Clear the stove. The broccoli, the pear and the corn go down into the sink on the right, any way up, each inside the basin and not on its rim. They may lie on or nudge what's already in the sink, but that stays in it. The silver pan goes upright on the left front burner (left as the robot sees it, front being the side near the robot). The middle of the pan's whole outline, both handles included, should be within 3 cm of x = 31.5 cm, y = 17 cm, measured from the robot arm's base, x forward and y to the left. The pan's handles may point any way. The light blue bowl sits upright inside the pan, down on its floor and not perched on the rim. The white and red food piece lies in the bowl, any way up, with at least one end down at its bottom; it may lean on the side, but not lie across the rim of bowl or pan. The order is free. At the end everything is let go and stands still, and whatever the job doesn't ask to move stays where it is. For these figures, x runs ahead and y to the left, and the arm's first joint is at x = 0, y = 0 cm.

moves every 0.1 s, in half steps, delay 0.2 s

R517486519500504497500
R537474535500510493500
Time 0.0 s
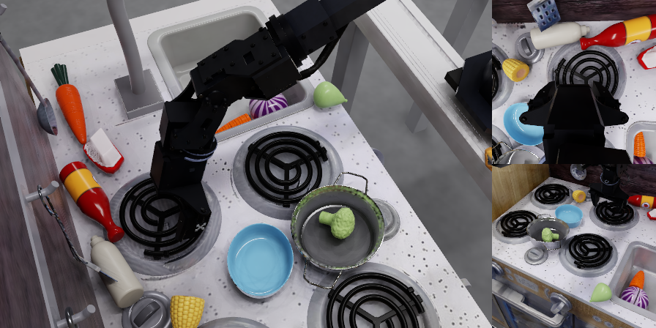C558 R479633313476595478542490410056

R564468564502520486500
R582464591504530482500
R593468605507534480500
R596472605507536480500
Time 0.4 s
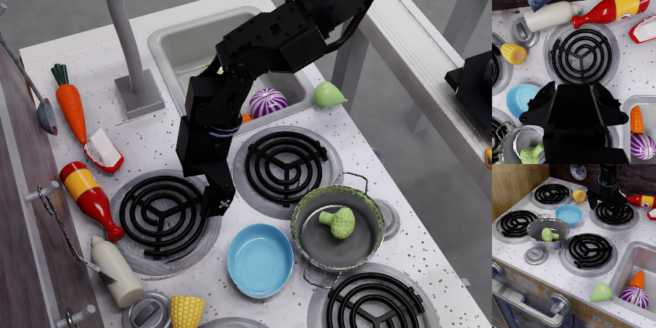C558 R488629321480596481533489406056

R596476605508538481500
R597476607509538483500
R597482604509536483500
R595488601511536484500
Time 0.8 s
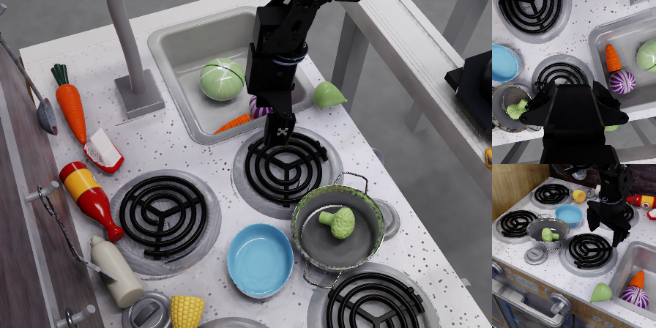C558 R508625342491599491508492401056

R565512569507526490500
R538532539502516493500
R515524516500508497500
R508512507
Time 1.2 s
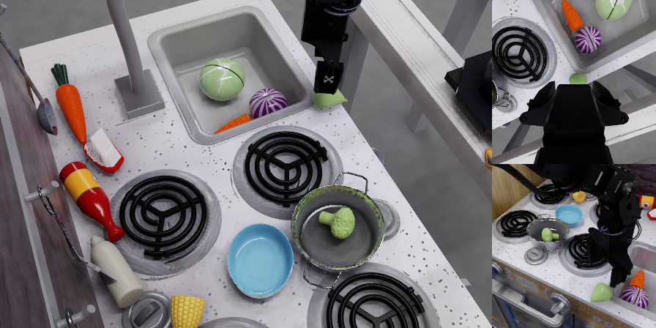C558 R523624358499600499489499401056

R502504503
R504504502
R503504500
R503504500
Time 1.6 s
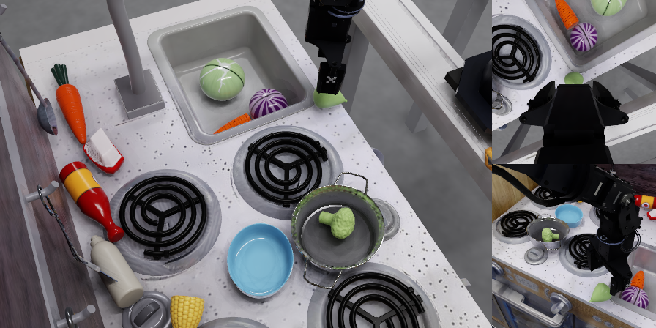C558 R524626360498600499488499401056

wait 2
R503530498499502498500
R504556495499504498500
R509560496498502494500
R508552497
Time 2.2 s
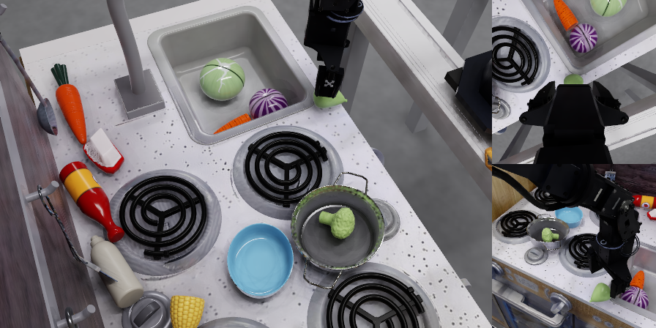C558 R524629360497600499486499401056

R503534498
R504520499
R502508499502498499460
R500502497502498499460
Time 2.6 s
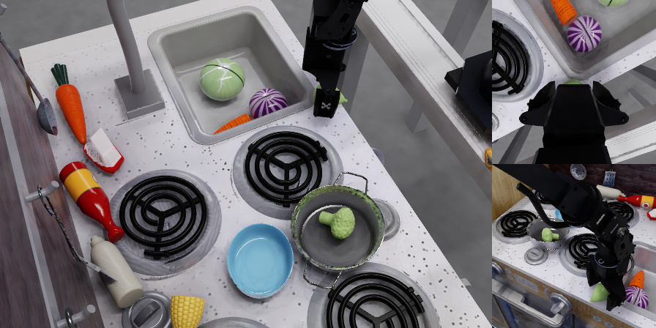C558 R524638360499600499485499401056

R500500497500500500460
R500500497500500500467
R500500497500498500468
R500500497500498500468
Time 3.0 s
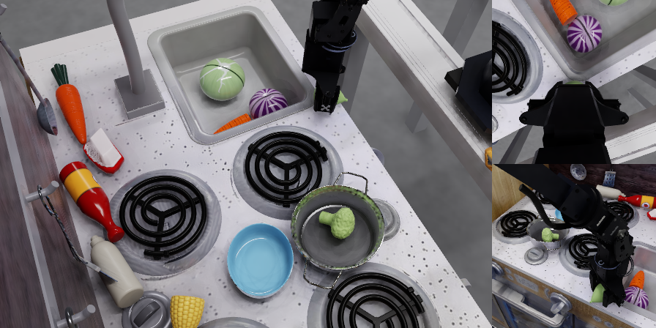C558 R524639360500600499485499401033

R500476497
R500450500
R499432498
R494420499
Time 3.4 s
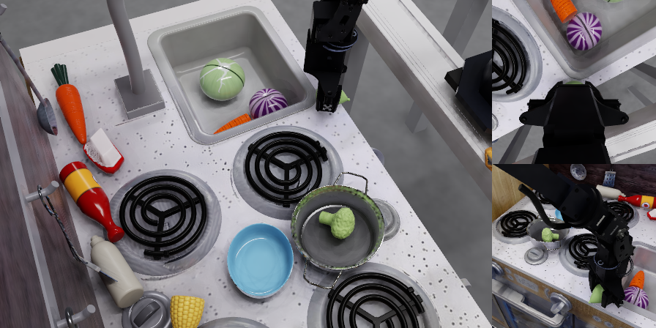C558 R526638360502600499484499401033

R490448500
R490478500
R496492501
R496494501
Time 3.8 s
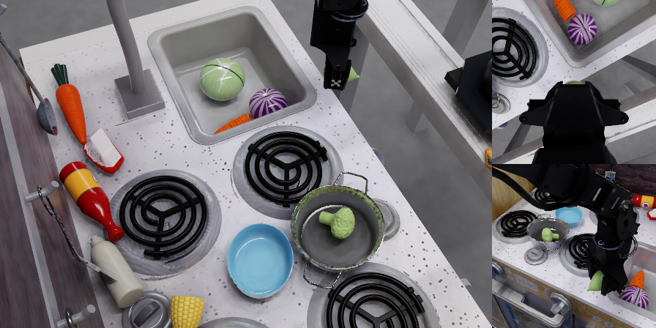C558 R526627360502600499485499401033

R496494501
R496494498
R498496501
hold
hold
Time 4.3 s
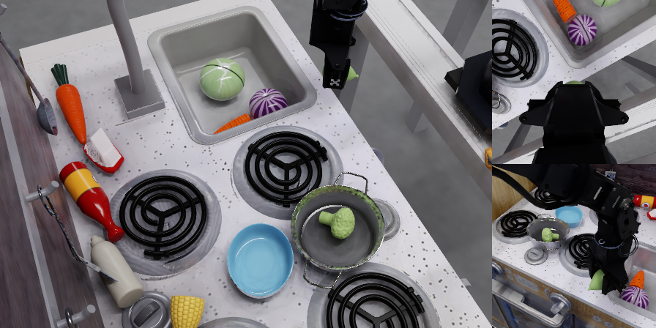C558 R526627360502600499485499401033

R478510504499490506490
R456522508500478513490
R428530515503462520490
R411536518506454521490
R401544518508452524490
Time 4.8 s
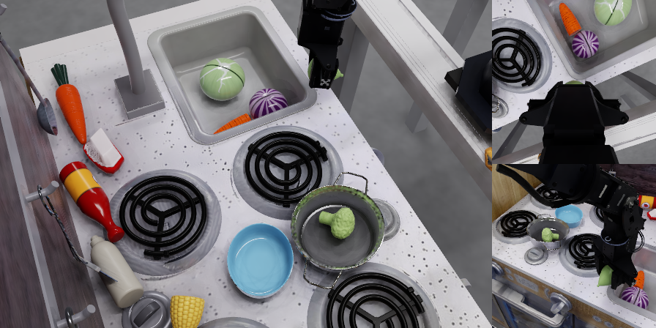C558 R519628360494600500499500400033

R397550521511450524490
R403566519513456520490
R405580517512462519490
R431590512507476510490
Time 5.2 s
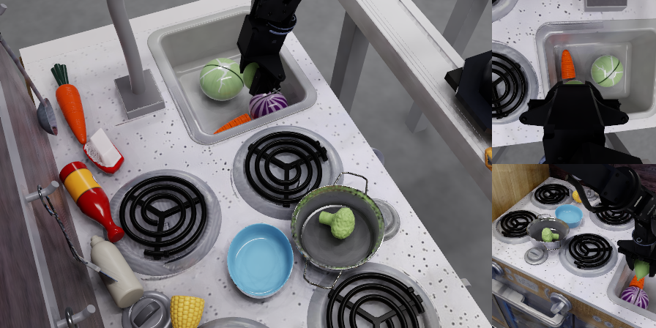C558 R498634363474597502536511407033

R454594510504492502490
R478574507
R489552506
R494524505500498500514
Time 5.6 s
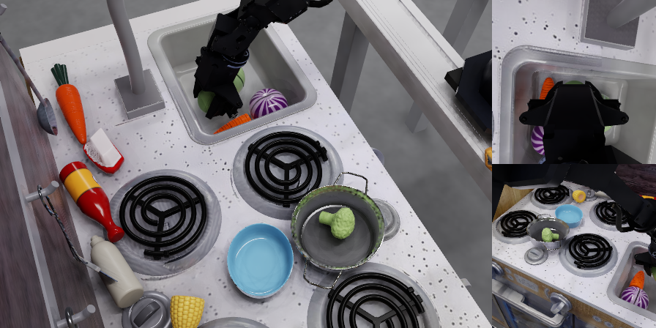C558 R484649365466594502549519415033

R498512504500500500511
R500508503500502500508
R500506503
R501506504
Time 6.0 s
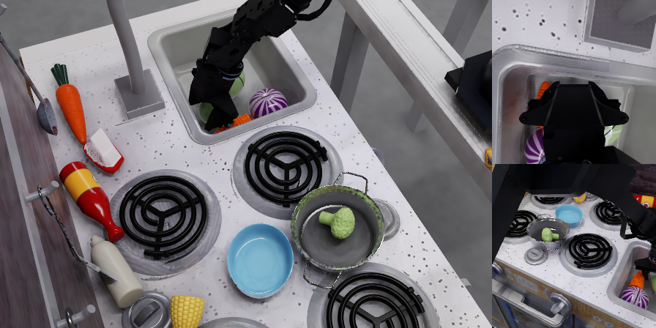C558 R483653365467594502550519416042

R501506504
R500504503
hold
hold
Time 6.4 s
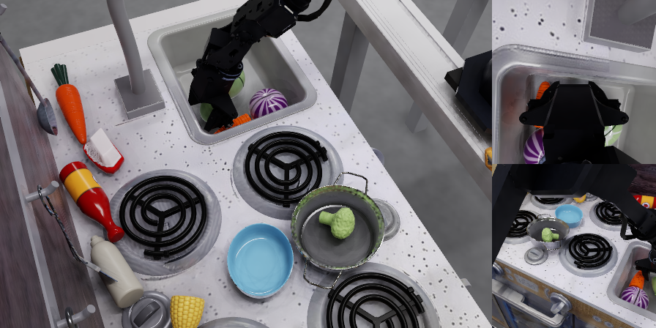C558 R483654365467594502550519416042

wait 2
R513478497
R530460493
R537422486499502498500
R539390478499504498500
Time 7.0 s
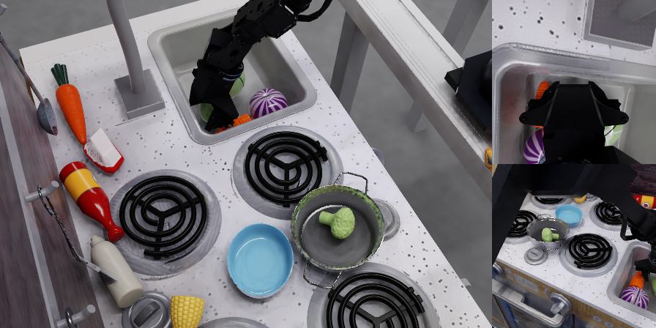C558 R484652365467594502549519415042

R525398441498520491500
R514416403495534484500
R530444374496534478506
R545458368499538478506
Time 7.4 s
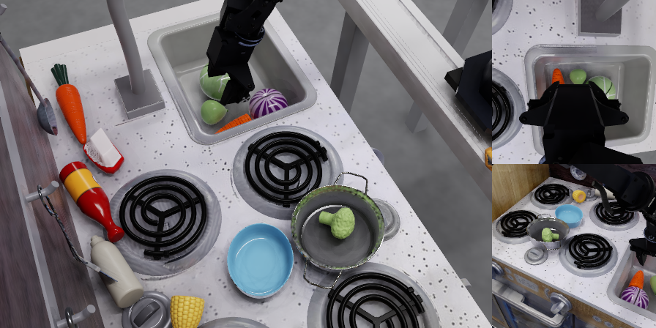C558 R491635360474597504534513407042

R563462371501538479506
R572462377503538480500
R580464384504538479500
R581466385505538481500
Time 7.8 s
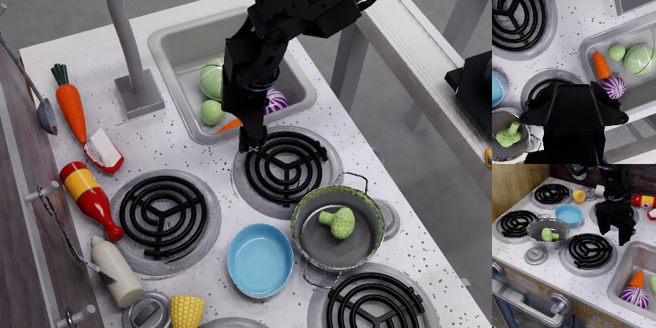C558 R501629338495600508500508400049

R580472391509538483506
R583478394509536483506
R561506428506520488500
R539528462504506492500
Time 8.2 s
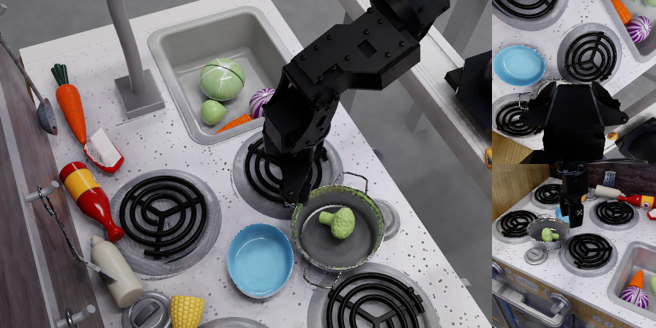C558 R515622318511599513467516407054

R523526487504502495500
R512512496
R510504500
R507502500
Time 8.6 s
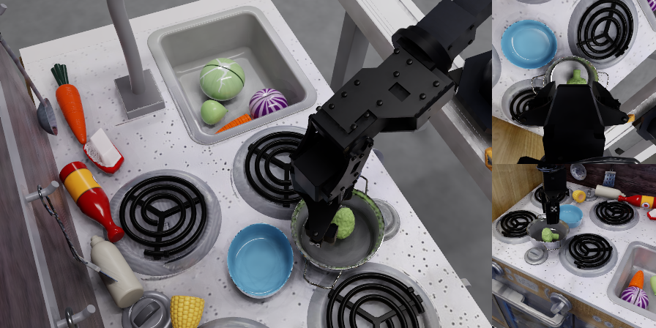C558 R521624310514598514461518410055

R507502500
R509502498
R506500498
R505500496
hold
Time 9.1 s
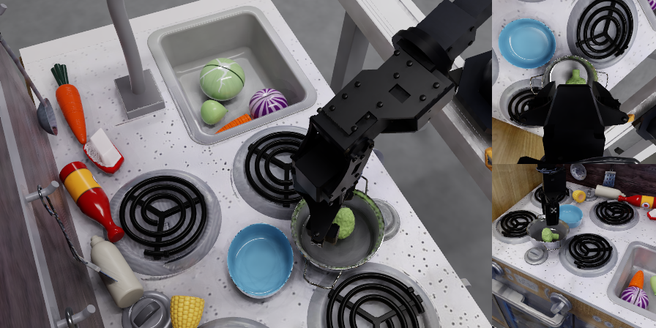C558 R521624311515598514462519410055

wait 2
R507528502
R514556505500500497500
R514558509
R513552510
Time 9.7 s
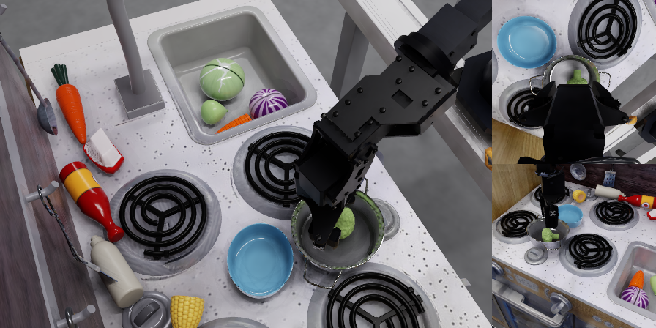C558 R522628310514598513462518409055

R508532507
R504520505
R501510502502500499460
R502508503502500499460
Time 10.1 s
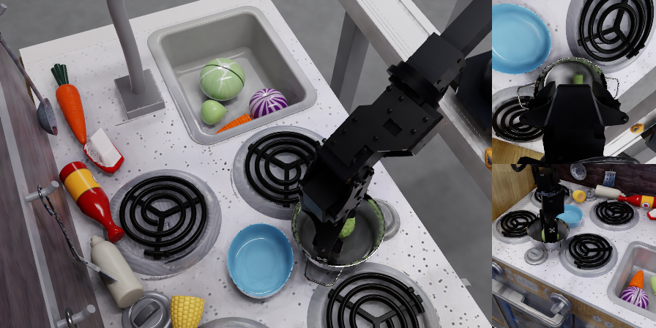C558 R524636311515598513462518409055

R501504502502500499460
R500504503502500499463
R501504502500500500463
R500504503500500500463
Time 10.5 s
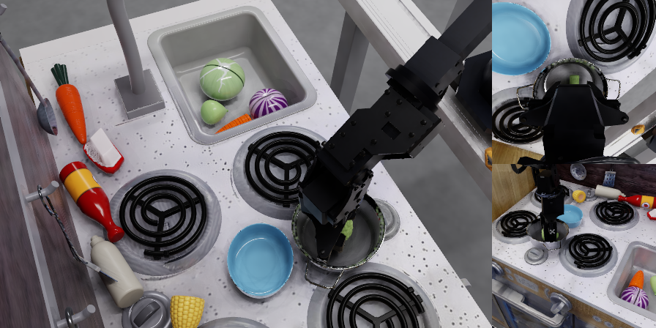C558 R524636311516598514462519409038

R500474503
R501446502
R500424500
R496410498
R491440494
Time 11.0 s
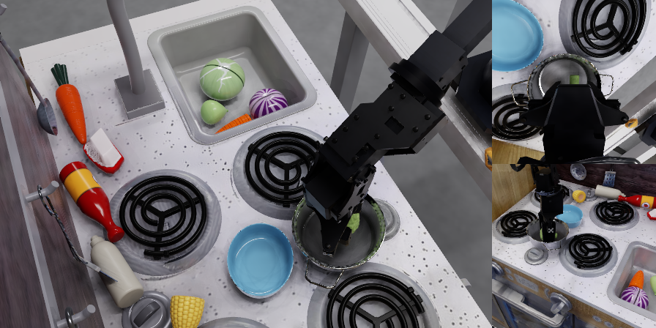C558 R526633313520597517463523410038

R494474495
R496490498
R496492498
R496494498
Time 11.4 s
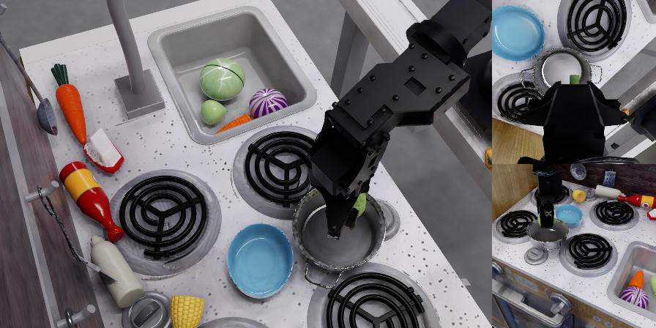C558 R525624312518597515462521410038

R497494500
R497494500
R497496500
hold
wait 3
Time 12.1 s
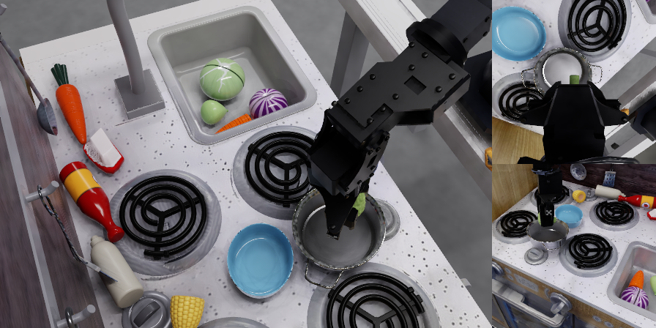C558 R525623312518597515462521410038

R489494529498494501490
R479490554496488501490
R466504594491482502490
R455520625488476504490
R451532640491478504490
R451536643492480506490
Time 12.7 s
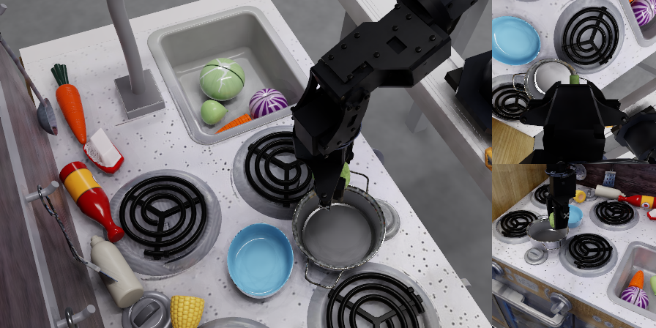C558 R520623322515598511477514404038

R455540642492478506490
R459540644492478503490
R463544646492480503490
R465546645492480503490
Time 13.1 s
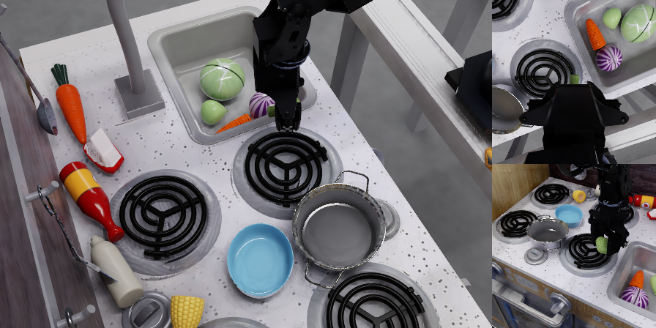C558 R510628348506600506500506400038

R472548645492478503490
R474552643492478506490
R485576612494488505490
R494596580495496504490
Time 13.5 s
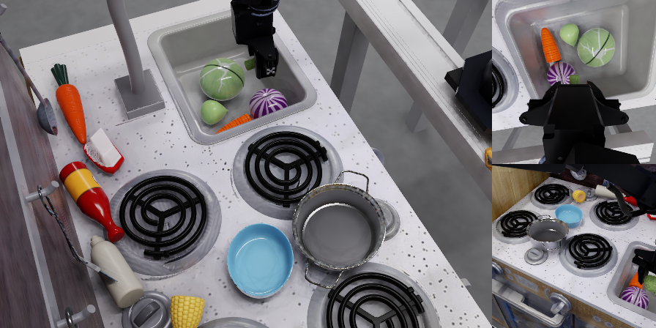C558 R503636375503600503525503403038

R503584540
R505560514
R500530503499500498514
R500514500499500498511
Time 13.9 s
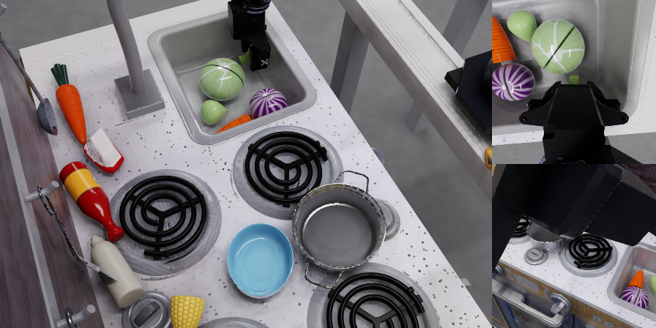C558 R501651389501600501529501404038

R500508500500500500509
R500506500
R502506499
R500504500
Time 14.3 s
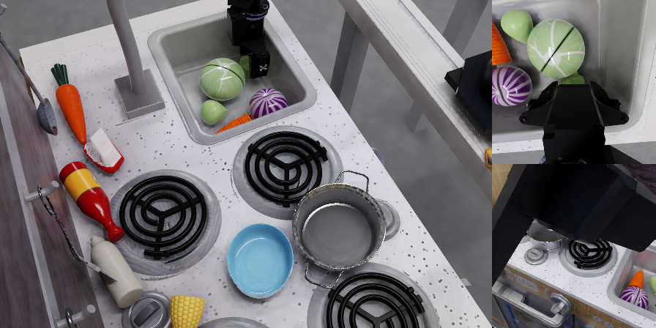C558 R501653389501600501529500404048

R500504500
hold
hold
hold
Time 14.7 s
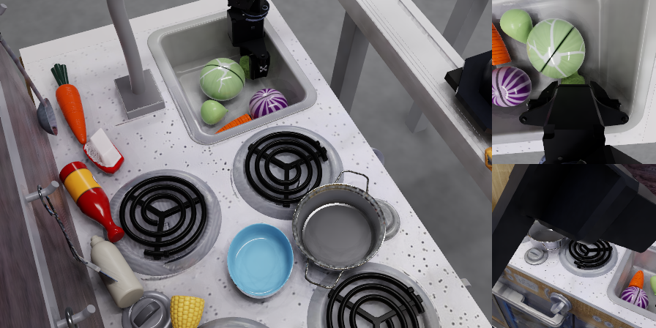C558 R501653389501600501529500404048

R505478496
R508452494
R517424472500490497500
R522398450502480499500
R533412414503464500500
R540434388504454502500
R550454374502450499494
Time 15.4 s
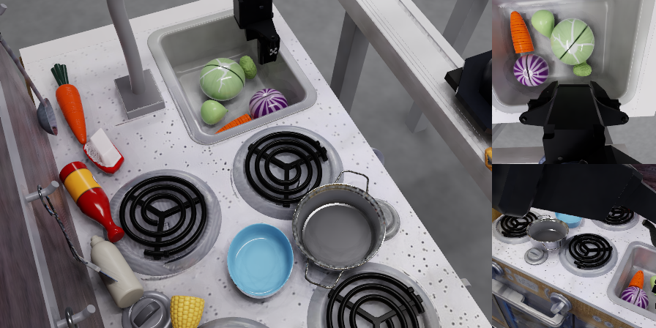C558 R504639383501600500536500407048

R550460371503446500494
R553464371503446498493
R552464370503446498500
R553466371504446499495
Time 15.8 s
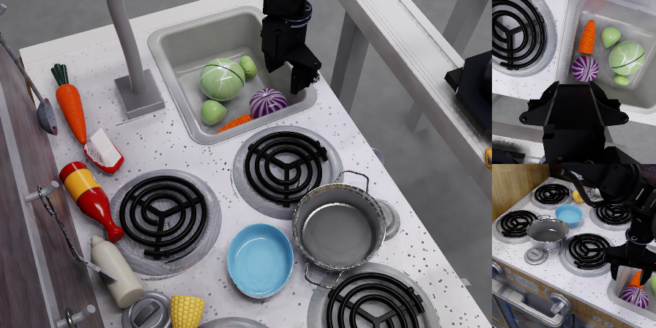C558 R513631359501600501564500423042

R556468372506446498500
R558470372505446496495
R556470372503446498500
R555474375503448498495
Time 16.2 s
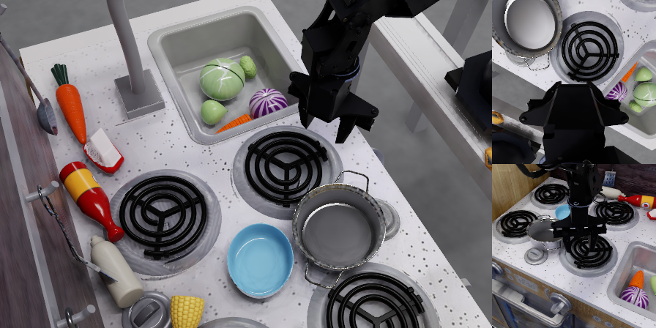C558 R523625335503600505587500450036

R552478377503448498500
R538506418503464498500
R524532456502478499500
R514526482502490499500
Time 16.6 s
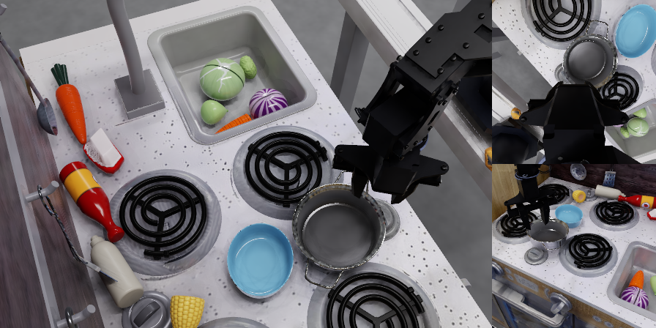C558 R533620312502600507598499482031

R505508496
hold
hold
hold
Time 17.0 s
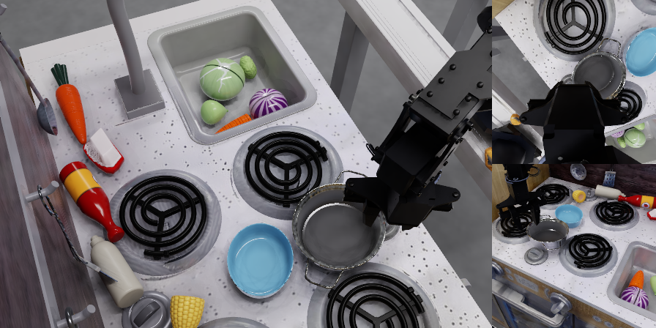C558 R534624308502600507599499487031

R498524507
R495546514
R499550516
R503544513
R499528508
R500516510
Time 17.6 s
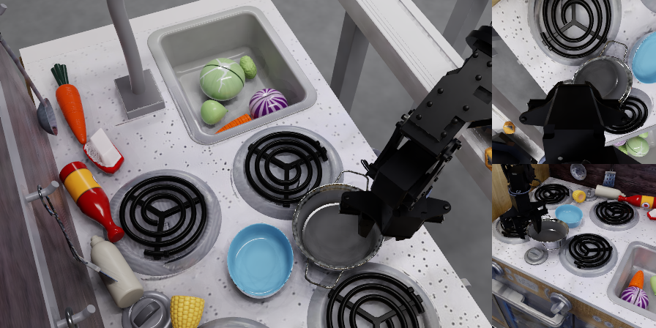C558 R534632308501600506599500488031

R499508508502502499469
R498504507502502499469
R499502506502500499484
R499502506502500499493
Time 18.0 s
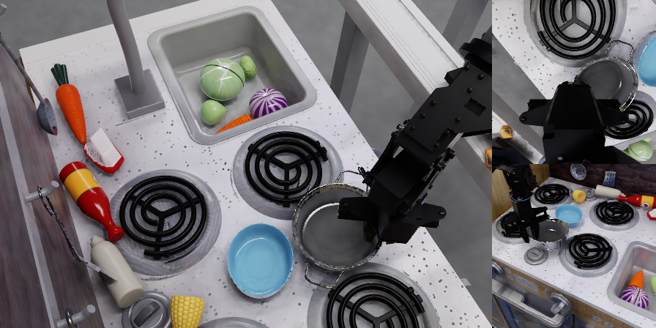C558 R534633308502600506599499488012

R499502506502502499493
R499502506502502499493
R499484506
R500462503
R498442504
R497434500
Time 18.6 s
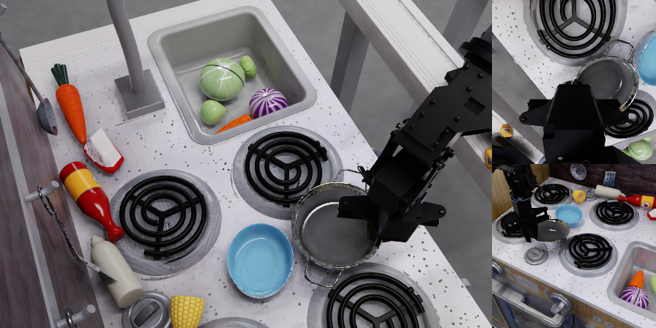C558 R535633309503600508599498488008

R494452495496500505493
R494476495496500505493
R496490498
R498490497
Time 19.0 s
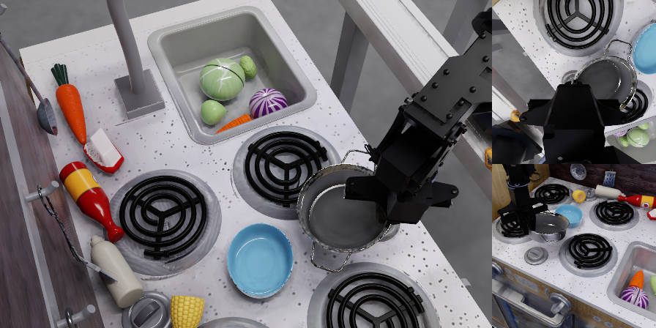C558 R535626310505599510599496487008

R498490497
R496490498
R496492498
R499496498
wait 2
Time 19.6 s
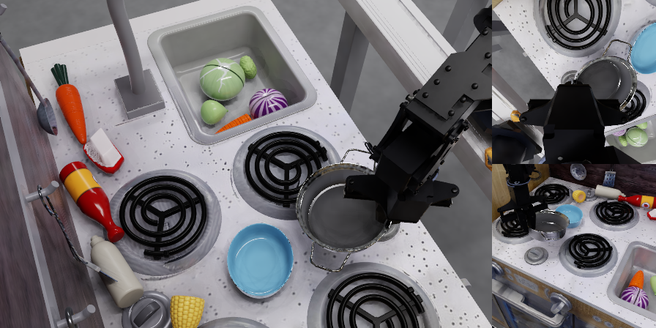C558 R535625310504600509599497487008

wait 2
R510498480498500504493
R520494460495498506493
R530512421490496513493
R536528389486496521493
R538538395489492519493
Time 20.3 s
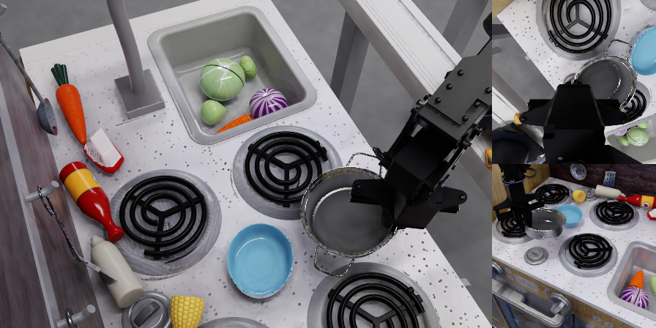C558 R536624306500600507599501485008

R539542412494490512493
R522536450496494505493
R513532480
R505520496500498500515
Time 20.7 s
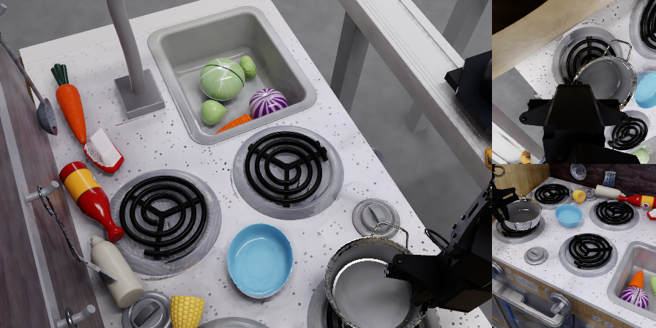C558 R541629288488599499598512487008

R503512500502500499515
R503510500500500500511
R501510502
R503508500
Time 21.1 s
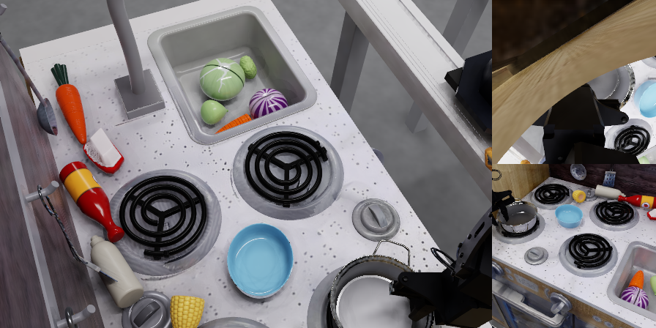C558 R542631286487599498598513488021

R503508500
R502506499
R501504502
hold
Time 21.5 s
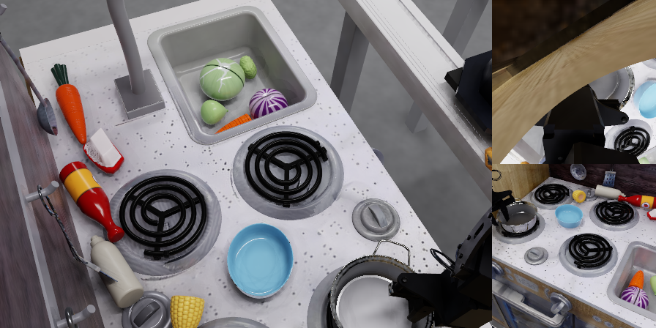C558 R542631286487599497598513488021

hold
R500482500500500497500
R500460500502500496500
R485432507502502496500
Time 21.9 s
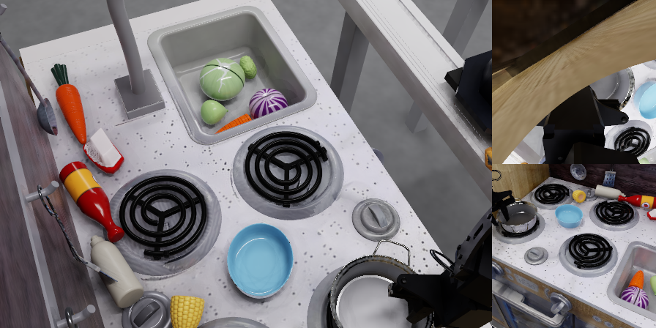C558 R542631286487599498598513488021

R469410509496500495500
R427432520494502489500
R390464534496504485500
R373490544498510484505
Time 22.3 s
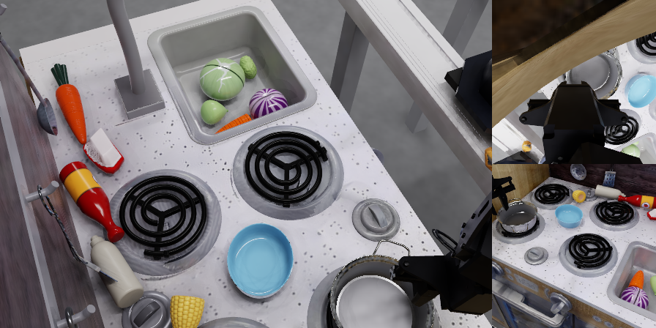C558 R539620287491600501599509491021

R372516547501510482505
R375522548501508482505
R377522546501506482500
R384528546501506482500
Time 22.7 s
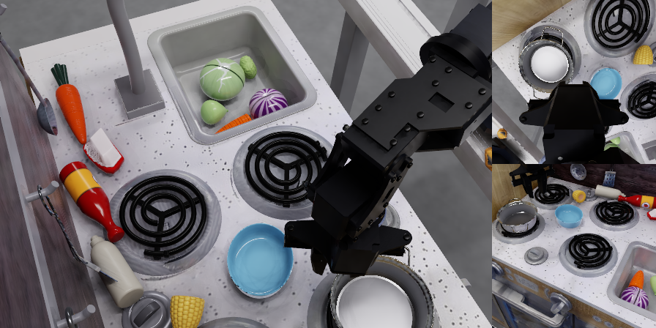C558 R516618294502600499599498490026

R390536544499506483500
R432546529500504487500
R469554519500504493500
R493530508
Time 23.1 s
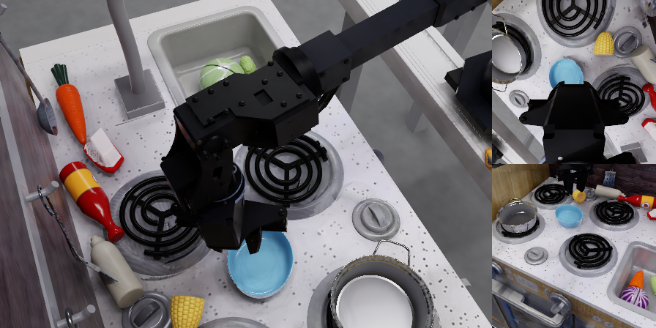C558 R495622301512599500598488487027

R497506500
hold
hold
R500496497
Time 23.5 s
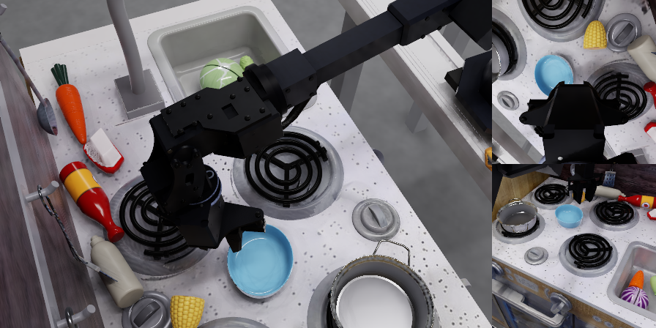C558 R492628303515599501598485485027

R500496497
R500498497
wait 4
R511526494
R524552492
R524552495
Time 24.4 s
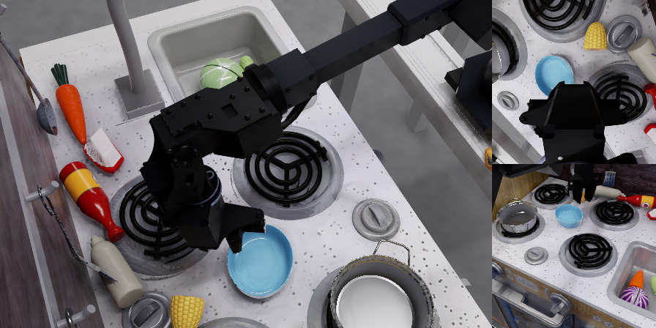C558 R492629303513599499598487486027

R519540495
R509526496
R507516500
R506508501502498499473
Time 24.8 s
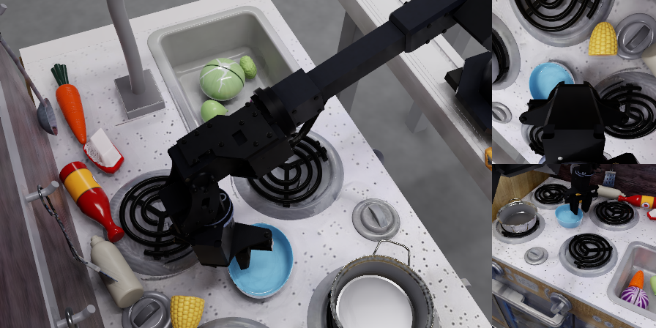C558 R494637302514599499598486486027

R506506498502498499473
R504504499502498499487
R504504499
R504504499
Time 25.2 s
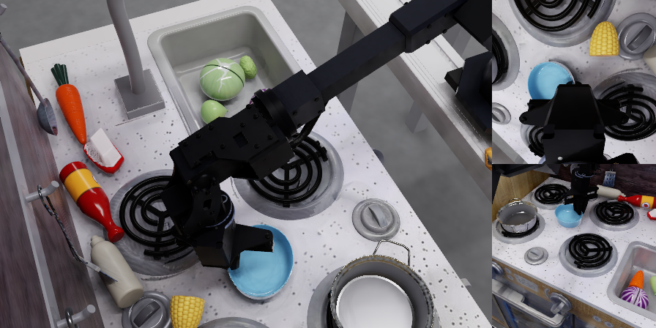C558 R494637302514599499598486486004

R503504500
R504476499
R504450499
R500424497
R494412499
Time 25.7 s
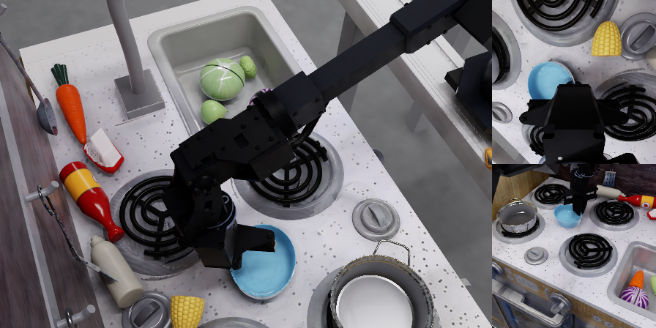C558 R496637302516599500598484487004

R493436498496502505497
R494472499
R496488501
R496492501
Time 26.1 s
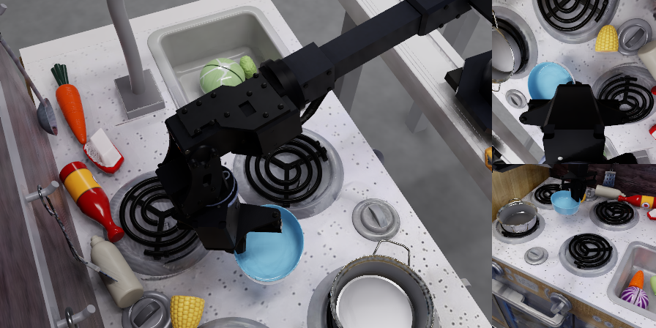C558 R496626302517599500598484488004

R497492502
R496490501
R498496501
R498496501
hold
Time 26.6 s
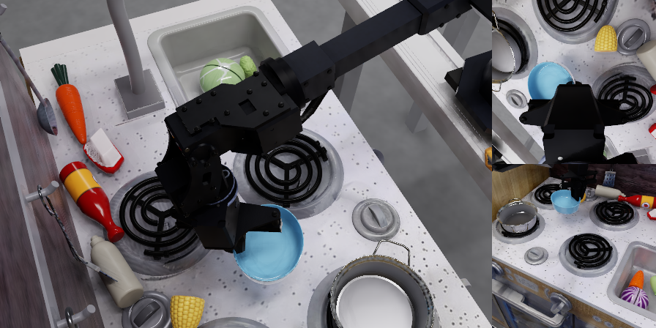C558 R496626302516599500598484488004

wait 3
R513484497
R526470498500500503497
R568472473500498510497
R609484445501498514497
R631502430503492513497
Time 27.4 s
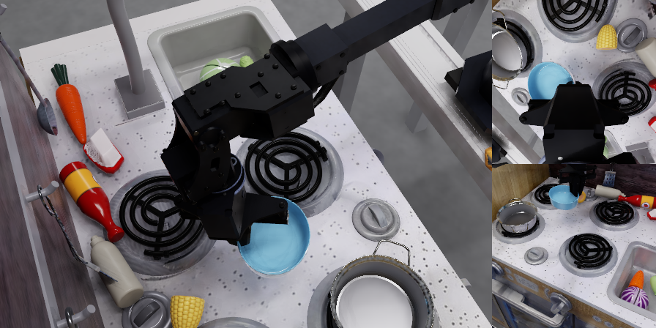C558 R499621302514599499598486485004

R631514428503490513497
R584538458500492507497
R541556481500492503497
R512550499
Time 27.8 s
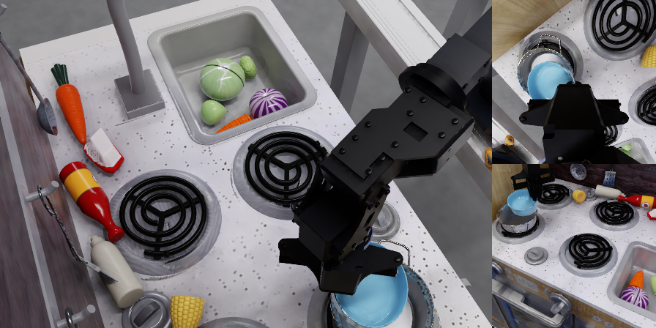C558 R521623289506600499599494485004

R504534502
R504522502502500499514
R505516504504500499507
R505512504
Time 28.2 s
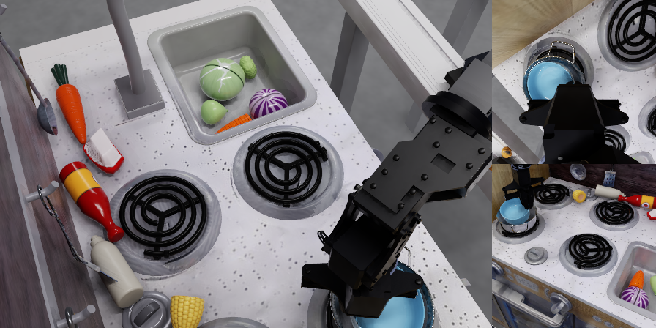C558 R524628287503600498599496487005

R502512503
R502510503
R502510503
R502510503
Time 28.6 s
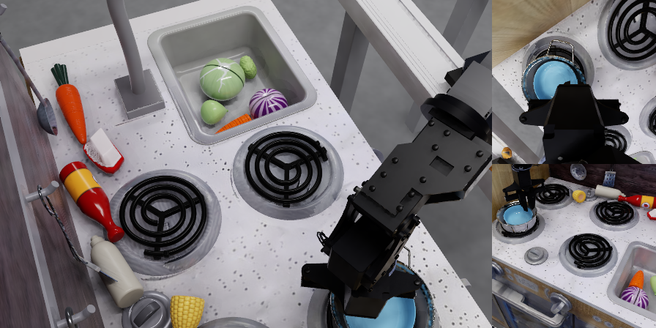C558 R524628288503600499599496487011

R502508503
R501504502
hold
hold
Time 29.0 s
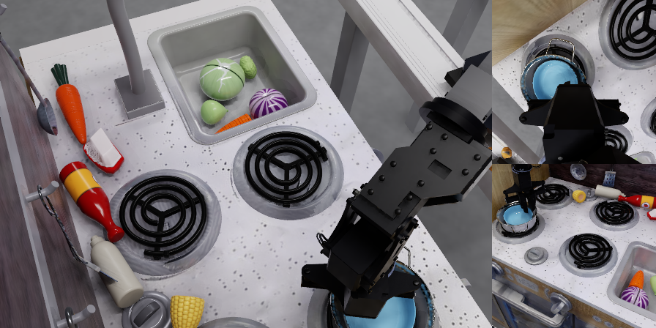C558 R524629288504600500599496487011

hold
R498474497
R494446495
R460434523496488505504
R425432550493476513500
R398450578495472519509
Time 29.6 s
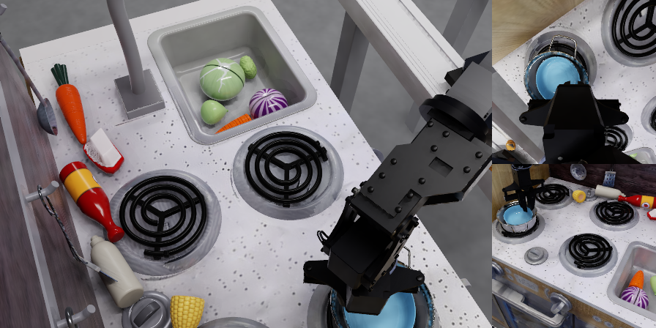C558 R524627289506600502599494490011

R380472597496472521507
R378488601497472520510
R377490599497472520507
R379494602500472520510
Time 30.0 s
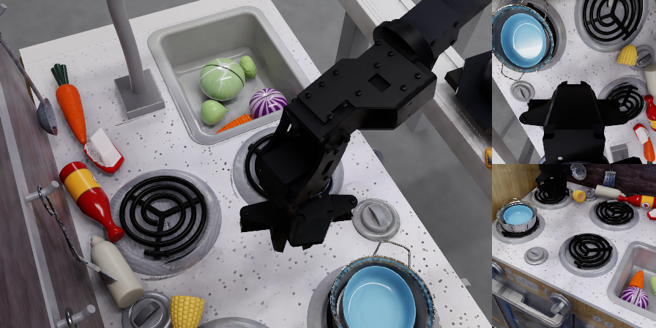C558 R506619302494600499598506517021

R381498604500474520507
R382498606503474520509
R381500604503472520507
R386516598503474518509
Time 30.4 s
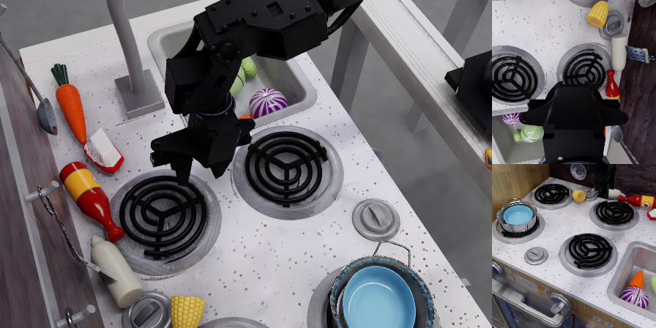C558 R483617320480598496588520542033

R389532592505478516506
R425550560502488509500
R457560530500498500500
R480534510
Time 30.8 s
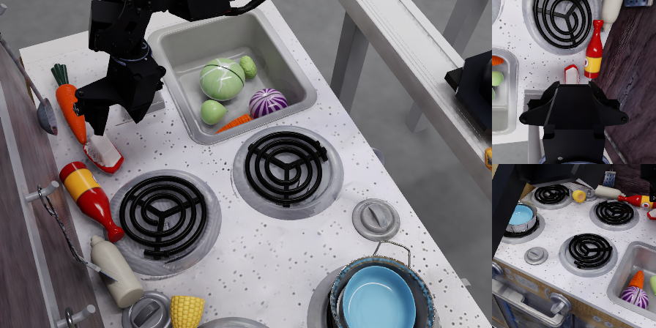C558 R461620337467594495574529560042

R494510502
R498494501
R497490500
R498492501
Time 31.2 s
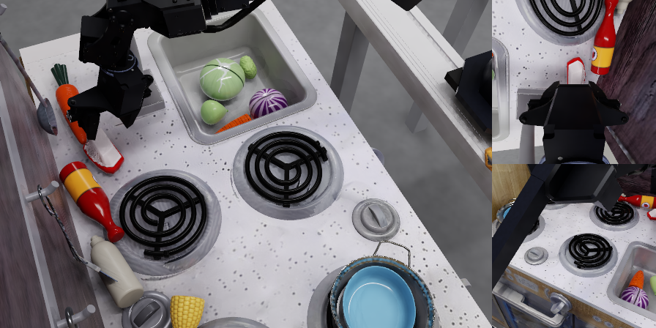C558 R457628340468595496575528560042

R498490501
R498494501
R499494498
R497496500
hold
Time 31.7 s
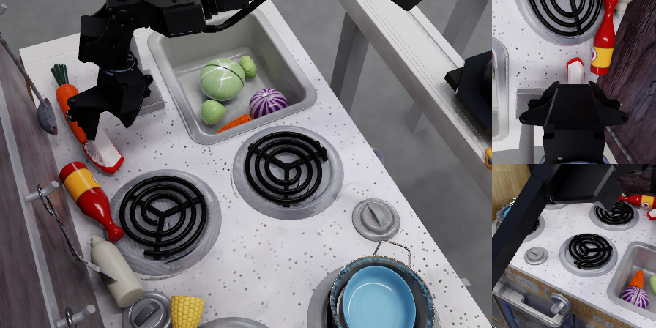C558 R457628340468595495575528560042

hold
hold
hold
hold
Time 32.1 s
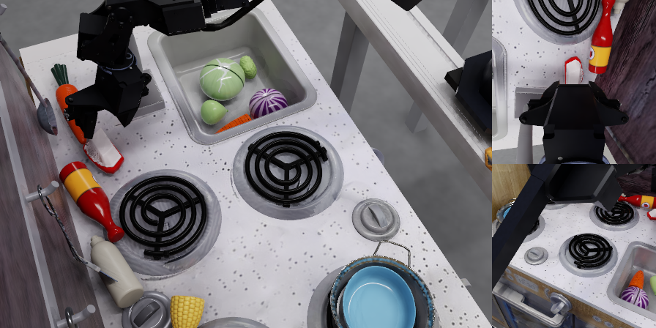C558 R456627340467594495574529560042

R492526493
R483554485501500502500
R483562491
R486558491
R490534493
R494520495
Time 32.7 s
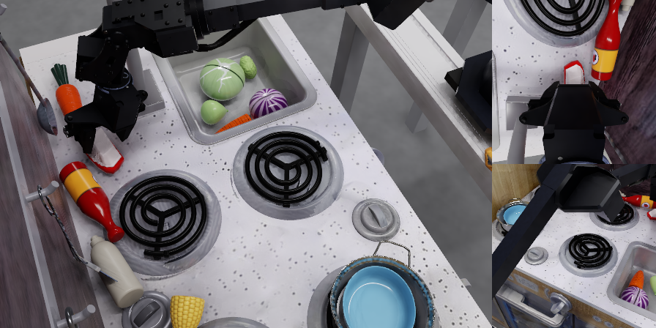C558 R454634339467594495574529561042

R495510496500500503460
R496504495500500503460
R498504497501500502467
R498502497501500502467
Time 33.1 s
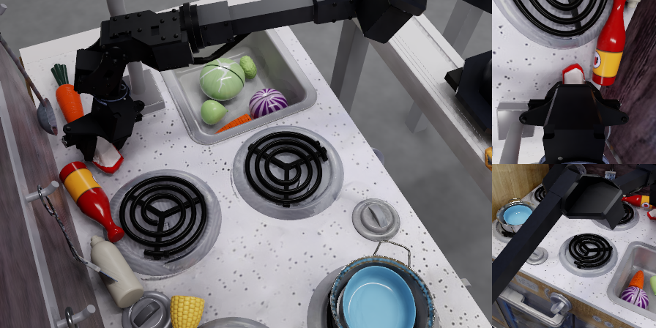C558 R453638339467594495574529561034

R500504497500500500467
R509476498
R517452502
R524432502
R524414505
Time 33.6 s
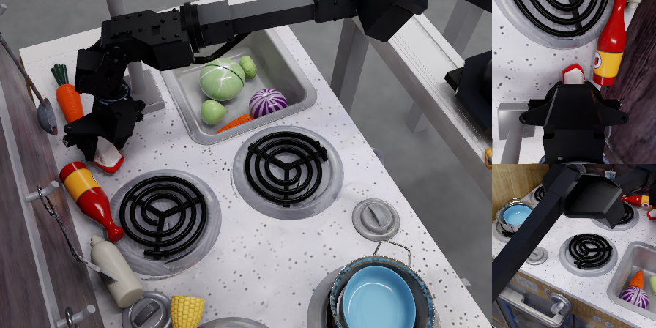C558 R454637339467594495574529561034

R517444502
R507476500
R506498501
R506504501
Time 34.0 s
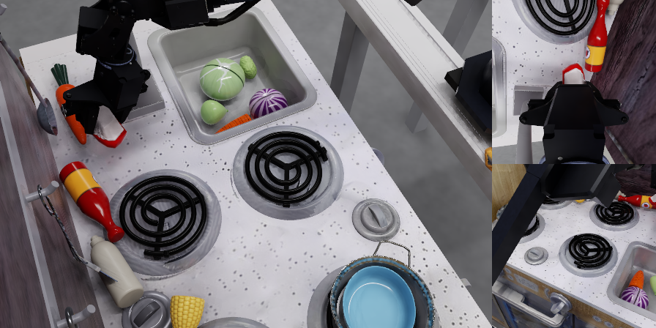C558 R456624339464593495573531561034

R503502500
R504504502
hold
hold
hold
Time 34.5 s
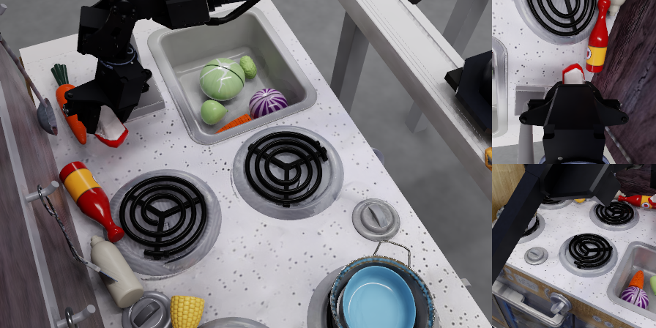C558 R457624339466594495573530561034

hold
R523502485498508497490
R548506471497514492490
R576490444496520491490
R594478425493526490490
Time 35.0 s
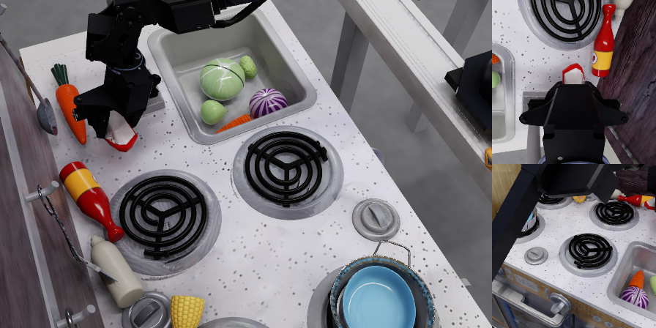C558 R461627338470595495578528556034

R604472415496526491490
R608472417496528488490
R608476415494528489490
R608478417497526490490
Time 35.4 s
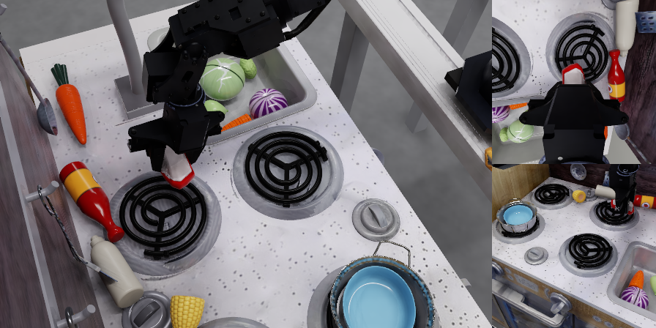C558 R480625325479598497591521535034

R611480418499526488490
R614480418497526487490
R614480418499526488490
R614482418500528487490
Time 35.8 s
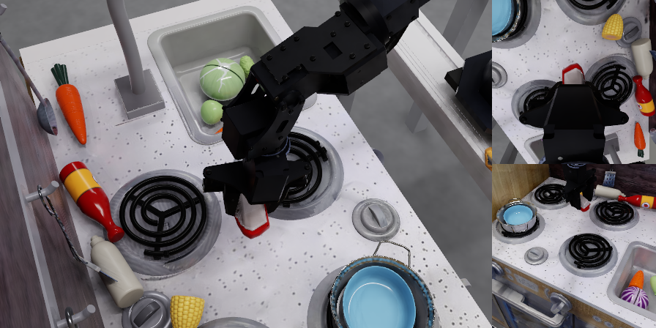C558 R502622309488599498599512511034

R615494417500526487490
R614510418500526487490
R579540445500514490490
R539564475
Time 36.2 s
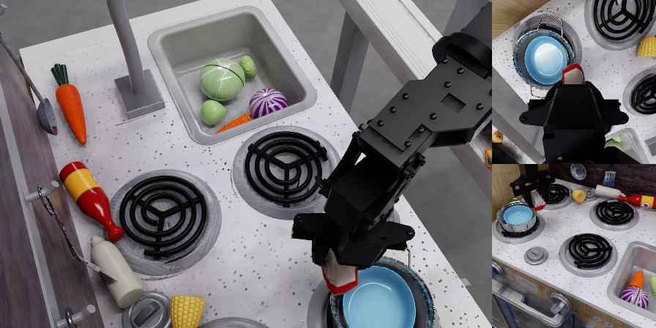C558 R523621294497600501599503486034

R514552492
R504538499
R499518498500504500514
R497508500500504500507
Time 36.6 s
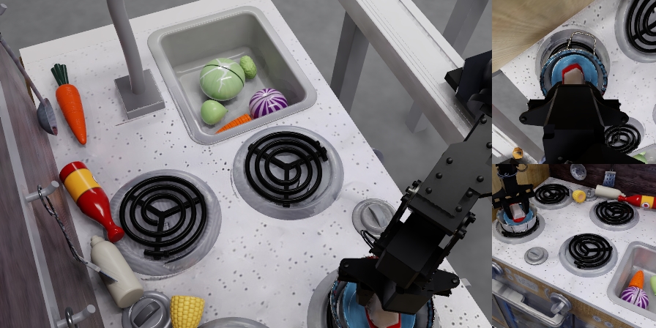C558 R532629289499600501599501484034

R497504500500502500505
hold
hold
hold
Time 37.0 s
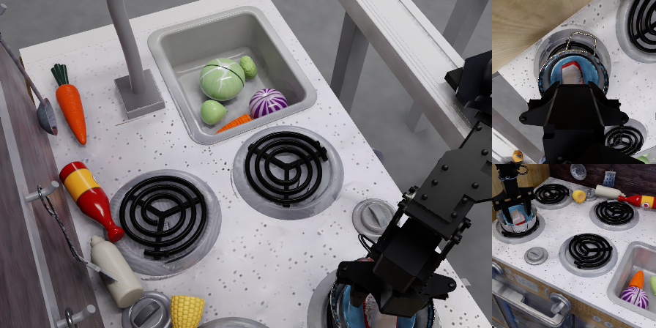C558 R531631289500600501599500483041

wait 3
R493480500497500500500
R486462501496500501500
R470440503496494505500
R452422499496486508500
R410444498494474515504
R379478500493464520500
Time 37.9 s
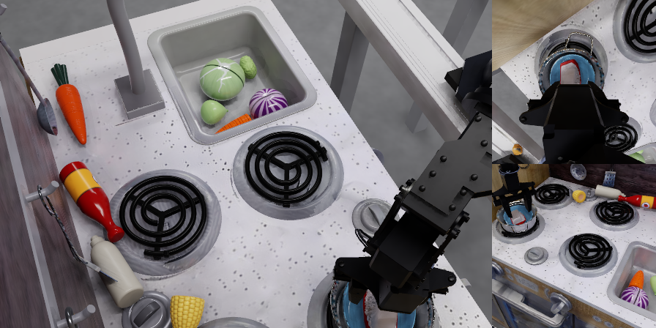C558 R528623288500600501599500488041

R365498508496464521506
R364512511499464518505
R370518508500466520506
R379522507503468520500
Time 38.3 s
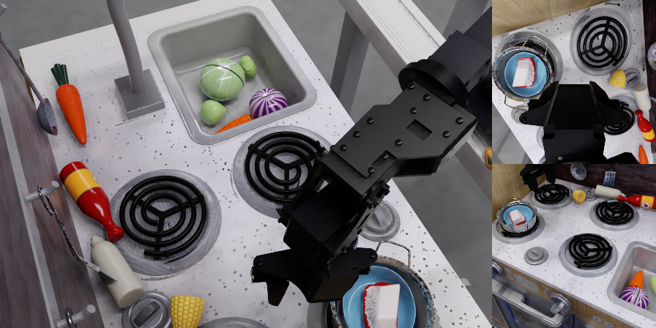C558 R507619287487599493598514515047

R419536506503482510500
R456548506502496503500
R481532502
R493508500
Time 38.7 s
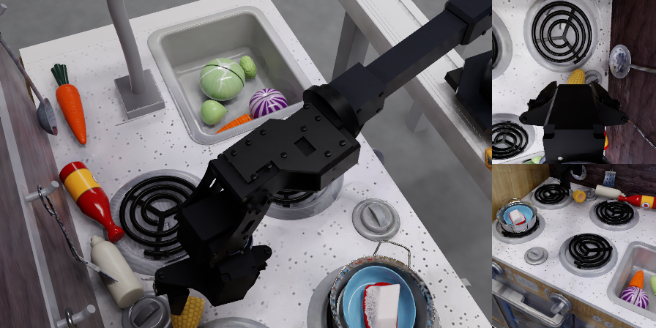C558 R488624287478597491592524532051

R494496502
R492494503
R494494502
R494492502
R497496502
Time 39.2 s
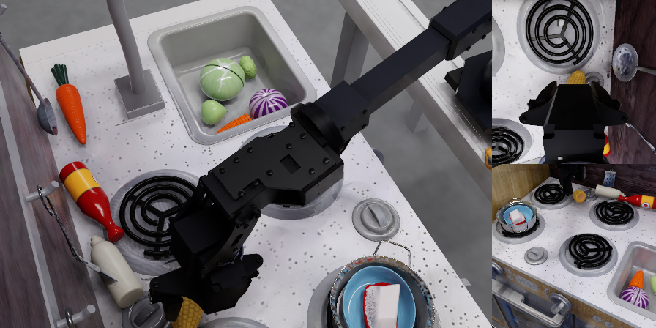C558 R487627287478597491592523532051

R498498504
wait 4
R493528500
R487556500501498502500
R486562501
R493556500
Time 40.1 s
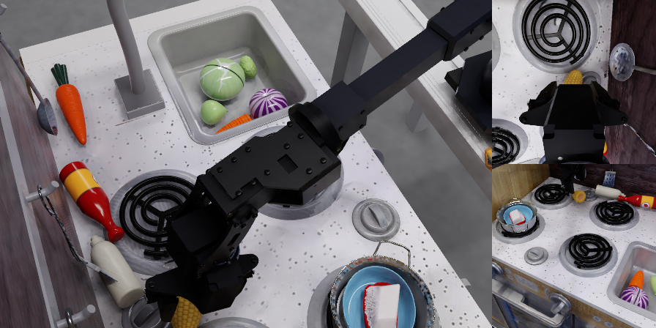C558 R484630287476596490591526533051

R493536498
R496520498
R497508500500500500460
R500504500500500500460
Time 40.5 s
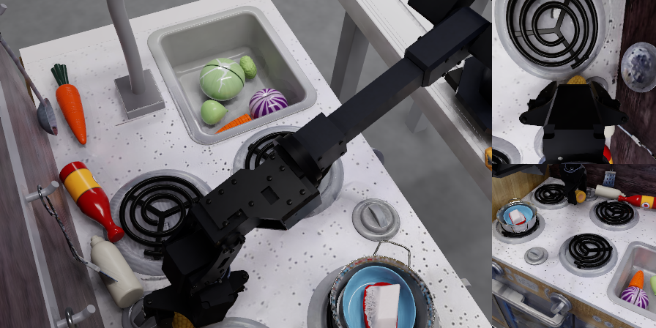C558 R483638287477597491591525533051

R499504498500500500463
R500504500500500500465
R500504500500500500465
R502502499500500500465
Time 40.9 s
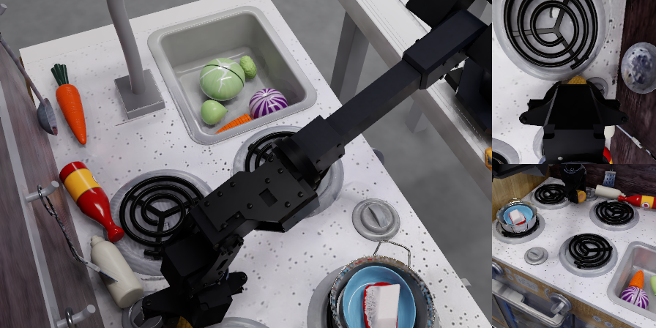C558 R483638287477597491591525533036

R502478499
R500452500
R501434502
R499420498
R498442497
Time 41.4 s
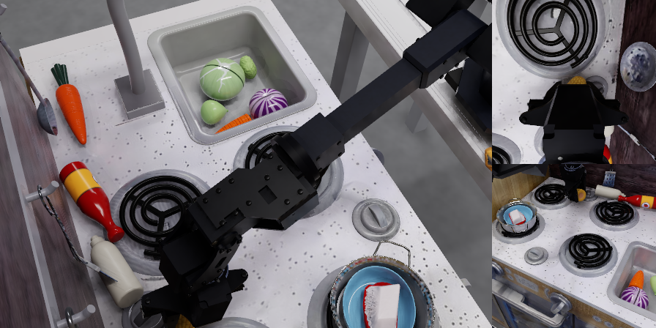C558 R484635287478597493591523534036

R499476498
R502494499
hold
hold
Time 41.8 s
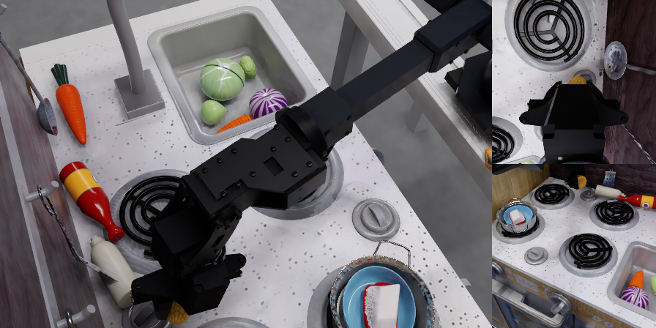C558 R483626287477597492591525534036

R501496502
hold
hold
hold
R504508525499506498490
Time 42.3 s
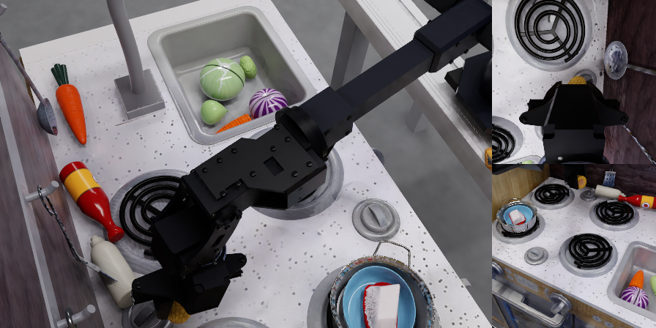C558 R483626287477597492591524534036

R508518550498514497490
R509512591496526495490
R509508624498534494490
R509500640496538495490
R509500644495538496490
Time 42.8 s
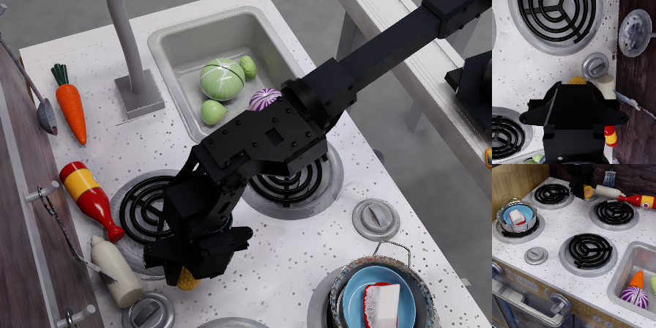C558 R485629299478597494594522525036

R509502644496538495490
R511506643498538497490
R515506642498540497490
R521506643496540495490
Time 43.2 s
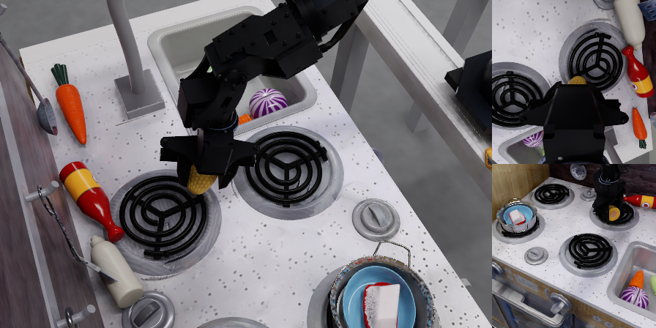C558 R486630326481598498598519501036

R528518635498538497490
R534530630499538498490
R521564587499524498490
R502592546499512498490
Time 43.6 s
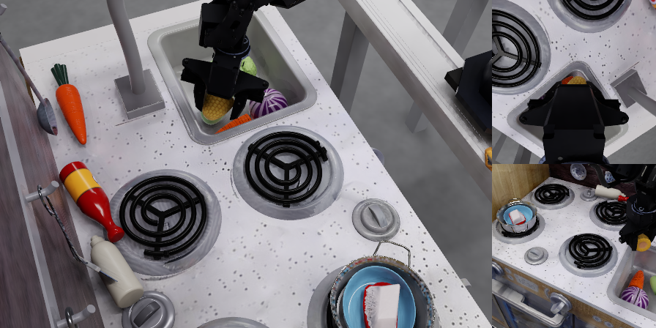C558 R490633353483598501595517475036

R499582516498506497490
R506566501498502494490
R506534498500500497514
R505514496500500497511
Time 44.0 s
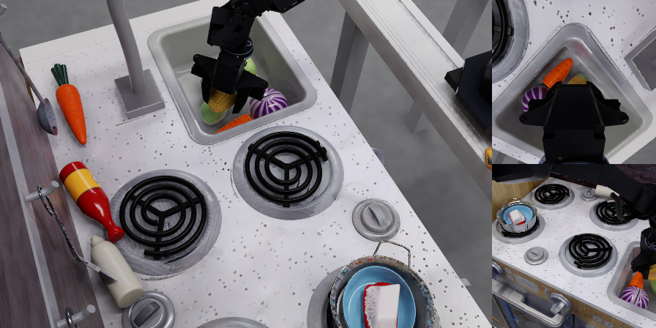C558 R490645363482598502593518467036

R505506496499500498509
R503506498
R503506498
R505506496
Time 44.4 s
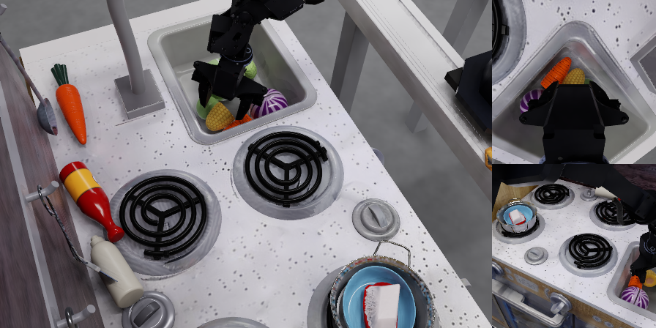C558 R490647363482598502593518467045

R503504498
R503504498
hold
hold
R510470500
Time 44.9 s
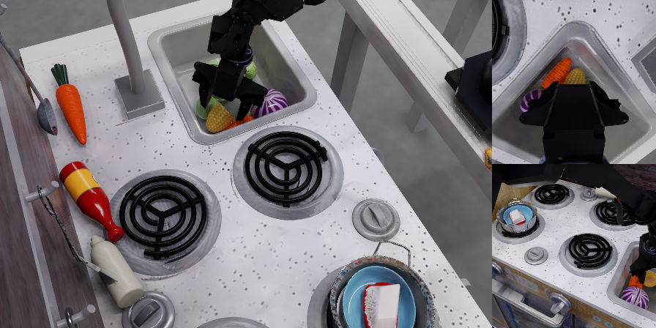C558 R490647363482598502593517467045

R517440499502498499500
R547410486501498492500
R567388472500500487500
R579390465501500484500
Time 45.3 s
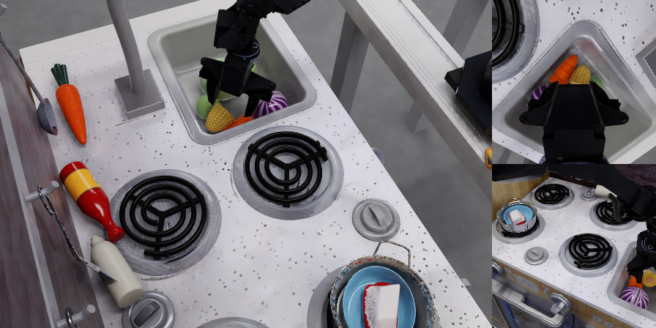C558 R495643362486599501593513467045

R580394456500498487500
R568420463500496490500
R552444473501498494500
R529472485
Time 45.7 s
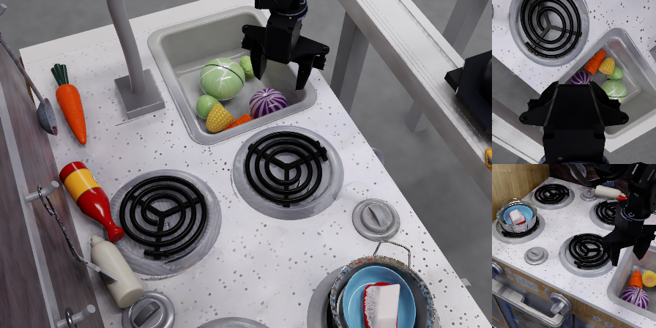C558 R511623356499600500594501466045

R511488494
R503494498
R503494500
R503496500
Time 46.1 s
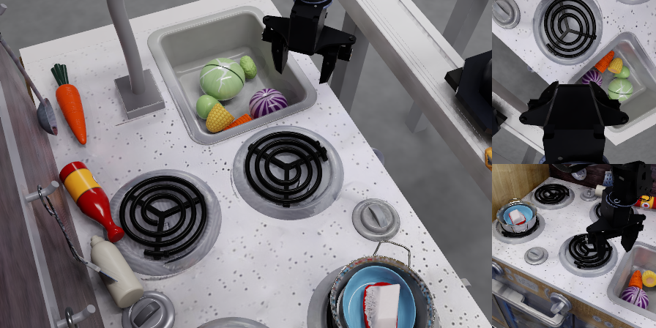C558 R515618353501600500594499466045

hold
hold
hold
hold
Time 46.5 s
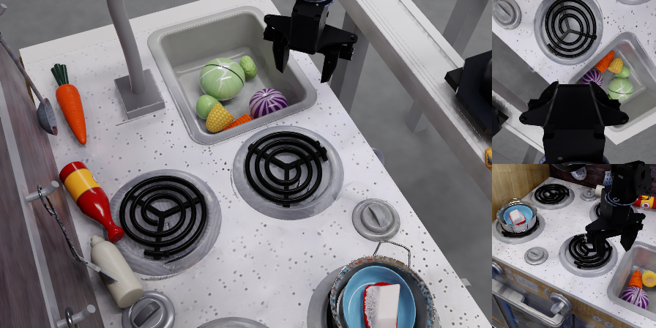C558 R516618353501600500594499466045

hold
hold
hold
hold
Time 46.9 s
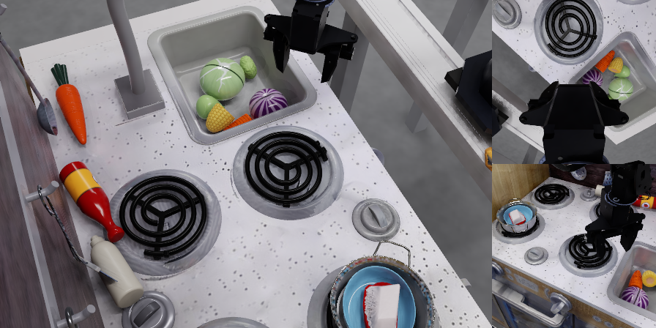C558 R516618353501600500594499466045

hold
hold
hold
hold
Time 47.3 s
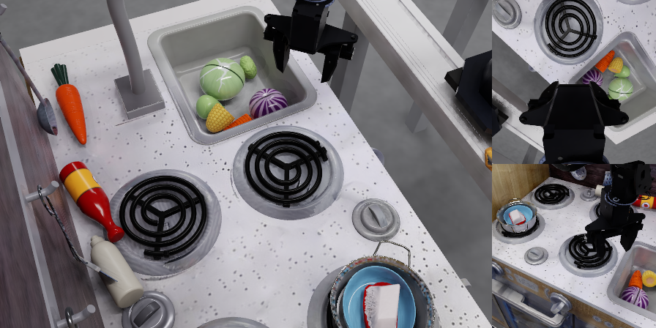C558 R516618353501600500594499466046

hold
hold
hold
hold
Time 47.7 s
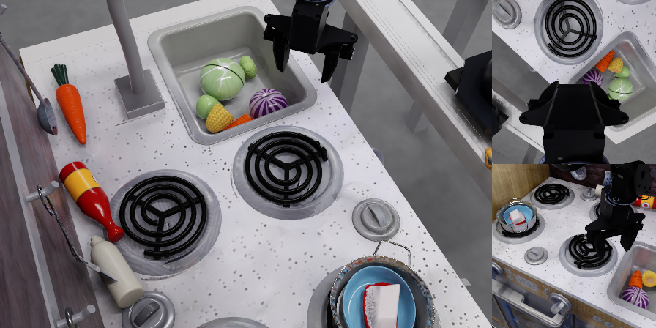C558 R516618353501600500594499466046

done
